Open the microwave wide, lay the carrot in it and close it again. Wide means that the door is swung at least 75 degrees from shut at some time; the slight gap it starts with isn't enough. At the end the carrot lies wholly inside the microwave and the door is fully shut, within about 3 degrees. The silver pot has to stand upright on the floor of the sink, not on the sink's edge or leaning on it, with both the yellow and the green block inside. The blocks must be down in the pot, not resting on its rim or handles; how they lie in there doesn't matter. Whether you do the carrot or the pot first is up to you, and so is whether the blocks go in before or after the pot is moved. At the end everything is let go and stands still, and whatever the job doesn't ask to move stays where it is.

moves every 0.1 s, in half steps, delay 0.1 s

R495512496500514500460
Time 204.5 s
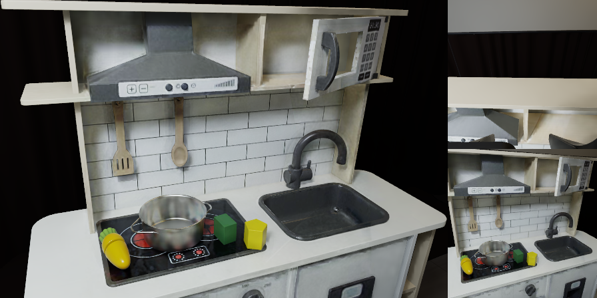C522 R522497402458513590591501542074

R490524490497526499460
R490542485494542499460
R502564489489556498463
R513582498488564496484
R521588503487570495500
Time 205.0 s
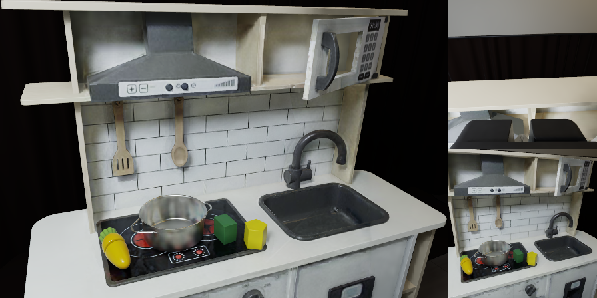C522 R516497397470511595595501530000

R528596505487572495500
R529600507486572493500
R533606506487570492500
R535606505488568493500
R537594523491556494500
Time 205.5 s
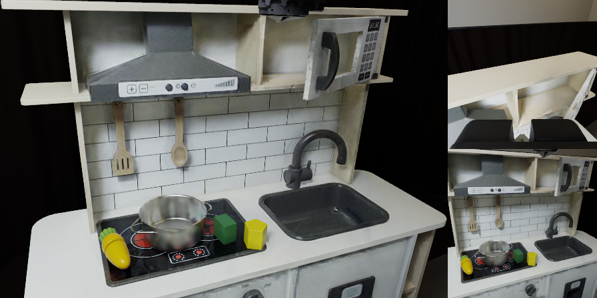C522 R519510396511516598599501489000

R536578539494544495500
R529568543496530493500
R528558544496520493500
R521554539492512491500
R516552535490506490500
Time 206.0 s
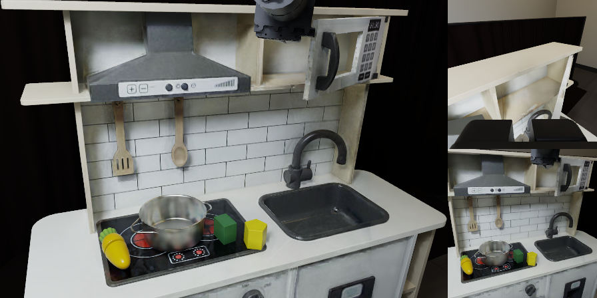C522 R524515403529515595596503471000

R509552530490502490500
R504552527489500488500
R502556525487498487500
R502558525485498486500
R502556525487498487500
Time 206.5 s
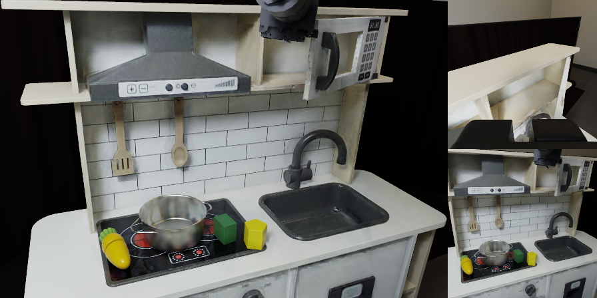C522 R526515407530515594595504469000

R500554522488498489500
R500554517488498489500
R497554514487500487500
R498554511487500487500
R498552511488500486500
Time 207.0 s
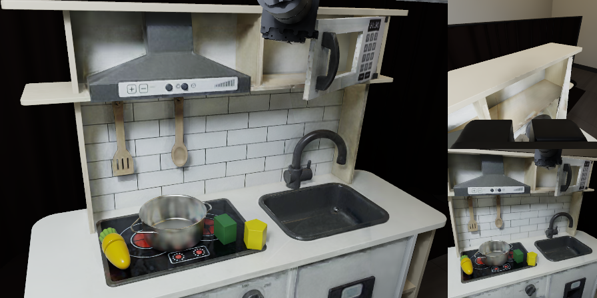C522 R526516409530515594595504469000

R498548508489500488500
R500548507489500488500
R500544507489500491500
R501528504493500493500
R501512502
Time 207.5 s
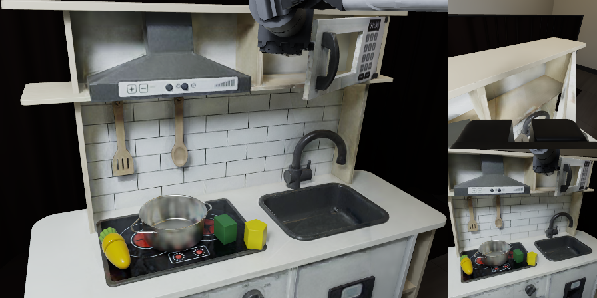C522 R526521410530518594595499469000

hold
hold
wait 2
R517502486
R531506471
R547498456
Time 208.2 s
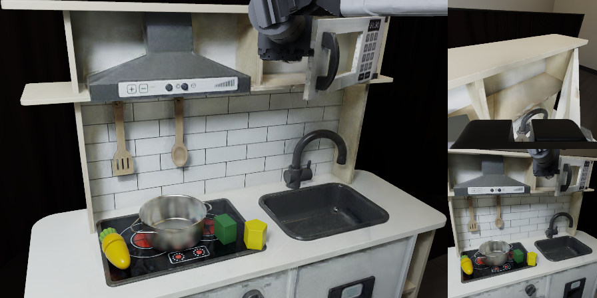C522 R527526409531520593595494470000

R558478444506500508500
R567466438506500508500
R571466437504502509500
R567470445503502508500
R567474450501502509500
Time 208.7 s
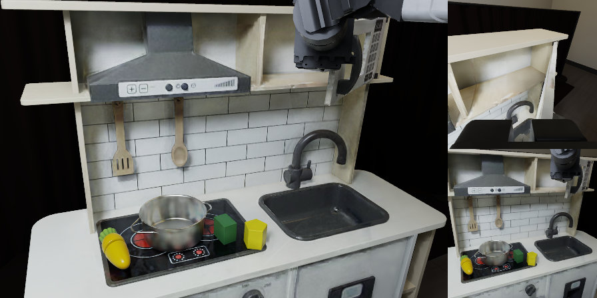C522 R540524398531522593595494469000

R568476451501502509500
R568476454500502510500
R568474458500502510500
R569474463500500510500
R564474466500498510500
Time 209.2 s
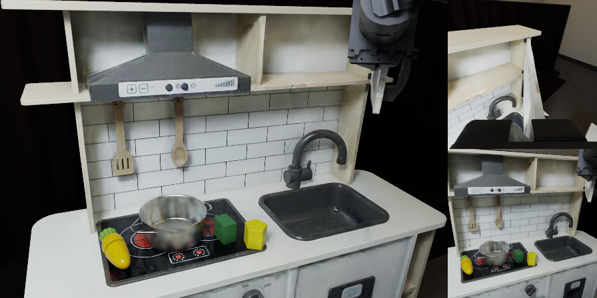C522 R557522389535527590594495465000

R566470470498496508500
R568468476498496508500
R564462481500494507500
R560452486503492508500
R560446488503490508500
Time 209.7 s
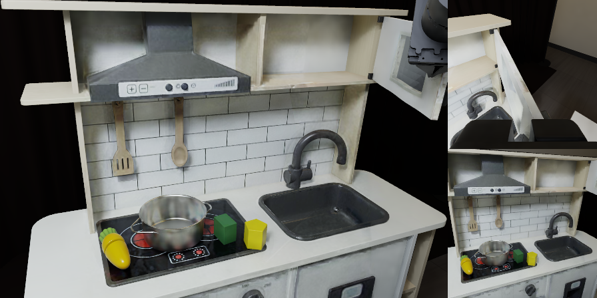C522 R573523384539535585592496460000

R552444491504488507500
R527450496507486503500
R515458504504484502500
R516464506504488502500
R522460507506492501500
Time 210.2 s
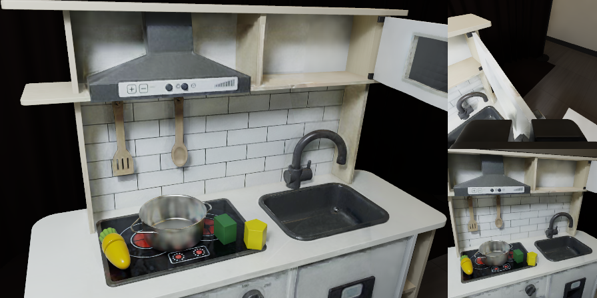C522 R586520383537540584592499460000

R518460505507492500500
R512458504507492500500
R509460503506494498500
R508460502508494497500
R511460502508496497500
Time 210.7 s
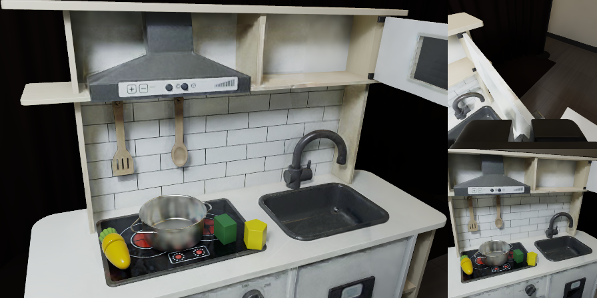C522 R591520384535542583592499461000

R513460501508498497500
R510460500508498497500
R504462499508498497500
R499462498508498497500
R499462498509498496500
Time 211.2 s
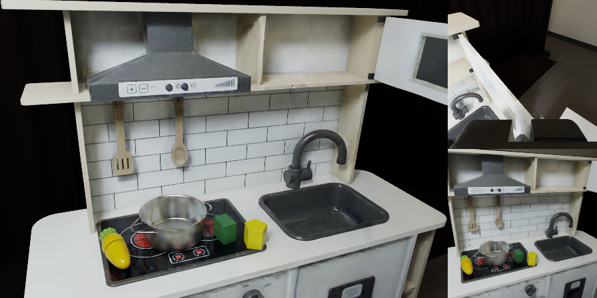C522 R593519384535543583592500462000

R499464498509498496500
R499464498509500496500
R499470498508500497500
R499482498
R499492498
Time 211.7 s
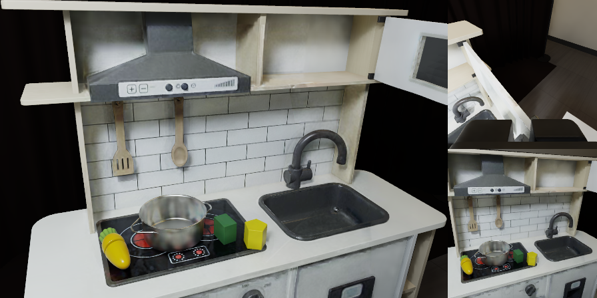C522 R593515384535540585593500462000

hold
hold
R469502494
R441506487
R433506483
R439522478498510504500
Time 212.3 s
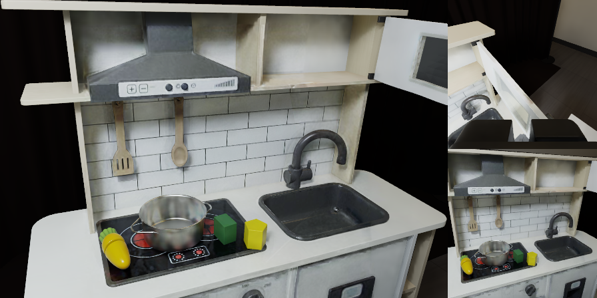C522 R586514384531539587594499467000

R444542482492516506500
R442556486488518508500
R464554490490520507500
R468556492492522506534
R459560494489520505534
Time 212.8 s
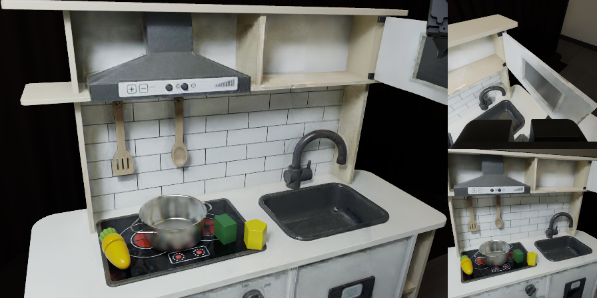C522 R570517381529541586595501468004

R445570494487516506527
R461560500491518504505
R460562501491518504500
R453562498491518504500
R438568498491516504500
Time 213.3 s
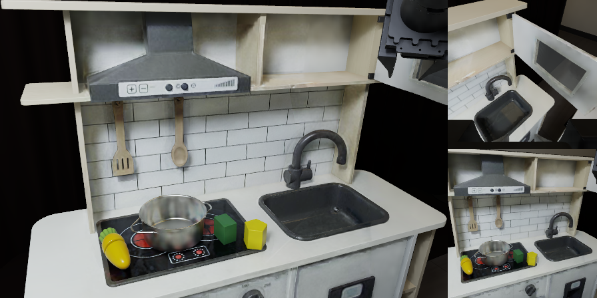C522 R557525379530548583594501466035

R454558500493514504500
R454556500496516505500
R449556496495514506500
R434564499492512506500
R448552502496512505500
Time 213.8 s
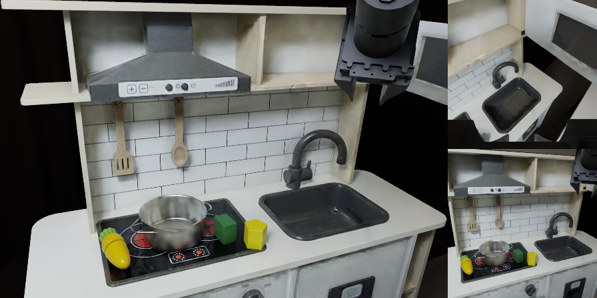C522 R545535378531554578593501463035

R446546503497512507500
R441544499498512508500
R430548499497510509500
R442534503500510510500
R442530503502510511500
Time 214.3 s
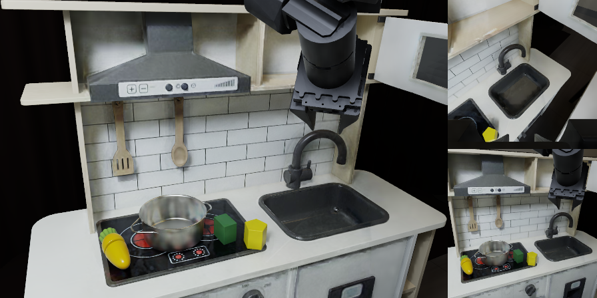C522 R533544378532559574592500461035

R435532501501510512500
R422542500498508511500
R440536500498508508500
R438538498498508508500
R433538497497508509500
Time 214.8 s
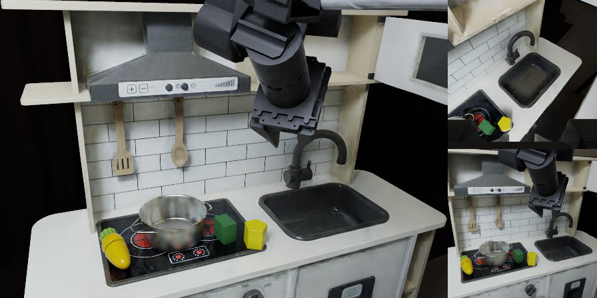C522 R521550377532562572591502458035

R420546496495506511500
R437542497494506509500
R438542494494506509500
R431542494492506510500
R418550493492504510500
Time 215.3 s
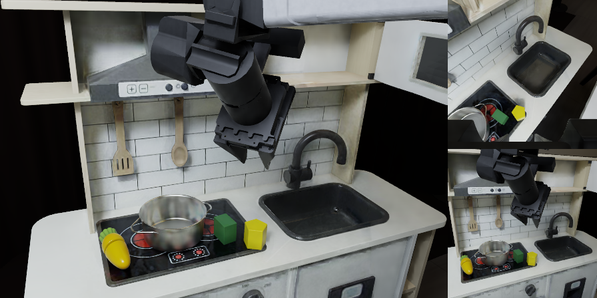C522 R509557377532565569589504455035

R436546491493504507500
R437546489493504507500
R433544490492506510500
R427548492491504508500
R437548489492504506500
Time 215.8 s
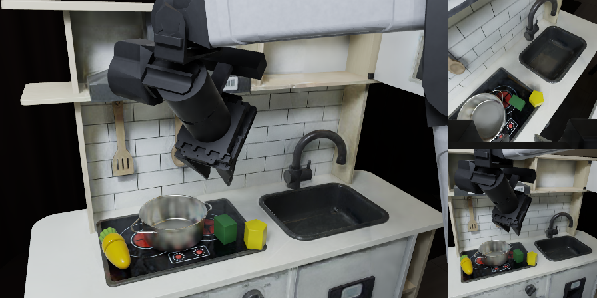C522 R493565377529570566588507454035

R453548495492504506500
R466544499493504504500
R473542504495504503500
R475538505
R479534505
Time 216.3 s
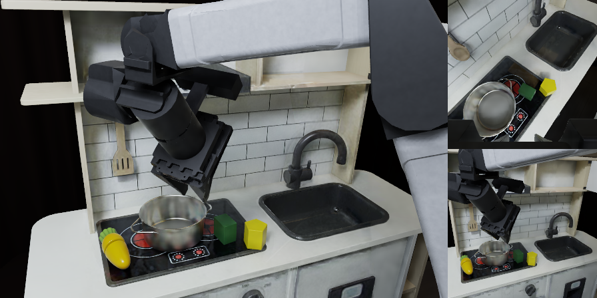C522 R487571377529572563588506453035

R482530505
R482528505498502504500
R483530504
R483530504
R488530501
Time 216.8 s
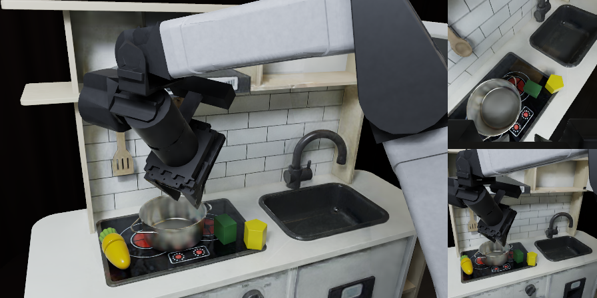C522 R484574378527573563588508453035

R491526501
R493520500
R494518499
R494516499
R494518499
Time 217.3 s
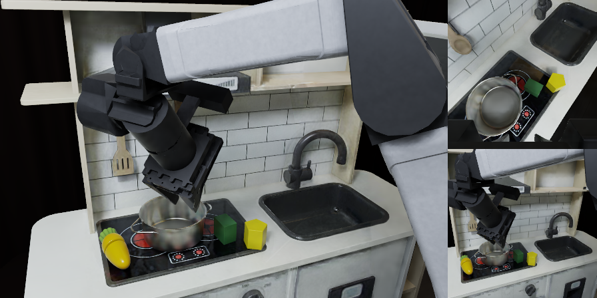C522 R484576378527573562588508452035

R494516499
R497512499
R499506498
hold
hold
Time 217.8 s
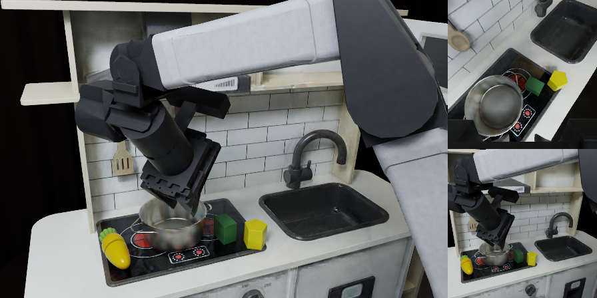C522 R483578378528574562587507452035

hold
R508518516
R516538530
R531558539496500493500
R550568541491498487500
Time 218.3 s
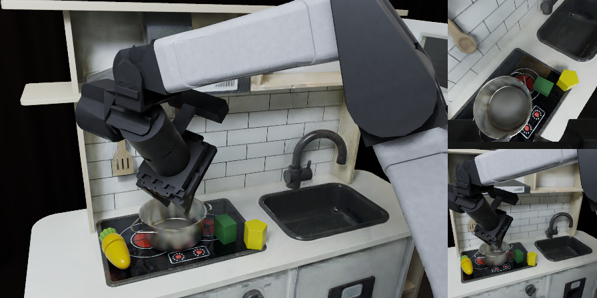C522 R481580382524573564586514451035

R547566541491496487500
R546568532493494486500
R542566522492494484500
R540562519490494485500
R533546509491496487492
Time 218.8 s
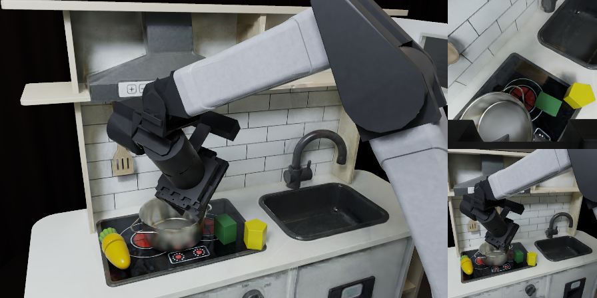C522 R485590391525573563586514451035

R529530500492496488492
R523520491493496490500
R519518492494496492500
R519516492494498492500
R519516492494498492500
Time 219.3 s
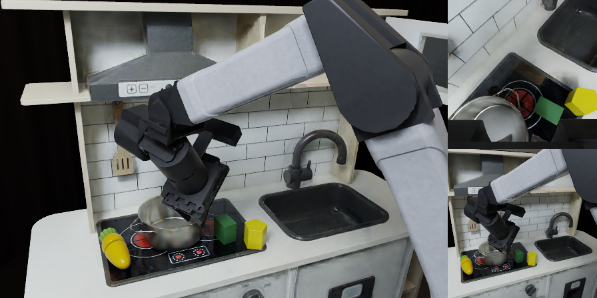C522 R487593393525574562587511452026

R517512493496498493500
R514508495497500495500
R509502499498500497474
R503498501499500498474
R500498500500500500489
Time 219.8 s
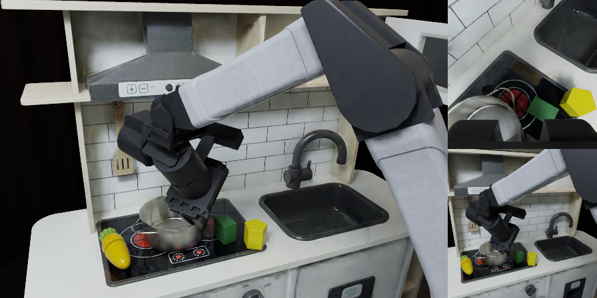C522 R489595392527575561587507452006

R500498500502500499495
R500498500502500499495
R500498500500500500495
R498460501
R497420502
R488406508505500504495
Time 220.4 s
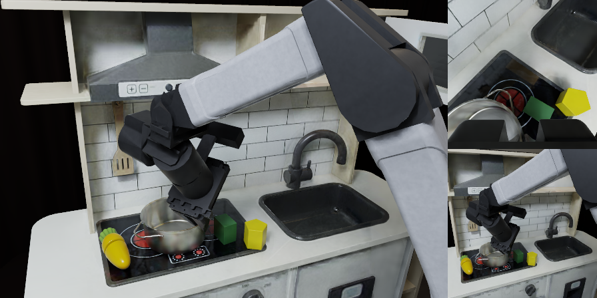C522 R492593390532575557588500452006

R476406518511500512495
R478428517512500514495
R481444515512500514495
R482450512512500514495
R482452512511502512495
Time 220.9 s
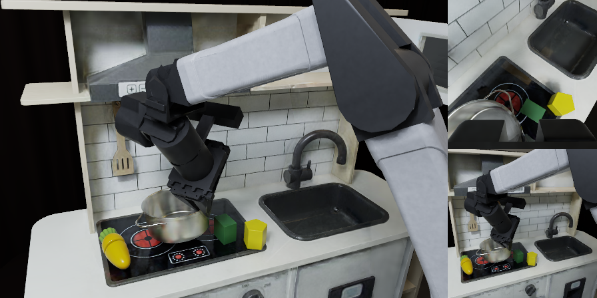C522 R492587390532575558588500452006

R483452514512502514495
R481452515512500514495
R482458512511500512495
R487464509510500510495
R490476507507500507495
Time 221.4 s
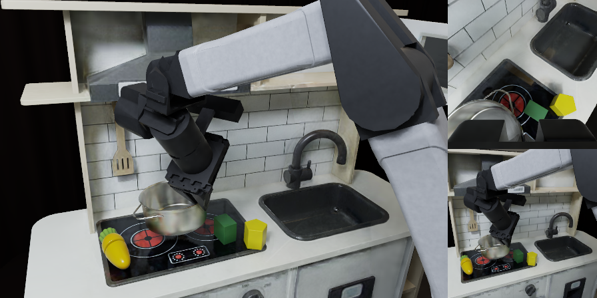C522 R490583391529575559588504452006

R497490502
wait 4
R502504499
R502504499
R502504499
R502504499
R502504499
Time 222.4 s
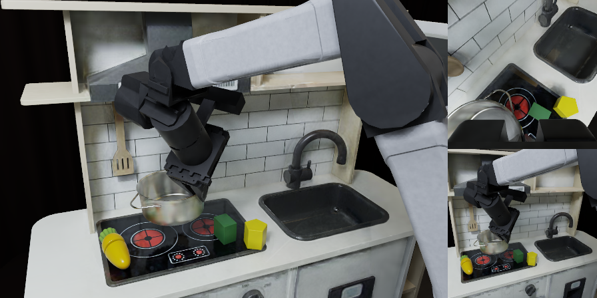C522 R489580392527574561588507452006

R502504499
R531502503499496498495
R561498507499492498495
R579498502494490495495
R593496502493488493495
R591500499493484493495
R595508491489480491495
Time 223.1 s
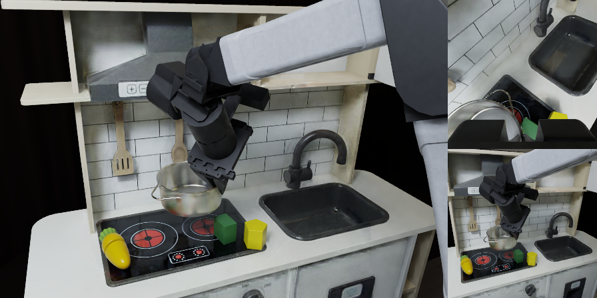C522 R499578396524572565588513454006

R573512489487482492495
R572514492487480492495
R573516494488478493495
R589516495487478492495
R569516492487480492495
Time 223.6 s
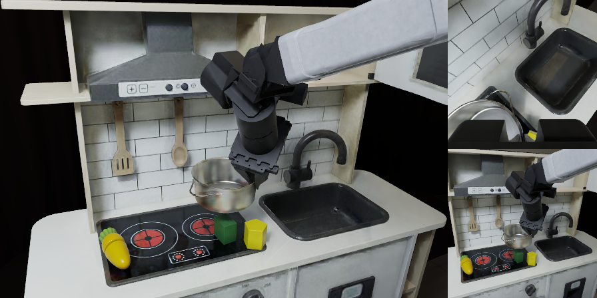C522 R515576398519572567591512460006

R564518498488478493495
R566526501488476493495
R581528505488476493495
R564526498488478493495
R556528501487476495495
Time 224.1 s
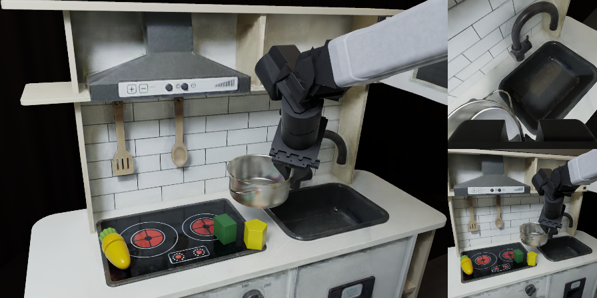C522 R532576403516572568593511466006

R554532509488474496495
R567536517488474496495
R552534506488478496495
R546536507488476496495
R546542517489474498495
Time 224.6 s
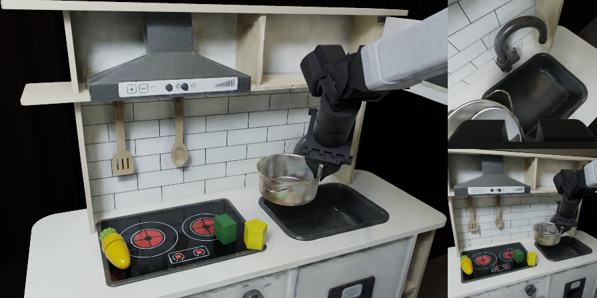C522 R544577408512572568596510472006

R557548527487474499495
R546554515484478498495
R538560517483476500495
R537552530488474501495
R551550543490474500495
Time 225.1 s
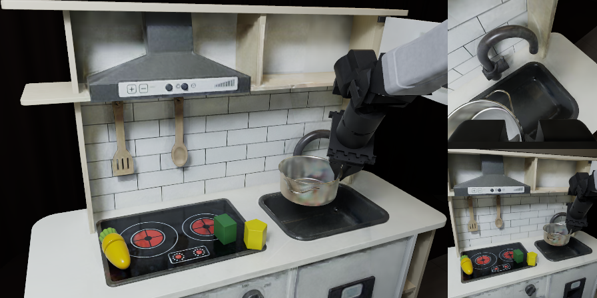C522 R555581414508573568597509480006

R539536536493478500495
R527542540496478501495
R520554544497478502495
R524566542495480503495
R511584519492484503495
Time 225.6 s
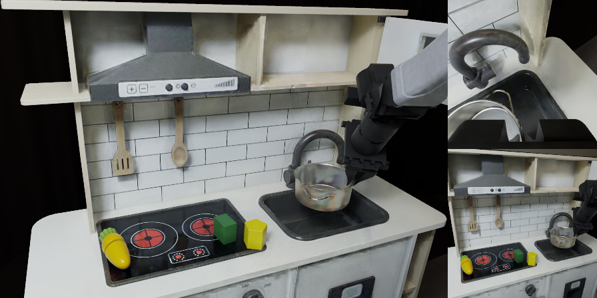C522 R565590423503574568599508487006

R492584506492486503495
R478584493492488503495
R479588476486490505495
R485594471483492504495
R487586477483492504495
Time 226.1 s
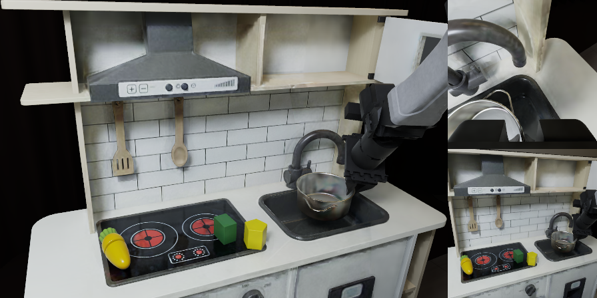C522 R567596427502571571599508489006

R488578482485492503495
R489572481485492503495
R489568481485492503495
R491566480485492503495
R492566481488492503495
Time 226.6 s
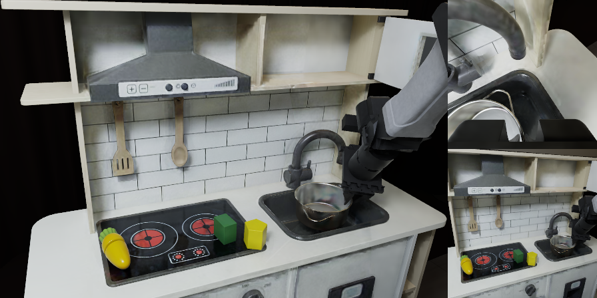C522 R567602428502572570599508489006

R490562482488492503495
R490562478485492503495
R490558475485492503495
R489552476487492502495
R490546478488492503495
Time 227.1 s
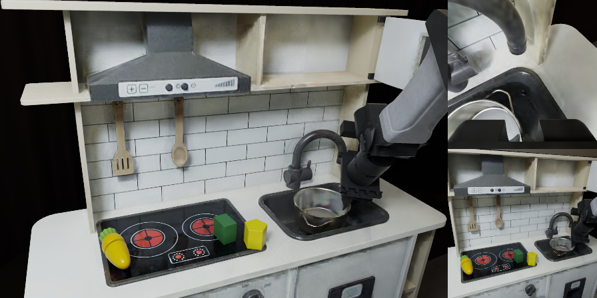C522 R566605429501572569599508490006

R490546478488492503495
R489546476488492503495
R489546476488492503495
R491540477488494503495
R494526485491496501495
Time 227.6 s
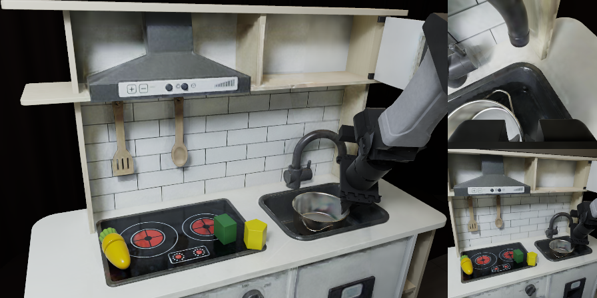C522 R565610427499575567599509492006

R497510492
R499502496
hold
hold
hold
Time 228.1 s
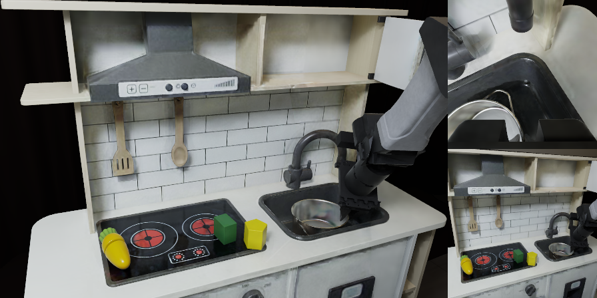C522 R565611426498576565599509493006

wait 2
R500500500500500500521
R500500500500500500521
R500498500500500500518
R501496502
R501448509
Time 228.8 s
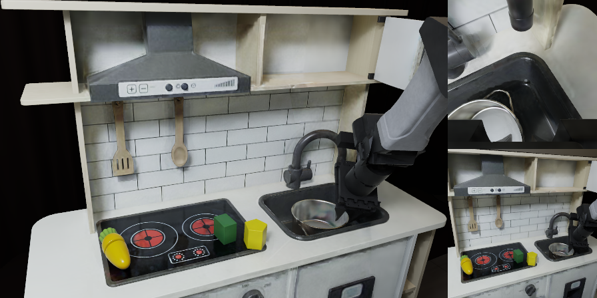C522 R565611426498576565599509493026

R501402519
R513364508512500499500
R525342495526500499500
R503364479528490498500
R477410460521480498500
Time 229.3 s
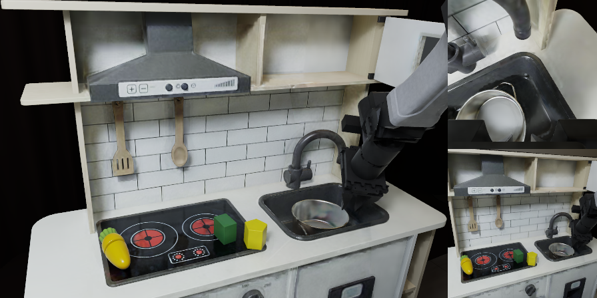C522 R566594421497576565599509494025

R453460445508472497500
R440482439503464498500
R431476441508458497500
R446470459512464499500
R446466459513464498540
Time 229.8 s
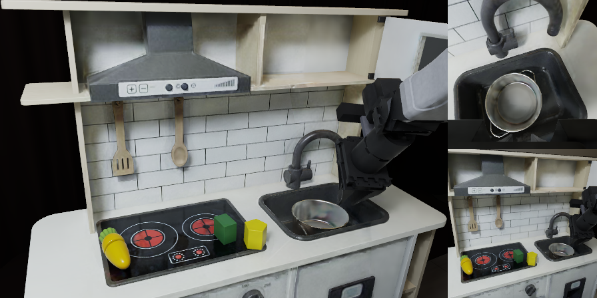C522 R557591408484575564599509514025

R442470454513460498540
R450474459511466498528
R446472457512464499506
R443474452511462498500
R449476457511466498500
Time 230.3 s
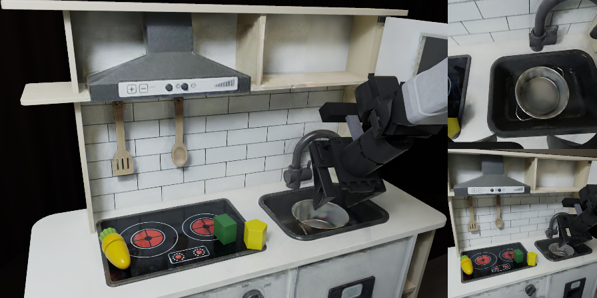C522 R548588400472573562594508534068

R446472457512464499500
R446472452512462499500
R450474454511466498500
R449474457512466499500
R453476459512468499500
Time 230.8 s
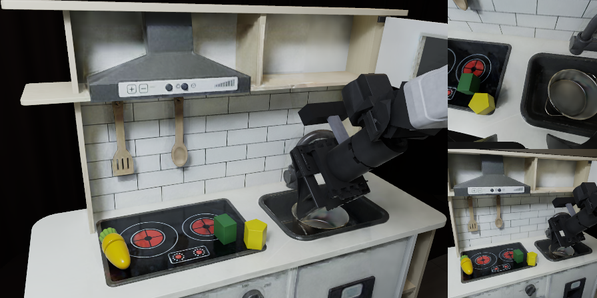C522 R536585389457571556582505557067

R455478458509470499500
R467480469509478499500
R470488481509482499500
R473496489507486500500
R473500492506488501500
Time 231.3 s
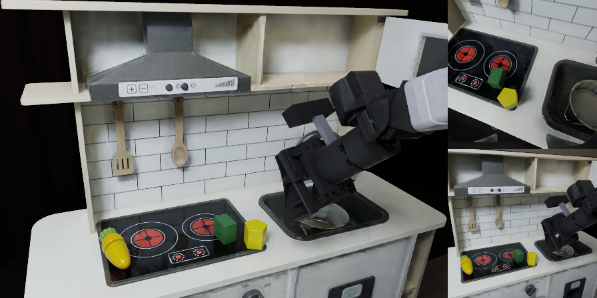C522 R530584384450570551573503568067

R476498497506490501500
R479500497504492499500
R480504499504492499500
R481506501504494499500
R483510500502494499500
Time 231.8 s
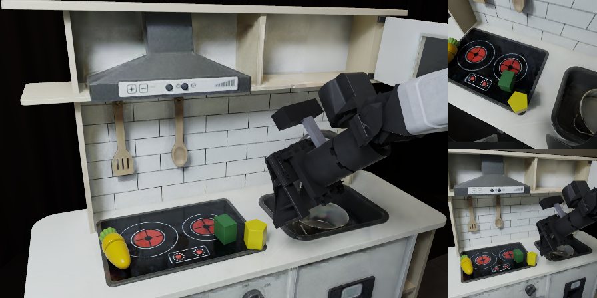C522 R525584383446568549569502573067

R489508498
R493506500
R497502502
hold
hold
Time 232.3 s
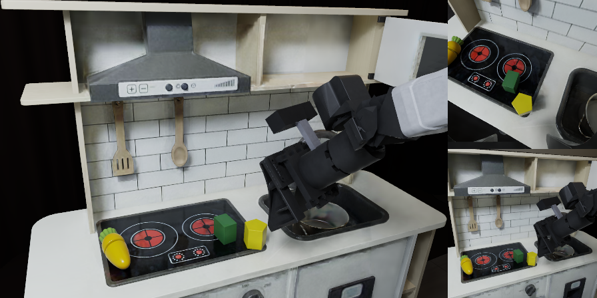C522 R523585382445569548567502574067

hold
hold
hold
hold
hold
hold
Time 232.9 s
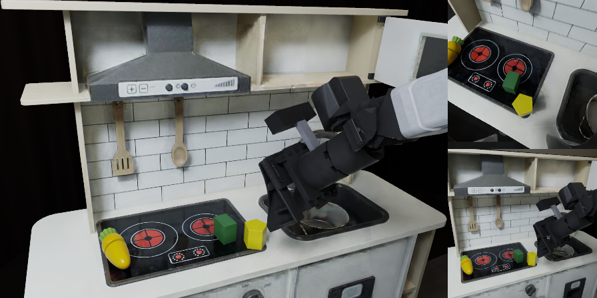C522 R523585382445569548567502574067

R484518516502498499500
R465538531502496499500
R458554534499494498500
R458556534
R463542535
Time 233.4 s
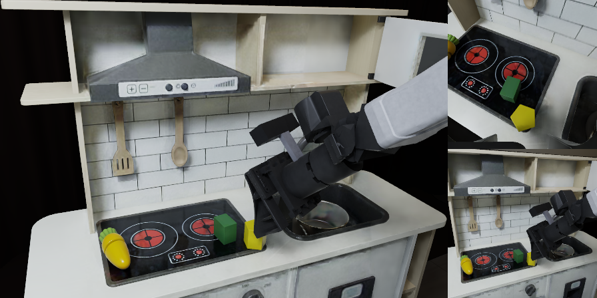C522 R517594387444568547564500577067

R463532535
R474506530501502502492
R482486527503502505492
R486470529506504505500
R486468529507504507500
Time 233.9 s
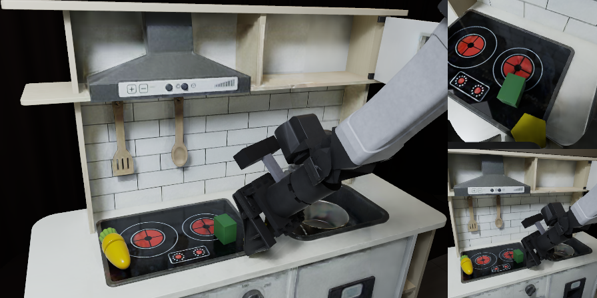C522 R514601388445571544563501577061

R487470528507504507500
R486470526506502505500
R490476521503502505500
R496486512
R501500502498502501460
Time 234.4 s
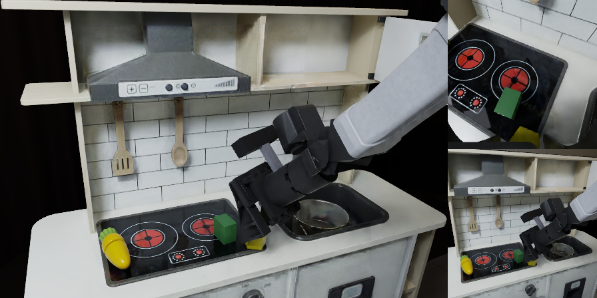C522 R512597392444568547564500577058

R502504496497500499460
R502504496499500498460
R502504496499500498466
R502504496499500498466
R503504498499500498466
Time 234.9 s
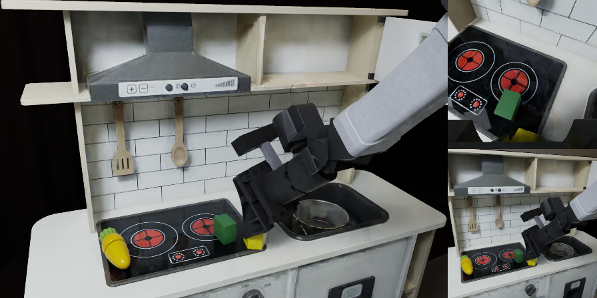C522 R512597392444568547564500577036

R497462507
R491420516
R491420516
R491426518516500509490
R498448504514500507490
R502466496509500506490
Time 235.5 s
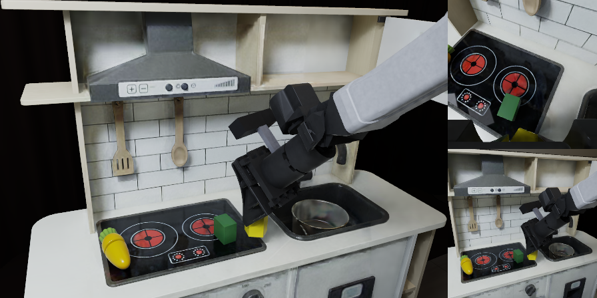C522 R512590392445571545564502576036

R502474496508500504490
R501480494505500504490
R501484494
R501484494
R499484496
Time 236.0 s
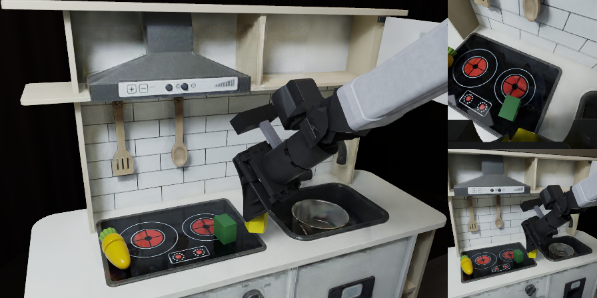C522 R512589392445570545564501576036

R499484496
R501488494
R501496494
R503506493
R502508496
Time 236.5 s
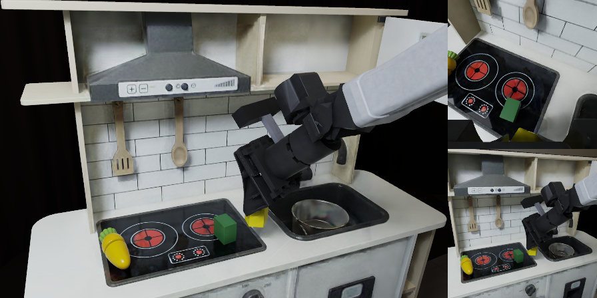C522 R512586392444568547565500576036

R499504498
hold
hold
hold
hold
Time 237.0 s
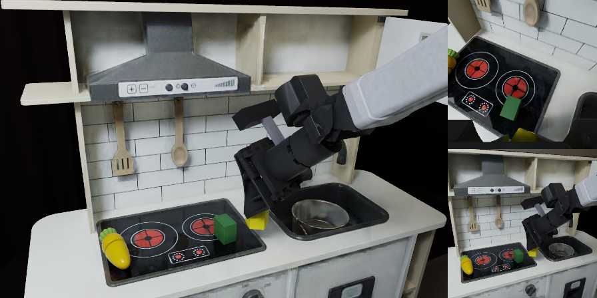C522 R512587392444568547565500576036

R520506523500510500490
R542510544500520500490
R542512541499520498490
R550520548496524498490
R551522557496528498490
R558520567498530497490
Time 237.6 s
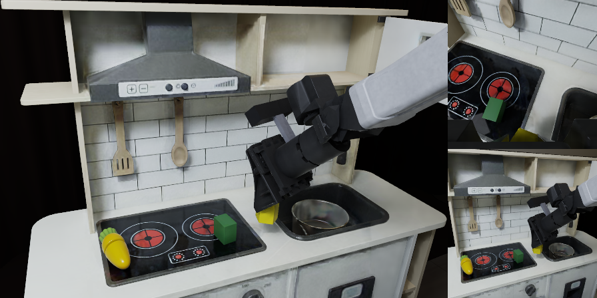C522 R519588398449568553573501568036

R561514575499534498490
R560504585502534499490
R556496586504534499490
R558496586503534498490
R561500587503534498490
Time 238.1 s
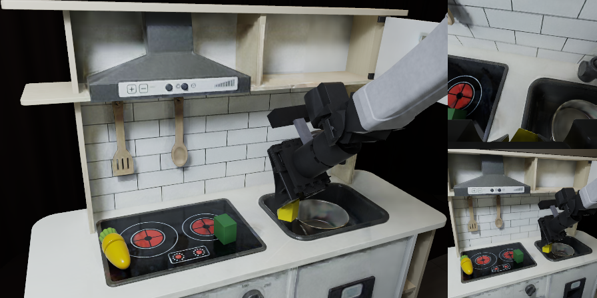C522 R530592410461569561585502552036

R562502584503534498490
R563504583503536498490
R558504579503534498490
R555502574503530498490
R547500562503526498490
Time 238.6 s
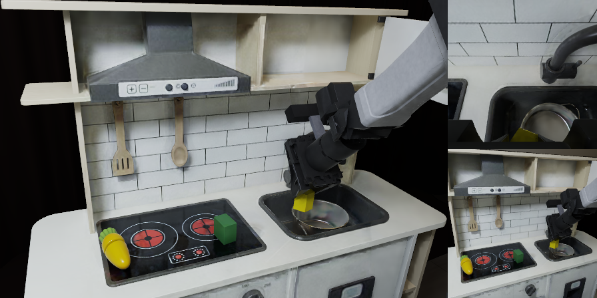C522 R541594422474569567594502534036

R539504553503520498490
R530508547503518498490
R526512543502514499490
R526512538502514499490
R523510538503512498490
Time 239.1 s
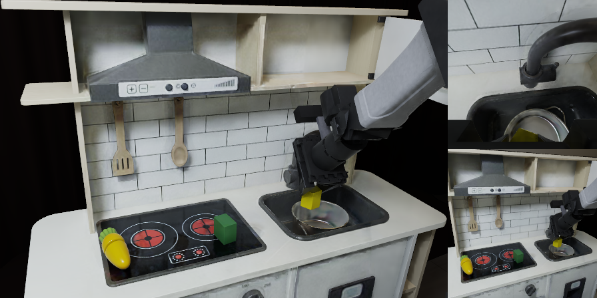C522 R545597427480569569597502526036

R522506536503510498490
R521506534503510498490
R522506536503510498490
R520504533503510498490
R516502530502508499490
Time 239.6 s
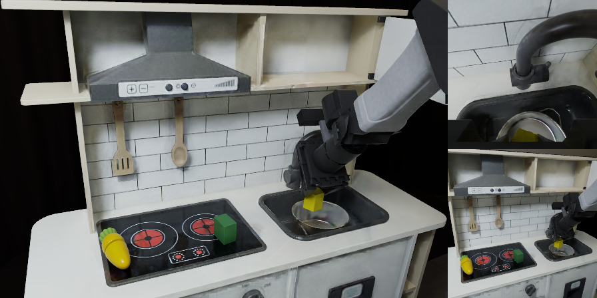C522 R547599429483569570597501522036

R514498527502506499490
R514498527503506498490
R511498524
R511500524
R510500518
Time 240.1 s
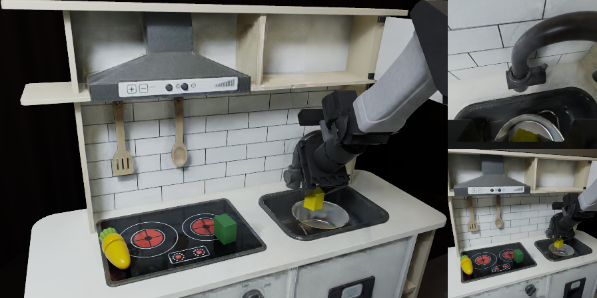C522 R548599431484569571598501521036

R508500512
R503500505
hold
hold
hold
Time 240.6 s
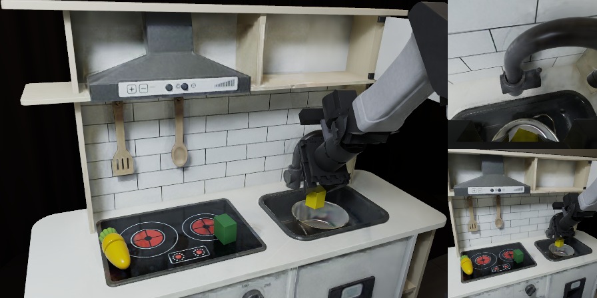C522 R549599432486568572598500519036

R497518488
R493536476
R495542467
R493568454486498497490
R490568461487498499490
R491566465489498498490
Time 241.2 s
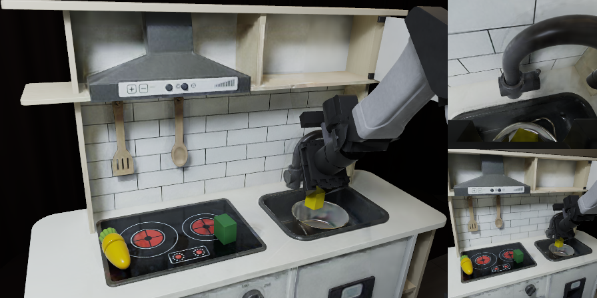C522 R549601434486565575598500518036

R493562468487498499490
R494554473489498498490
R493548478490498500490
R495542482492498498490
R496538483493498500490
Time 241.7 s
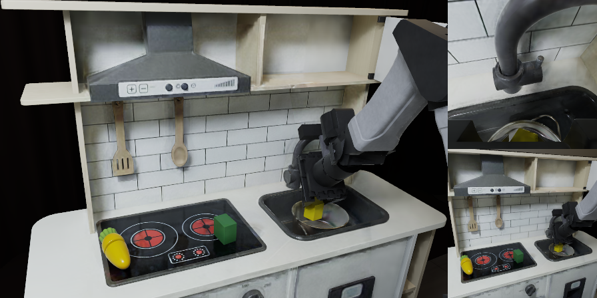C522 R549608433487567574598500518036

R495534486493496500490
R495530489494496499490
R492524488494496499490
R490514490
R490506492
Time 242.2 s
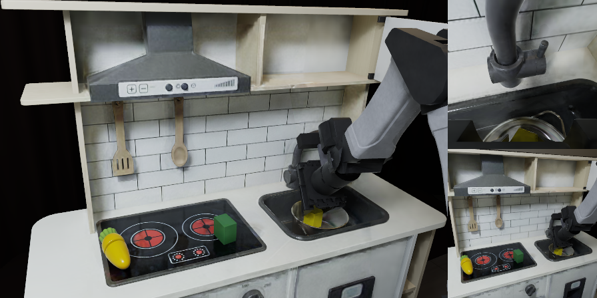C522 R549612433487568572598500518036

R490504492
R490504492
R493504493
R496504493
R496504493
R496504493
R496504493
R497504495
R498504494
R498504494
R499504496
R499504496
R499504496
R499504496
R499504496
R499504496
R499504496
R502504496
R502502496
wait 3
R502500499500500500514
R500500500501500502510
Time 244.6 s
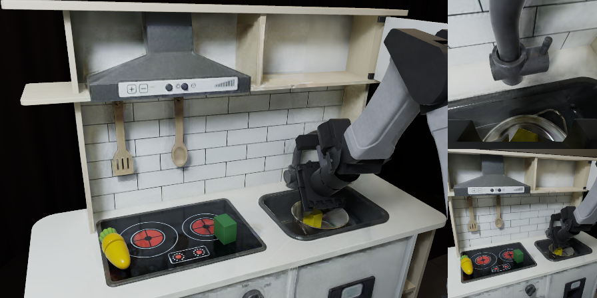C522 R549613432487569572598499519036

R500498500500500500510
R499494503
R497444514
R499396523
R508356512511500502500
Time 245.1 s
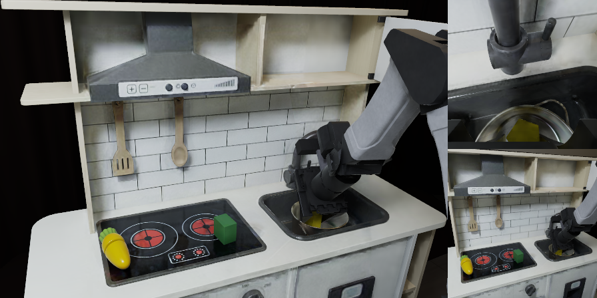C522 R549615428488575565598500519045

R505352535527500504500
R512356511527500504500
R495398482513496501500
R476420461506494501500
R456434453503492501500
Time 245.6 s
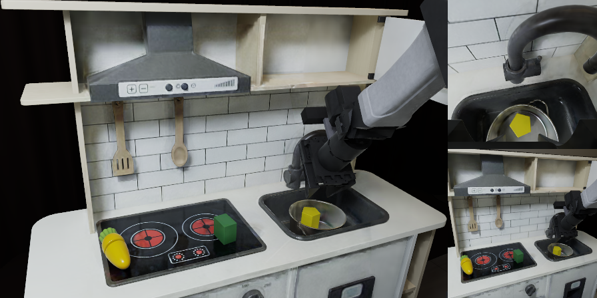C522 R549594425486572568598500520045

R458452463502492499500
R452460465502492499500
R449462460499492498500
R440460451498492497500
R435454454499492498511
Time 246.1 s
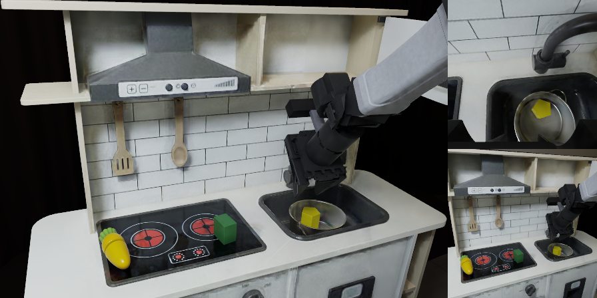C522 R539591415481575563596500529045

R436452456499494498511
R439452459499496498500
R460452484
R458446488509500503500
R449440482509498503500
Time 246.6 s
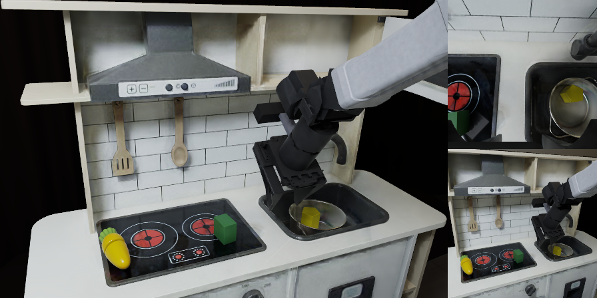C522 R526590402478582553592500539055

R439440471507496503500
R449444486509498503500
R450438490511500505500
R449434489509500503500
R445430487508500504500
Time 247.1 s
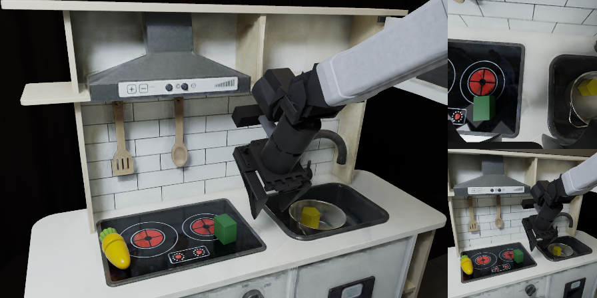C522 R518588393477585548589499545055

R443430490510498508500
R461438507513502508500
R467450512513504508500
R468458514512504507500
R464462515509502506500
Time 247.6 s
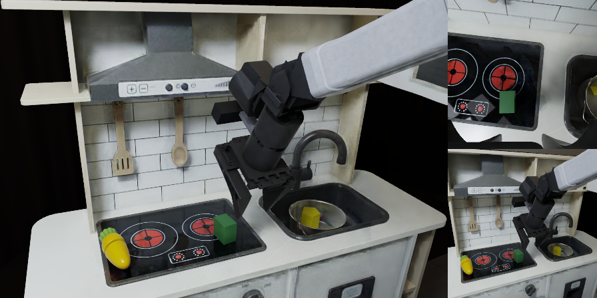C522 R510585388476586545587499549055

R467466515509502506500
R470472516508504504500
R471480515505504504500
R471482515505504504500
R472484516504502502500
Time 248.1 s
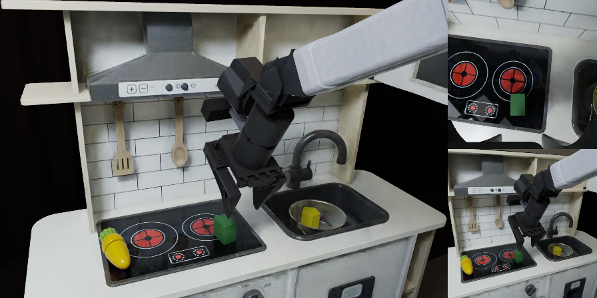C522 R506584387474585545587500550055

R477482516505502504500
R481478518507504503500
R485476517507504503500
R486476519507504503500
R486478519508504504500
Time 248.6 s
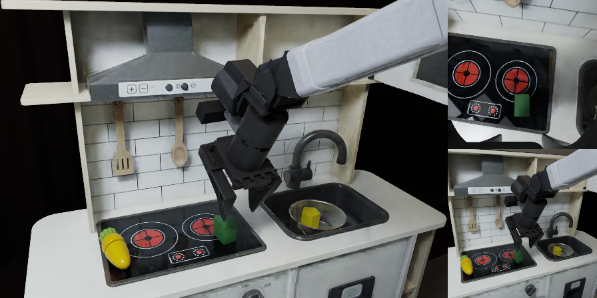C522 R505585387474586545586500551055

R486478519507504503500
R488482515505504504500
R491486511
R498496504
hold
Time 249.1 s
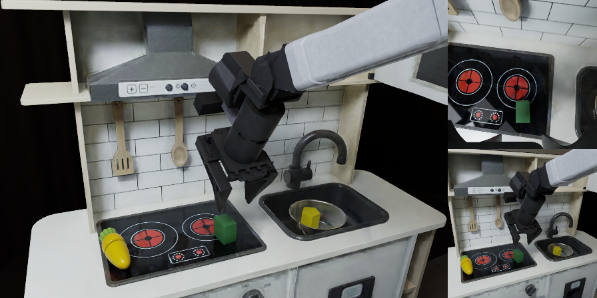C522 R503582389474584547587500549055

hold
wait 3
R493524514
R486548529500496500500
R481566537
R484570533498494497500
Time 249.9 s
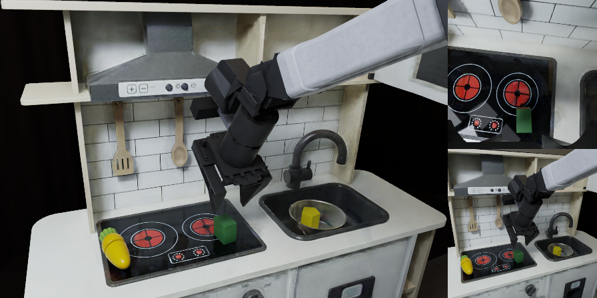C522 R500588393473584548587500549055

R487560531
R490548531
R494524523501496502492
R500508514499498503492
R501498509
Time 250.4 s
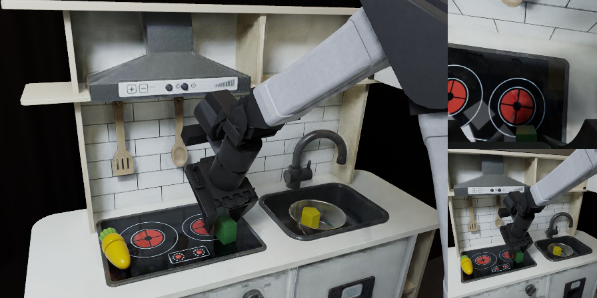C522 R498598396475585547587498550046

R501496509
R502498506
R502500506
R502500506
hold
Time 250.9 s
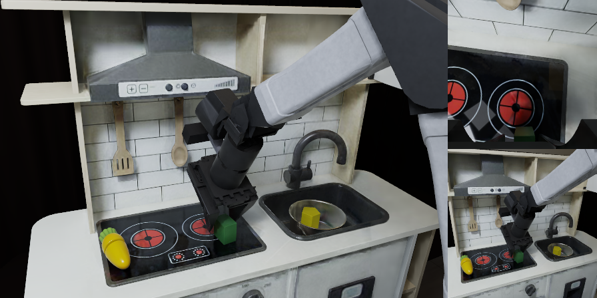C522 R498598398474584547587499550046

R498500501501498502460
R500500500500498500460
R502502499500498500469
R503502498499500498478
R503502498499500498478
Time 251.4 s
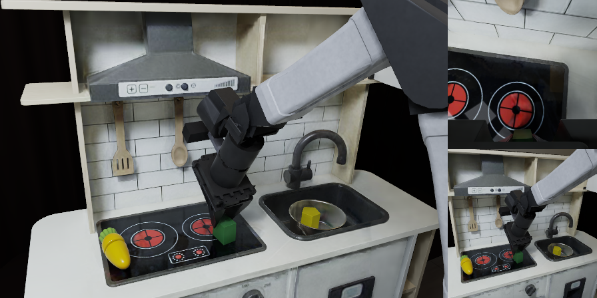C522 R498597398472584547586500551023

R503502498499500498478
R505464504
R507428510
R501426509
R495440503510500508490
R498460487508500504490
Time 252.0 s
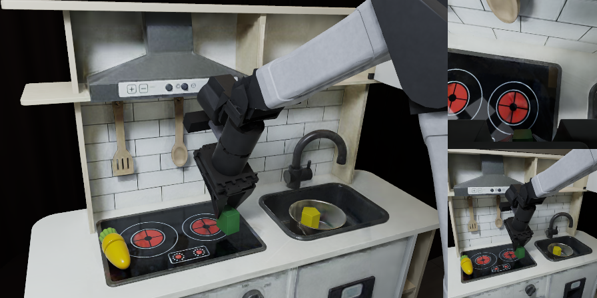C522 R499592399475586545586499551023

R501464477505500504490
R504470473
R506474469
R508482466
R506486467
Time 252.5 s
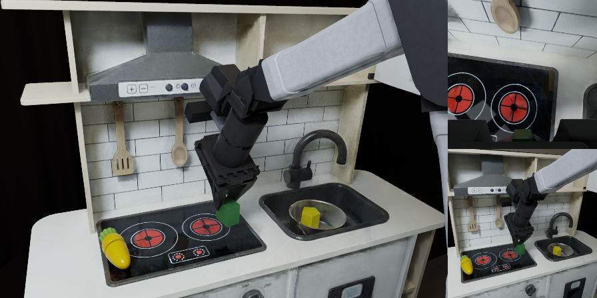C522 R499588398473584547586499551023

R505490472
R503490476
R504490478
R504488478
R504488478
R502490484
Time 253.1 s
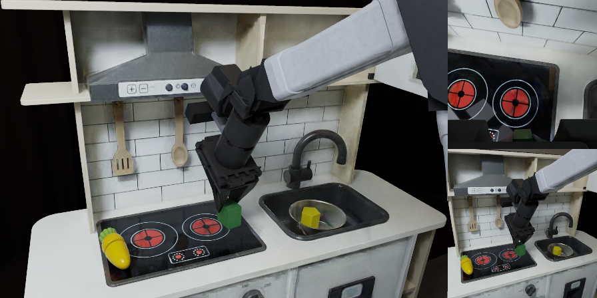C522 R500588396473585546586500551023

R502494492
R503500498
R504502499
hold
hold
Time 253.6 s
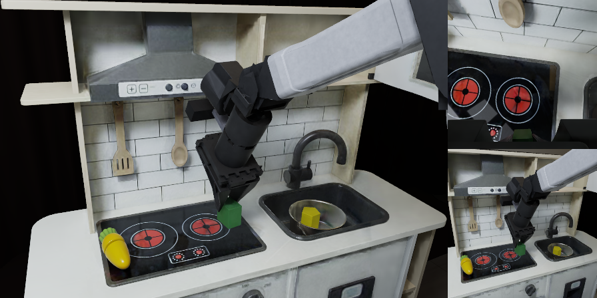C522 R500586395473584547586500551023

hold
hold
R530496501500504500490
R560494503500510500490
R570490503501510502490
R581486513501512502490
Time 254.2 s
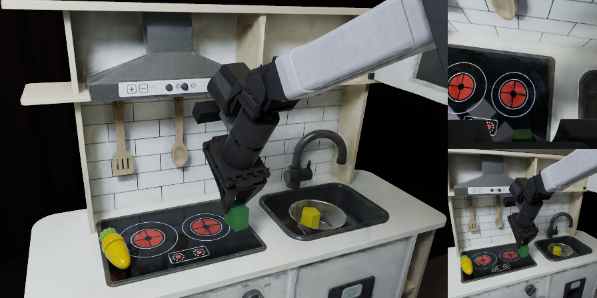C522 R506586393475585547588500547023

R581488513501512502490
R584490513500510500490
R563494508
R561498514498504501490
R563502522499506503490
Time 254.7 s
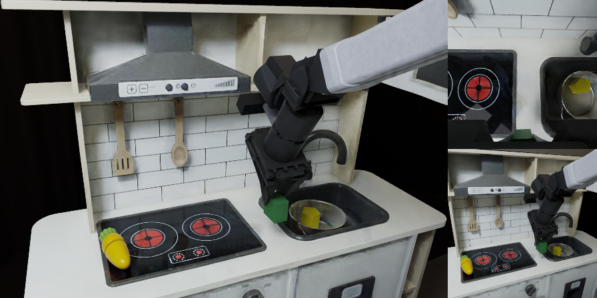C522 R522584396481584551593499537023

R578506529498508501490
R560504524499506503490
R551506533501504502490
R549510544501504502490
R560514556501506502490
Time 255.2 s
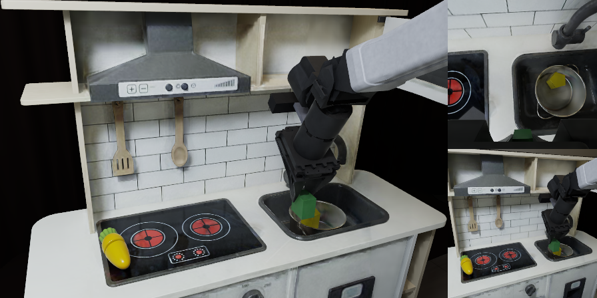C522 R535584400485584552596499529023

R546516551
R540520560499502503490
R538514573502504503490
R544512583505506504490
R539510572505504504490
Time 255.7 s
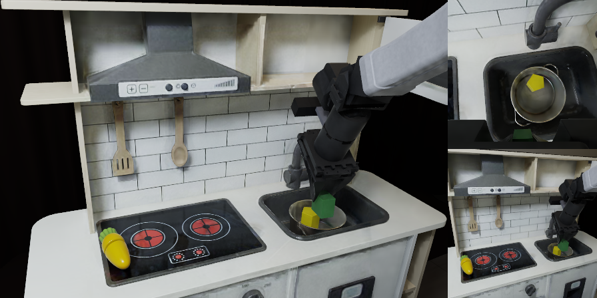C522 R547588409490585552598499520023

R520520559
R506526552
R499530544502496503490
R500528539
R500522539
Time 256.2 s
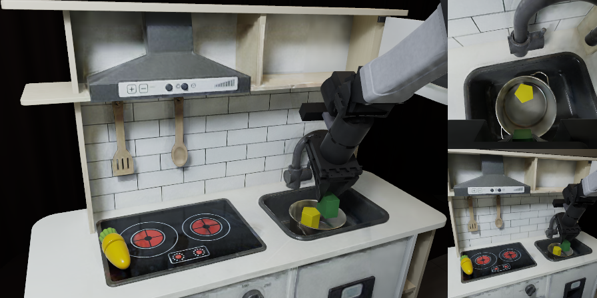C522 R550593415491585552598499519023

R501518538
R503518537
R503516537
R501516538
R500514536
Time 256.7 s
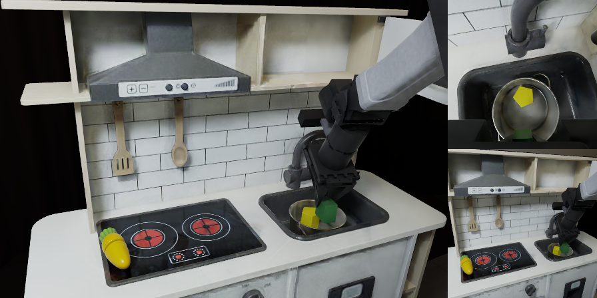C522 R550597416491585552598499519023

R501508533
R501504530
R501502530
R501502530
R501502530
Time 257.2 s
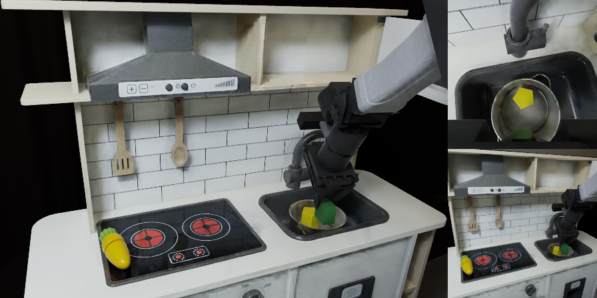C522 R550598418490585552598499519023

R503502522
R501502512
R499502506
hold
hold
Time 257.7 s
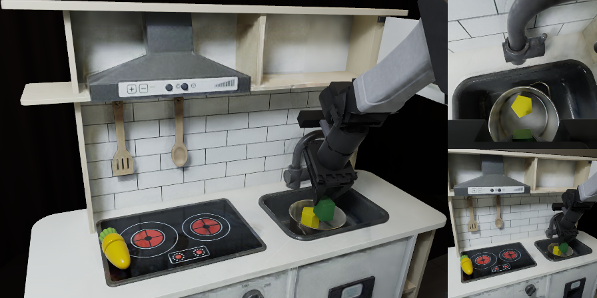C522 R550598420489584553598500520023

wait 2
R502518489
R503536479
R504540471
R506560455486502497490
R505560465489502498490
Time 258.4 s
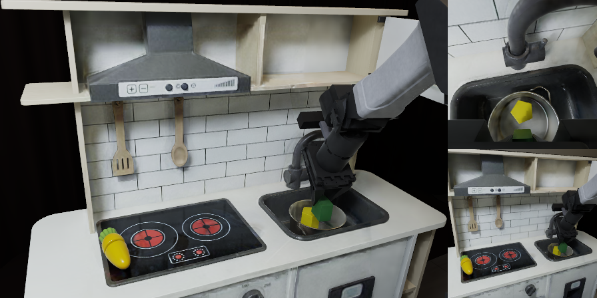C522 R550599422488582557598500520023

R506560469492502498490
R506560469489502498490
R505552472487502499490
R504544478489502498490
R505540482492502498490
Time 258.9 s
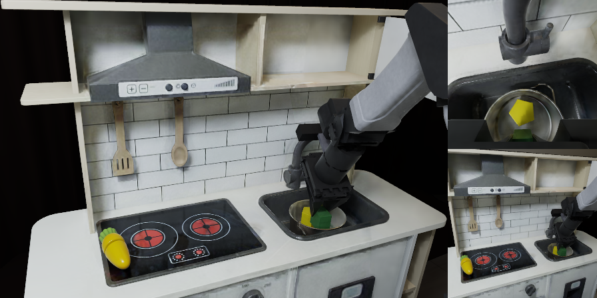C522 R550606422489582556598500520023

R504534488492502498490
R504532488492502498490
R503528491494502499490
R503518493
R504510495
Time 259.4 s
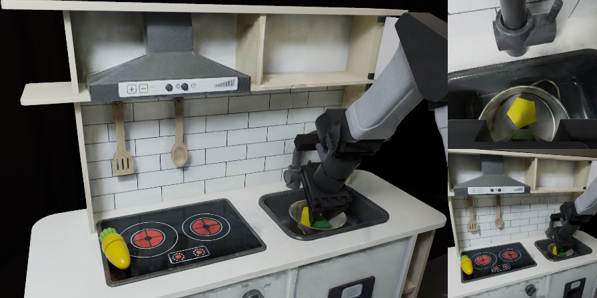C522 R550611422489584554598500520023

R503508491
R503508491
R503508491
R503508491
R503508491
R503508491
R503508491
R503508491
R502508492
R500508490
R500508490
R500506493
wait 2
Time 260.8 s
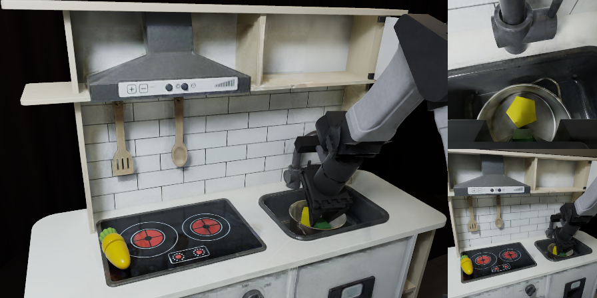C522 R550612421489584553598500520023

hold
R500500500500500500514
R500500500500500500511
R500500500500500500510
hold
R498470511508500502500
R495440525518500502500
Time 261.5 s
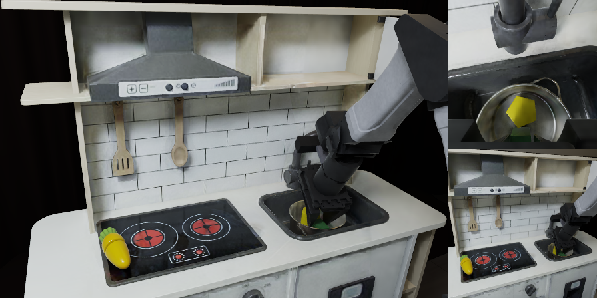C522 R550612421489584553598500520033

R494394531518500502500
R493348536518500502500
R493354543521500503500
R469368540529498504500
R450400500522496504500
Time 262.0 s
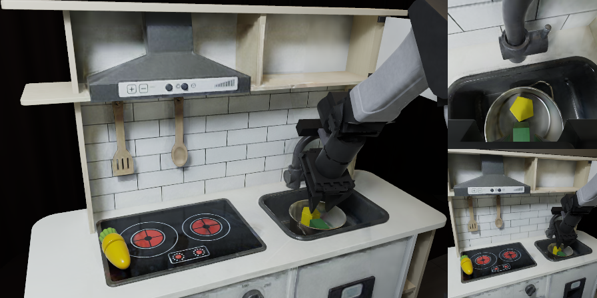C522 R550599423489582556598501519033

R443422473514494503500
R429442459511490502500
R425456454511492502500
R428466455508492502500
R426466456511492502529
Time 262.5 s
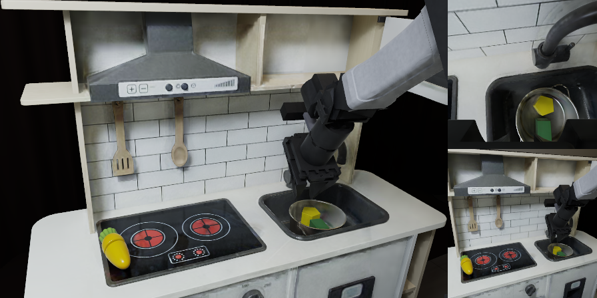C522 R536593414484581557597501526033

R427462460512494504529
R429460459512494504516
R427460460512494504500
R427460460512494504500
R427462460513494505500
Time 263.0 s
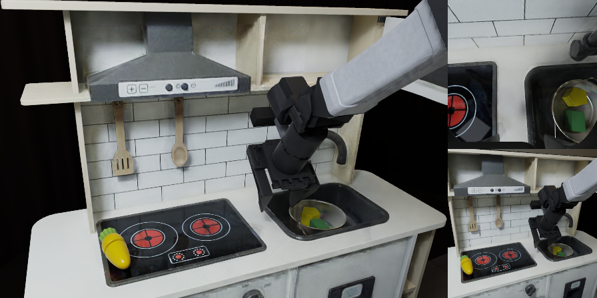C522 R523593405481580556595500532061

R427460460513494505500
R429460459513494505500
R426458458513494505500
R450460473511498505500
R450460473511498505500
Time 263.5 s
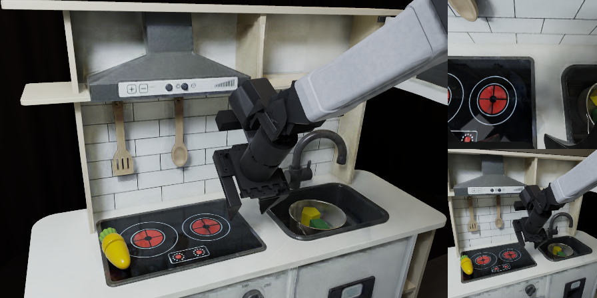C522 R507591395476578557592499540061

R443458469511496505500
R430456461512494507500
R440456473510496508500
R441452477510498508500
R434448477511496509500
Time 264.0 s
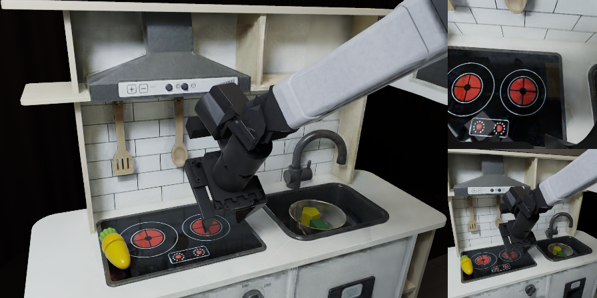C522 R498591387475579556590498543061

R417444474514494510500
R430448482512496511500
R432456481510496508500
R428462476507496507500
R418462471509494506500
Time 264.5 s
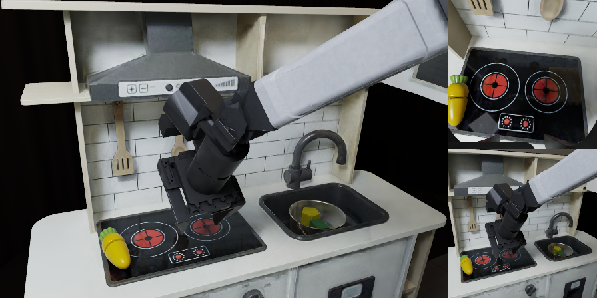C522 R487588380471576558588498547061

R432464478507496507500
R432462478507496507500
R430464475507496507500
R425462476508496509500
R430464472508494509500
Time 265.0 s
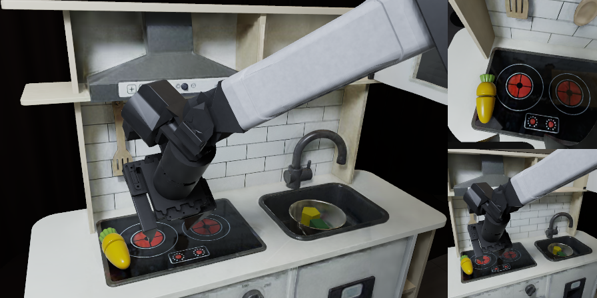C522 R476587374468575557586497551061

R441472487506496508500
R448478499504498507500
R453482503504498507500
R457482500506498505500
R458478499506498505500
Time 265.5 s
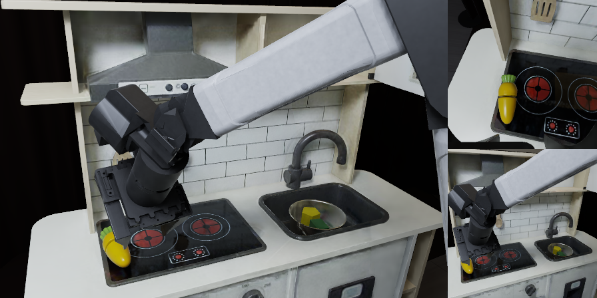C522 R468588371467575557584497553061

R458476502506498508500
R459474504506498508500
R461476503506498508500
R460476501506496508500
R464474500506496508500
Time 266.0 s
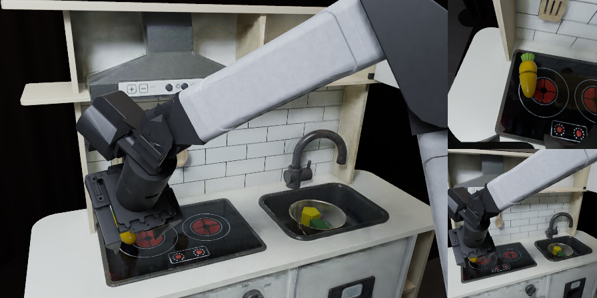C522 R465589371467575557584496554061

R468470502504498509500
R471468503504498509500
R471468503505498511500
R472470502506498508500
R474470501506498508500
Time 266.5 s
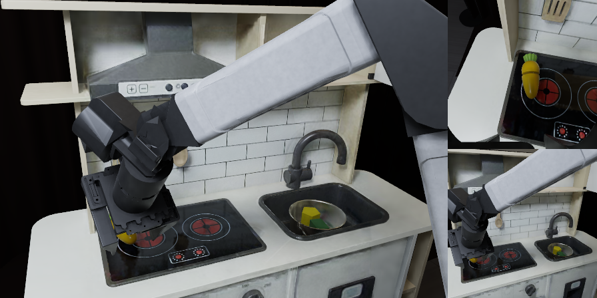C522 R464589371466574557584497554061

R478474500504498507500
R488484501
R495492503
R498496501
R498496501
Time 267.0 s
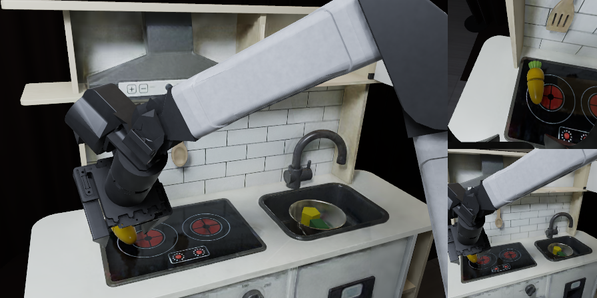C522 R461586371463572559584498555061

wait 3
R495508528508502504500
R490520557517506510500
R500534560516506506500
R522564565513508494500
R533582570512510489500
R530586569512510489500
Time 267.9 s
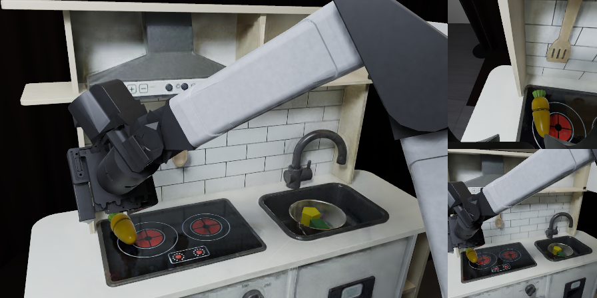C522 R452584383455556569585505552061

R525590565505506487500
R515592562502504484500
R515572540497502485500
R501550540499500491500
R486528543
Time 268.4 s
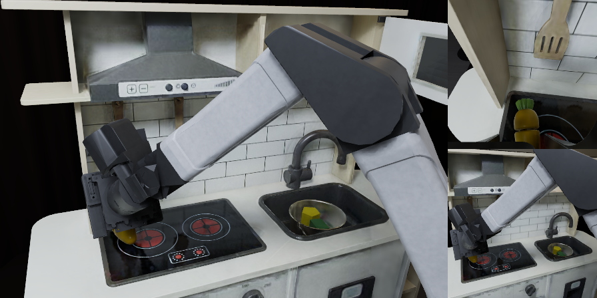C522 R453598393461556573587499548061

R489518537500498500491
R502520521498498497491
R510520508497496495500
R505516504497496495500
R505516504498496497500
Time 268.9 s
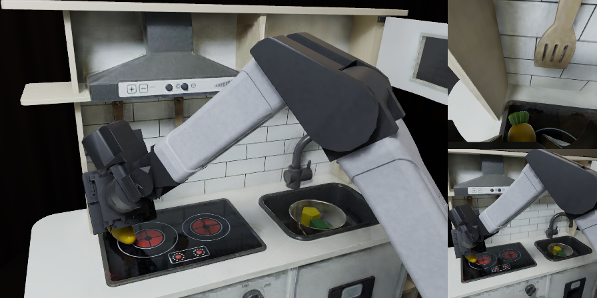C522 R451599398460555574588499548052

R505516504
R507516503
R508512502
R506508501498500497460
R503506498499500498460
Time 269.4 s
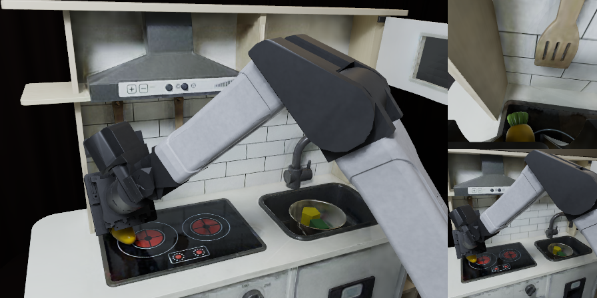C522 R451600398459556573587499549037

R503504498499500498464
R503506498499500498469
R503504498499500498469
R503506498499500498469
R506464505
R508424512
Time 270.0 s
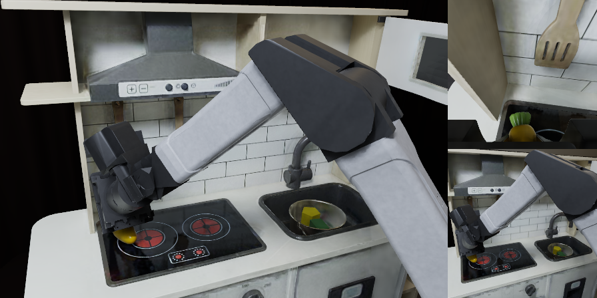C522 R451600398460556572587499550032

R506424505
R499424498506500508490
R492424491509500513490
R491424487509500513490
R495430482508500512490
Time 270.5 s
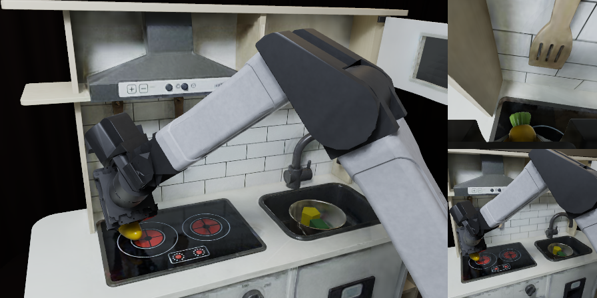C522 R453597398462560571587496549032

R500442478507502510490
R504452473504502507490
R501456477504502507490
R502456484506502508490
R504456488506504508490
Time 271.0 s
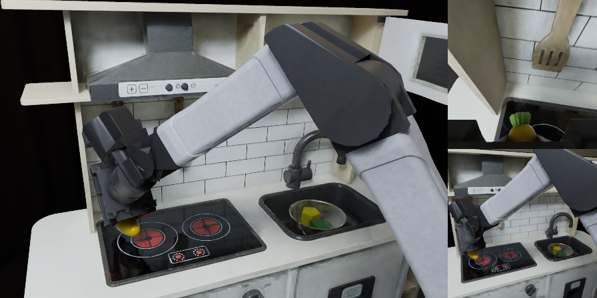C522 R453595396461559571586496550032

R503454491506504508490
R502452492506504508490
R499452491506504508490
R497456492506502508490
R499472496503502505490
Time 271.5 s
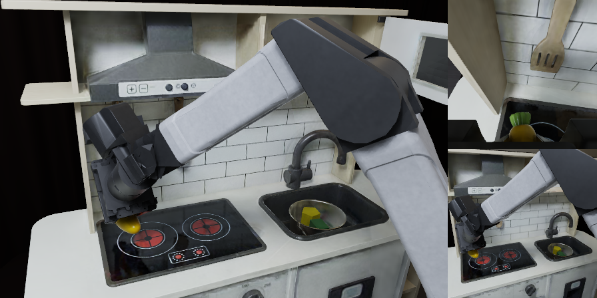C522 R453592396461558572587497550032

R502492499
R503506501
R503510501
R502510499
R502508499
R502506499
R500506500
R500506500
R500506500
R500506500
R500506500
R523490501501508509490
R547476505502518518490
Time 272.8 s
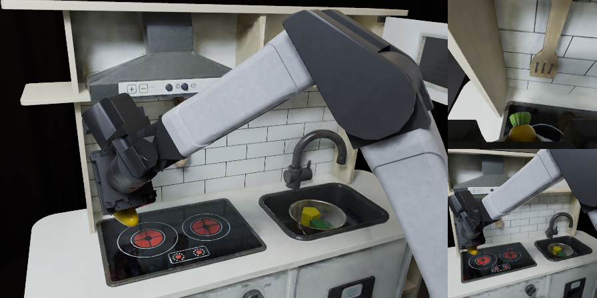C522 R454590395460556573587499548032

R571452505506528527490
R578418515510534537490
R586400524512540543490
R590402526512542543490
R592416522511542541490
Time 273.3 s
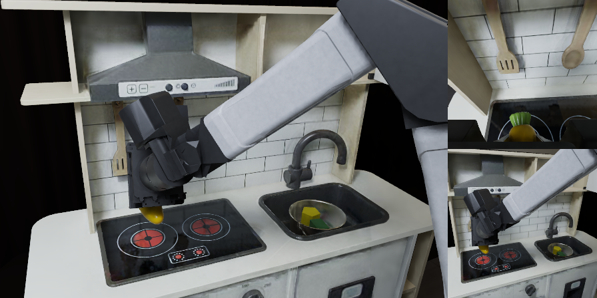C522 R469581394466546582594513532032

R592426518511542541490
R592428518508542540490
R592426518509542542490
R592422522512542543490
R594424521511540541490
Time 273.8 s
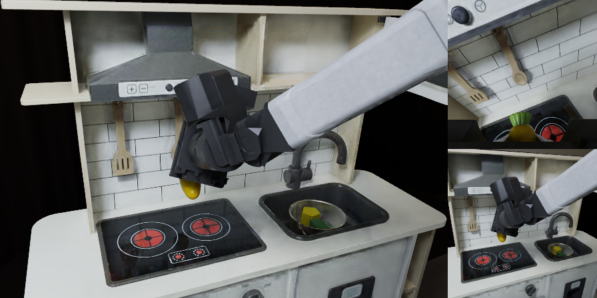C522 R487569397478535591594534509032

R596424524511540541490
R596424527511540541490
R597426529510540539490
R598430530508540540490
R597430533508540540490
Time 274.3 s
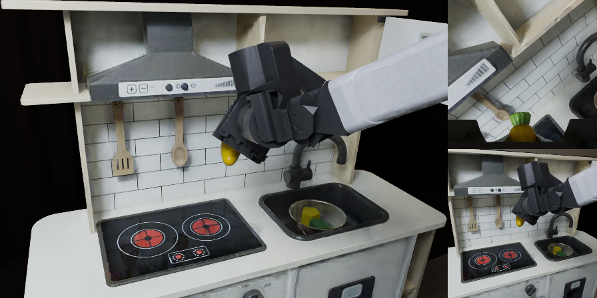C522 R503556401493527596584554491032

R597428536510538539490
R596422541511538541490
R594410545514538541490
R590394550516538545490
R588376554523536548490
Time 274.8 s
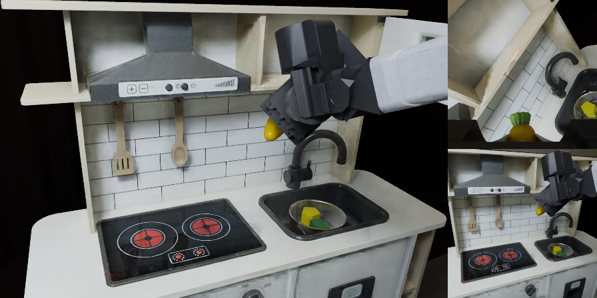C522 R524548409514527595567568470032

R589370553525536548490
R588376551523534548490
R563398547520526540490
R536418543519518531490
R514448539513510523490
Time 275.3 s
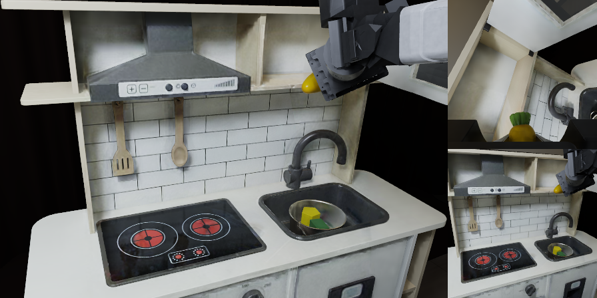C522 R543529419533523591538585465032

R509468535507508517490
R511470531507506514490
R510462529509506513490
R511460527508504512490
R508462526508504512490
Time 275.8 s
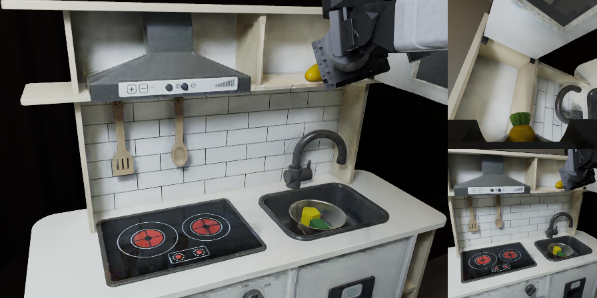C522 R545528423536525590531588463032

R508466526507504510490
R506468523508504509490
R503470519507502507490
R503472515506502505490
R503472515508500504490
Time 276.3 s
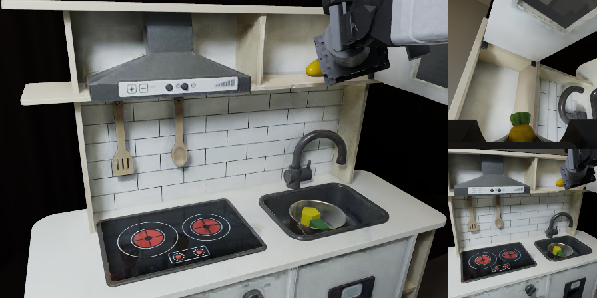C522 R546527425538526589528589463032

R503472515508500504490
R502474513507500503490
R501476512505500504490
R497484507
R498492504
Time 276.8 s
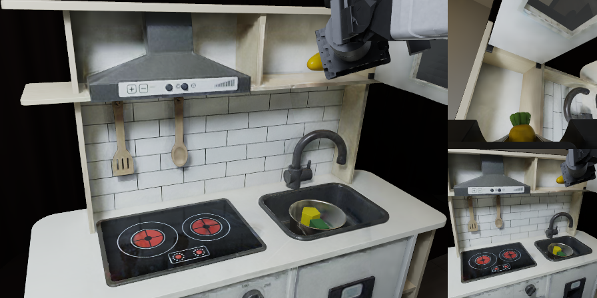C522 R546524426538524589526590465032

hold
hold
hold
hold
hold
hold
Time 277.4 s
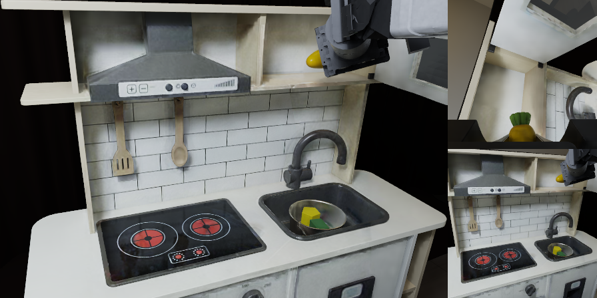C522 R546523427537524590525590465032

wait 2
R494502526
R483502553
R475508570
R474514568
R481508544
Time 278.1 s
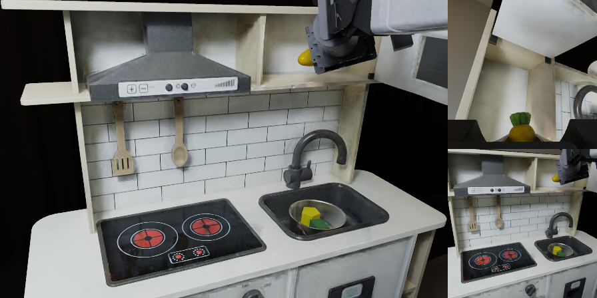C522 R543524435538525589526590464031

R483502536
R484496533
R482498534
R483506528
R488508518
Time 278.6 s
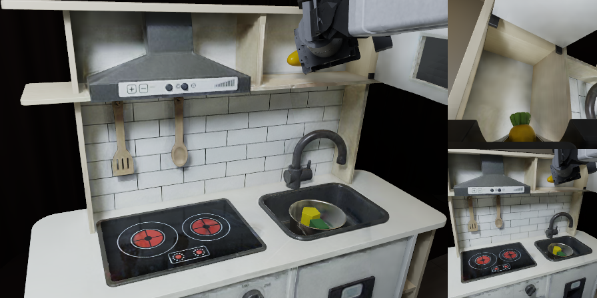C522 R540526444538525589526590464031

R489506512
R491506511
R490506514
R490512514
R490514514
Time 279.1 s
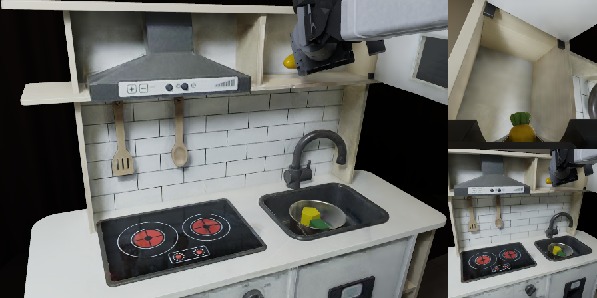C522 R539528447538525589525590464031

R492510510
R493506507
R495500503
R495498503
R495498503
R495500503
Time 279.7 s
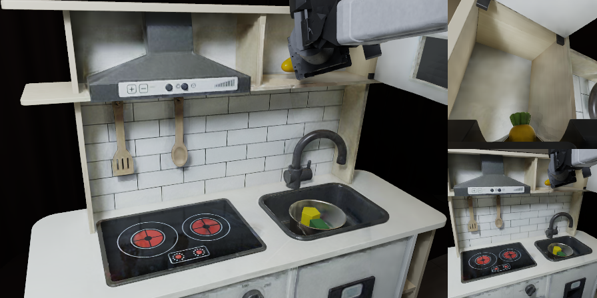C522 R539529448538525589525590464031

R496502501
R496502501
hold
hold
hold
hold
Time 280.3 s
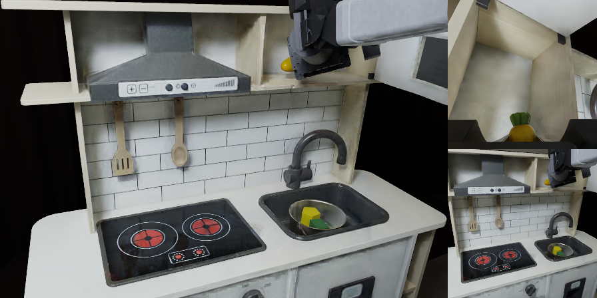C522 R538529448538524589525590465031

hold
R500498500500500500514
R500498500500500500512
R501496502502500499512
R501496502
R500496471
R500494442
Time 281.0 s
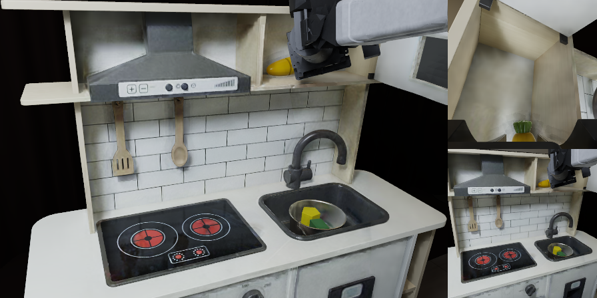C522 R538528448538523590525591466042

R502494414
R503488394
R507486396
R519490400496498493500
R531498404492494484500
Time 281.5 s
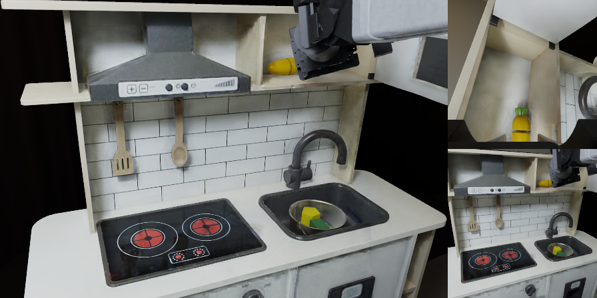C522 R537525434536522590526591467043

R534504414489492481500
R538502428485484471500
R545506438483478464500
R548510443478472457460
R553512442476468454460
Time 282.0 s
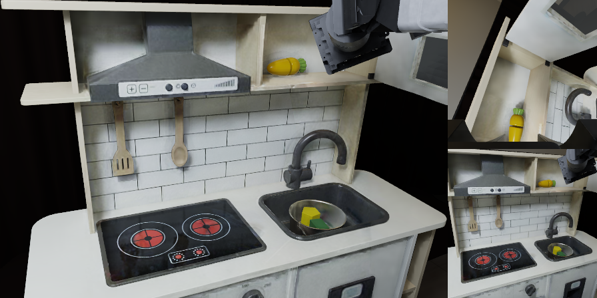C522 R544520421533522592539586466035

R548510443476464454473
R544508444477462452495
R539506444477462452500
R537502444477460452500
R539492440481460455500
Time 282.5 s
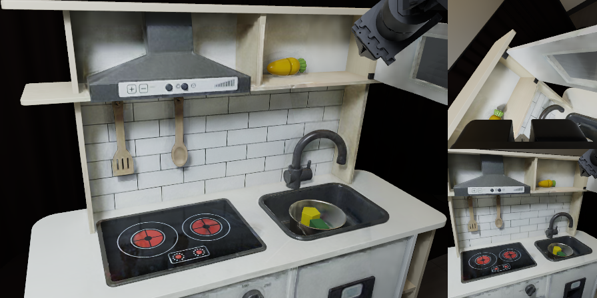C522 R557520412526528592565566462000

R541474436487460456500
R543464428491460458500
R543464425494460458500
R527472440495464467500
R523480441495466467500
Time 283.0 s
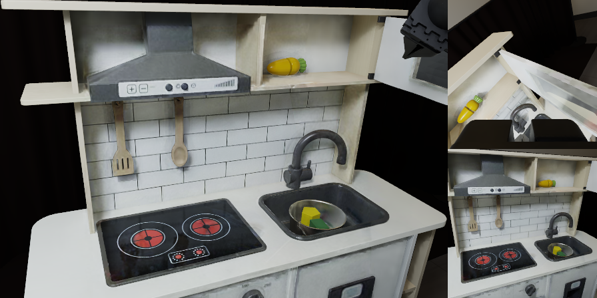C522 R570518400518535592584544468000

R527484436493466468500
R532486433491468470500
R531478431496468469500
R529476429498466468500
R530480427496466469500
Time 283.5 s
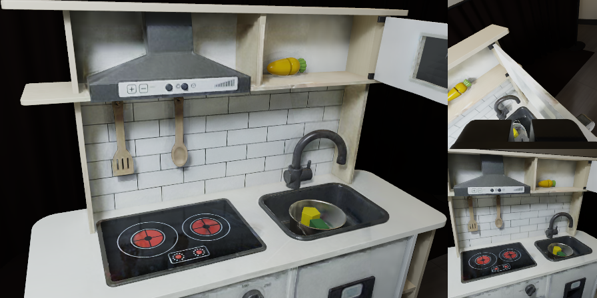C522 R582517387512541590593526476000

R534480433498464468500
R537480441498462468500
R540484449496460466500
R543488481497462471500
R542490505502466474500
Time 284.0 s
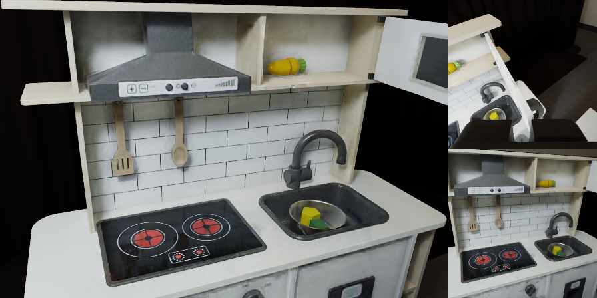C522 R595515375507546589598511487000

R538492517503472479500
R529496511500480486500
R513494505500486490500
R498494508503490493500
R489494512502492496500
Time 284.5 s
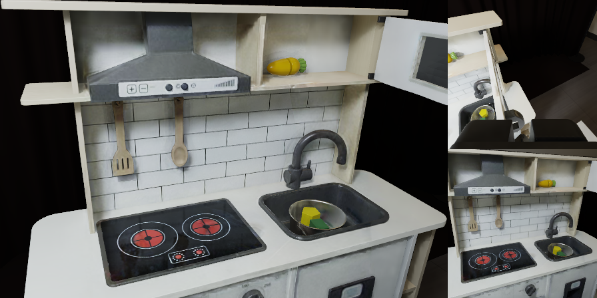C522 R603514379501546589600503497000

R488496515502494496500
R491498518
R491500516
R493502514
R495504513
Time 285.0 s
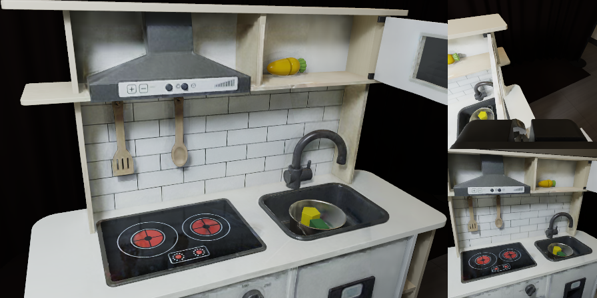C522 R602513382500544590600501500000

R495502511
R495500503
R494500499
R496500498
R496500498
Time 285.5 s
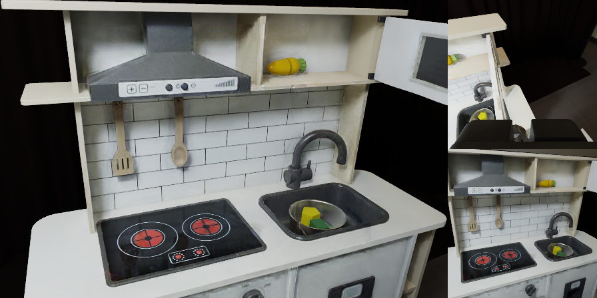C522 R602514384500545589600501499000

R496498498
R496498498
R496498498
R496500498
R496500498
R496500498
R498500497
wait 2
R475500495
R454500493
R431502487504504499500
R422510485505506504500
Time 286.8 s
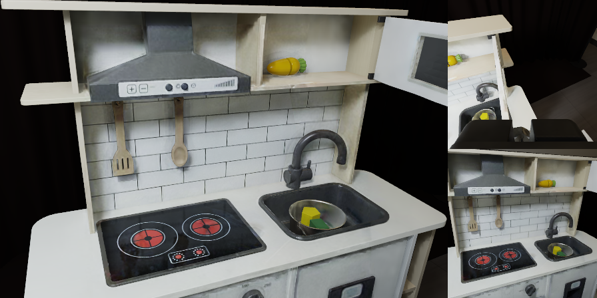C522 R595512384500542591600498501000

R437518485502510506500
R441524492498512508500
R440530500498514508500
R432532500498516508500
R463530499497518507500
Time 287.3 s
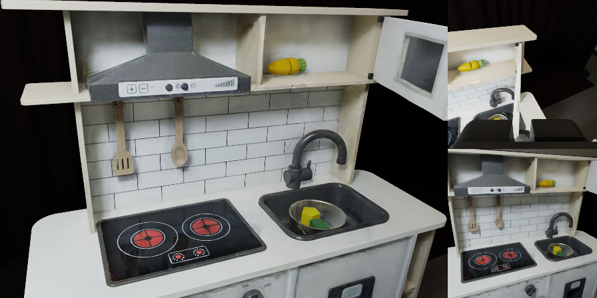C522 R578511382499537593600498502000

R468528502497520507500
R460530513498520504500
R441534516498520504500
R469534511497520502500
R475532517498524501500
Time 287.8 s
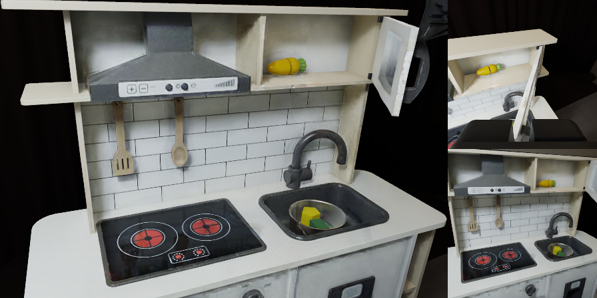C522 R561512384499533594600500501000

R467530522502524499500
R444532528503520501500
R470536523497520499500
R473540531496522498500
R461536539499520496500
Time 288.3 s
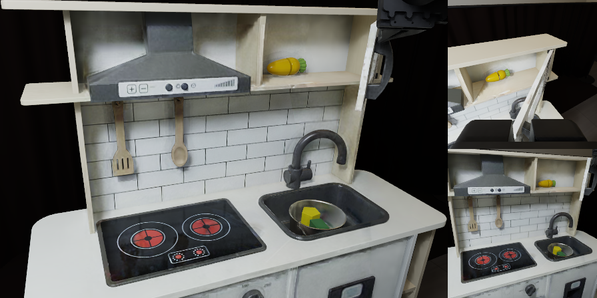C522 R551512387505528596600501495000

R441538545501518494500
R462542533496516493500
R467544537496516493500
R461536546501516494500
R443536555501512494500
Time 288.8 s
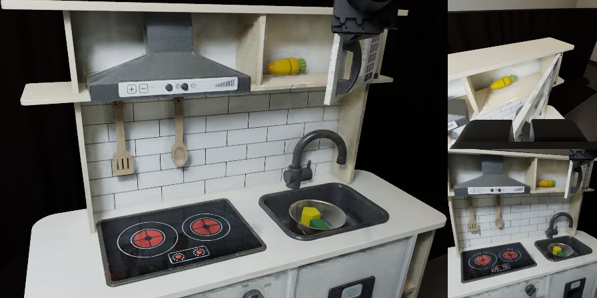C522 R541513394511523597599501488000

R461542539497510492500
R463536542497508492500
R462522550501510494500
R449526564501508494500
R460522549498506494500
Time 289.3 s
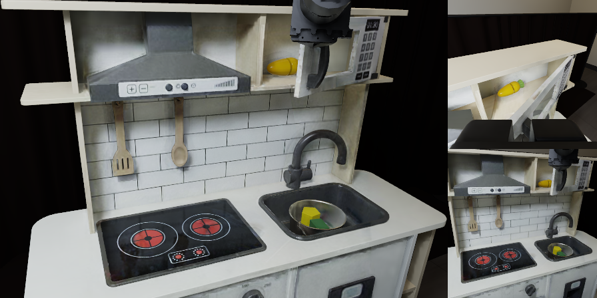C522 R531517404517520597599500483000

R465514548499504496500
R469498550
R465498555
R471508546499504496500
R476510543
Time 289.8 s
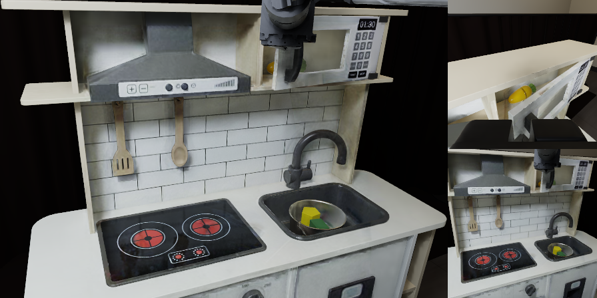C522 R523519414519519596598499481000

R483508538
R486506533
R487506528
R487506528
R490506528
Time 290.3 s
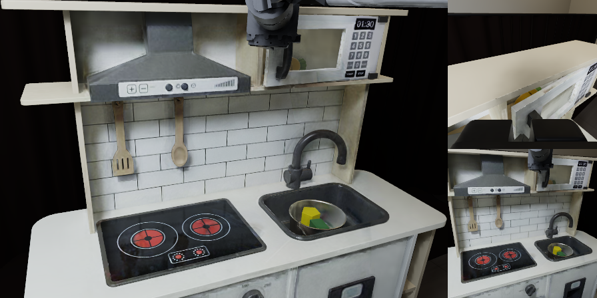C522 R519519419520519596598499480000

R490508528
R490510528498502497500
R495510525
R499510520
R501510516
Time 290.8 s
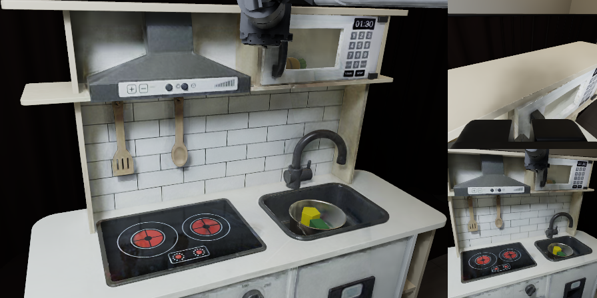C522 R517519421520518596598499480000

R503510515
R503510515
R503512515
R502510513
R502512513
R502512513
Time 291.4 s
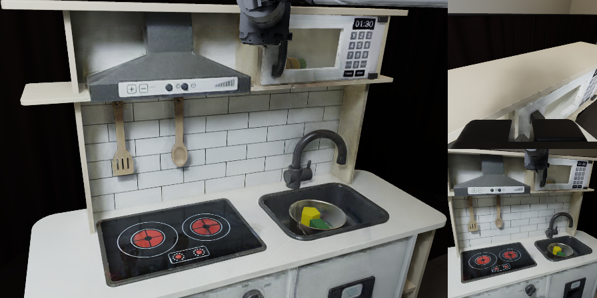C522 R517519421520518596598499480000

R502512513
R502512513
R502512513
R502512513
R502512513
R500512483
R497510453
R500512454
R501508430497498499500
R506500416
R507496411498496501500
R506488409495494503500
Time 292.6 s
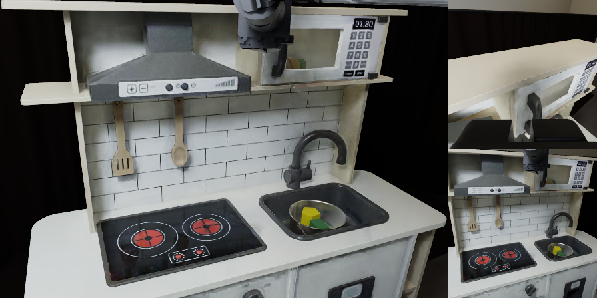C522 R516519410519519596598497481000

R510490411492492503500
R505490419493492504500
R502488446498494508500
R503486454498494508540
R504486456497494507540
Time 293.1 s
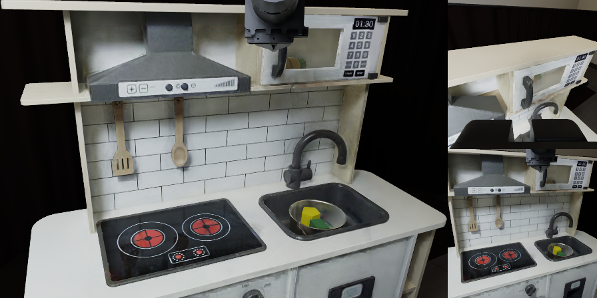C522 R517518397514525596599494487009

R503482454498494508540
R502472460502494511540
R504470466502496511526
R505474468501496509514
R504478471501496509500
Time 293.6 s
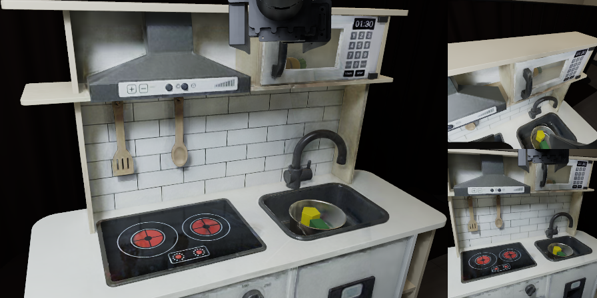C522 R517517391511529595599494490075

R503478472501496509500
R504478471503496508500
R505478475503496508500
R507480481503498508500
R507484486503500508500
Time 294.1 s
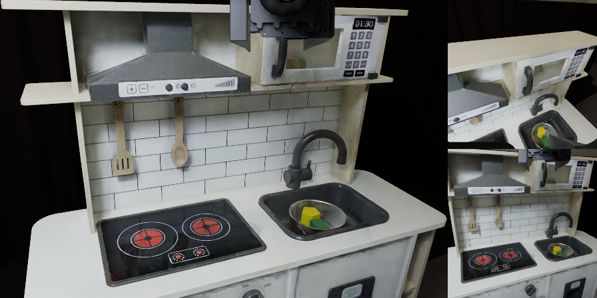C522 R516516388509529595600495492075

R504486488503500508500
R507486488503498505500
R507486488
R505488489
R503494493
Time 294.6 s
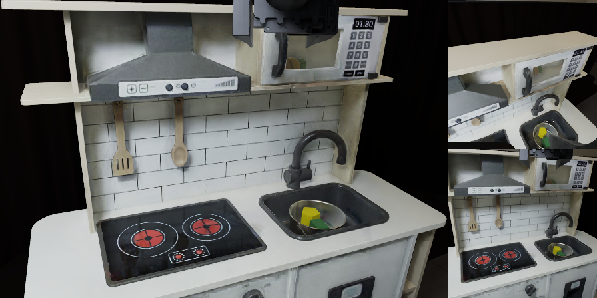C522 R517514387508528596600497492075

hold
R498506501
R498506501
R498506501
R498506501
R498506501
R498506501
R498506501
R498506501
R498506501
R500506500
R500506500
R500506500
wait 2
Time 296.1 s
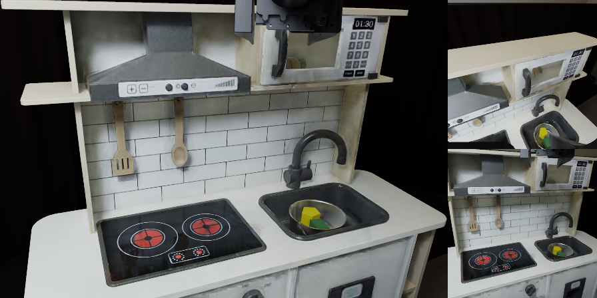C522 R517514386508528596600498493075

hold
hold
hold
hold
hold
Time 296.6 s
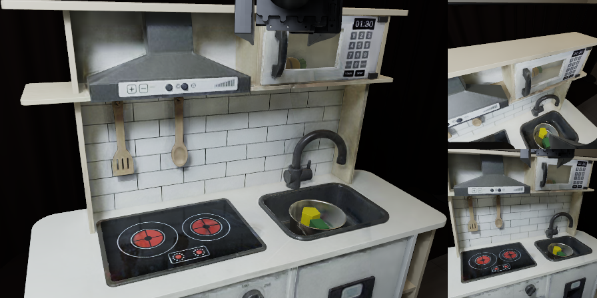C522 R517514386508528596600498493075

done
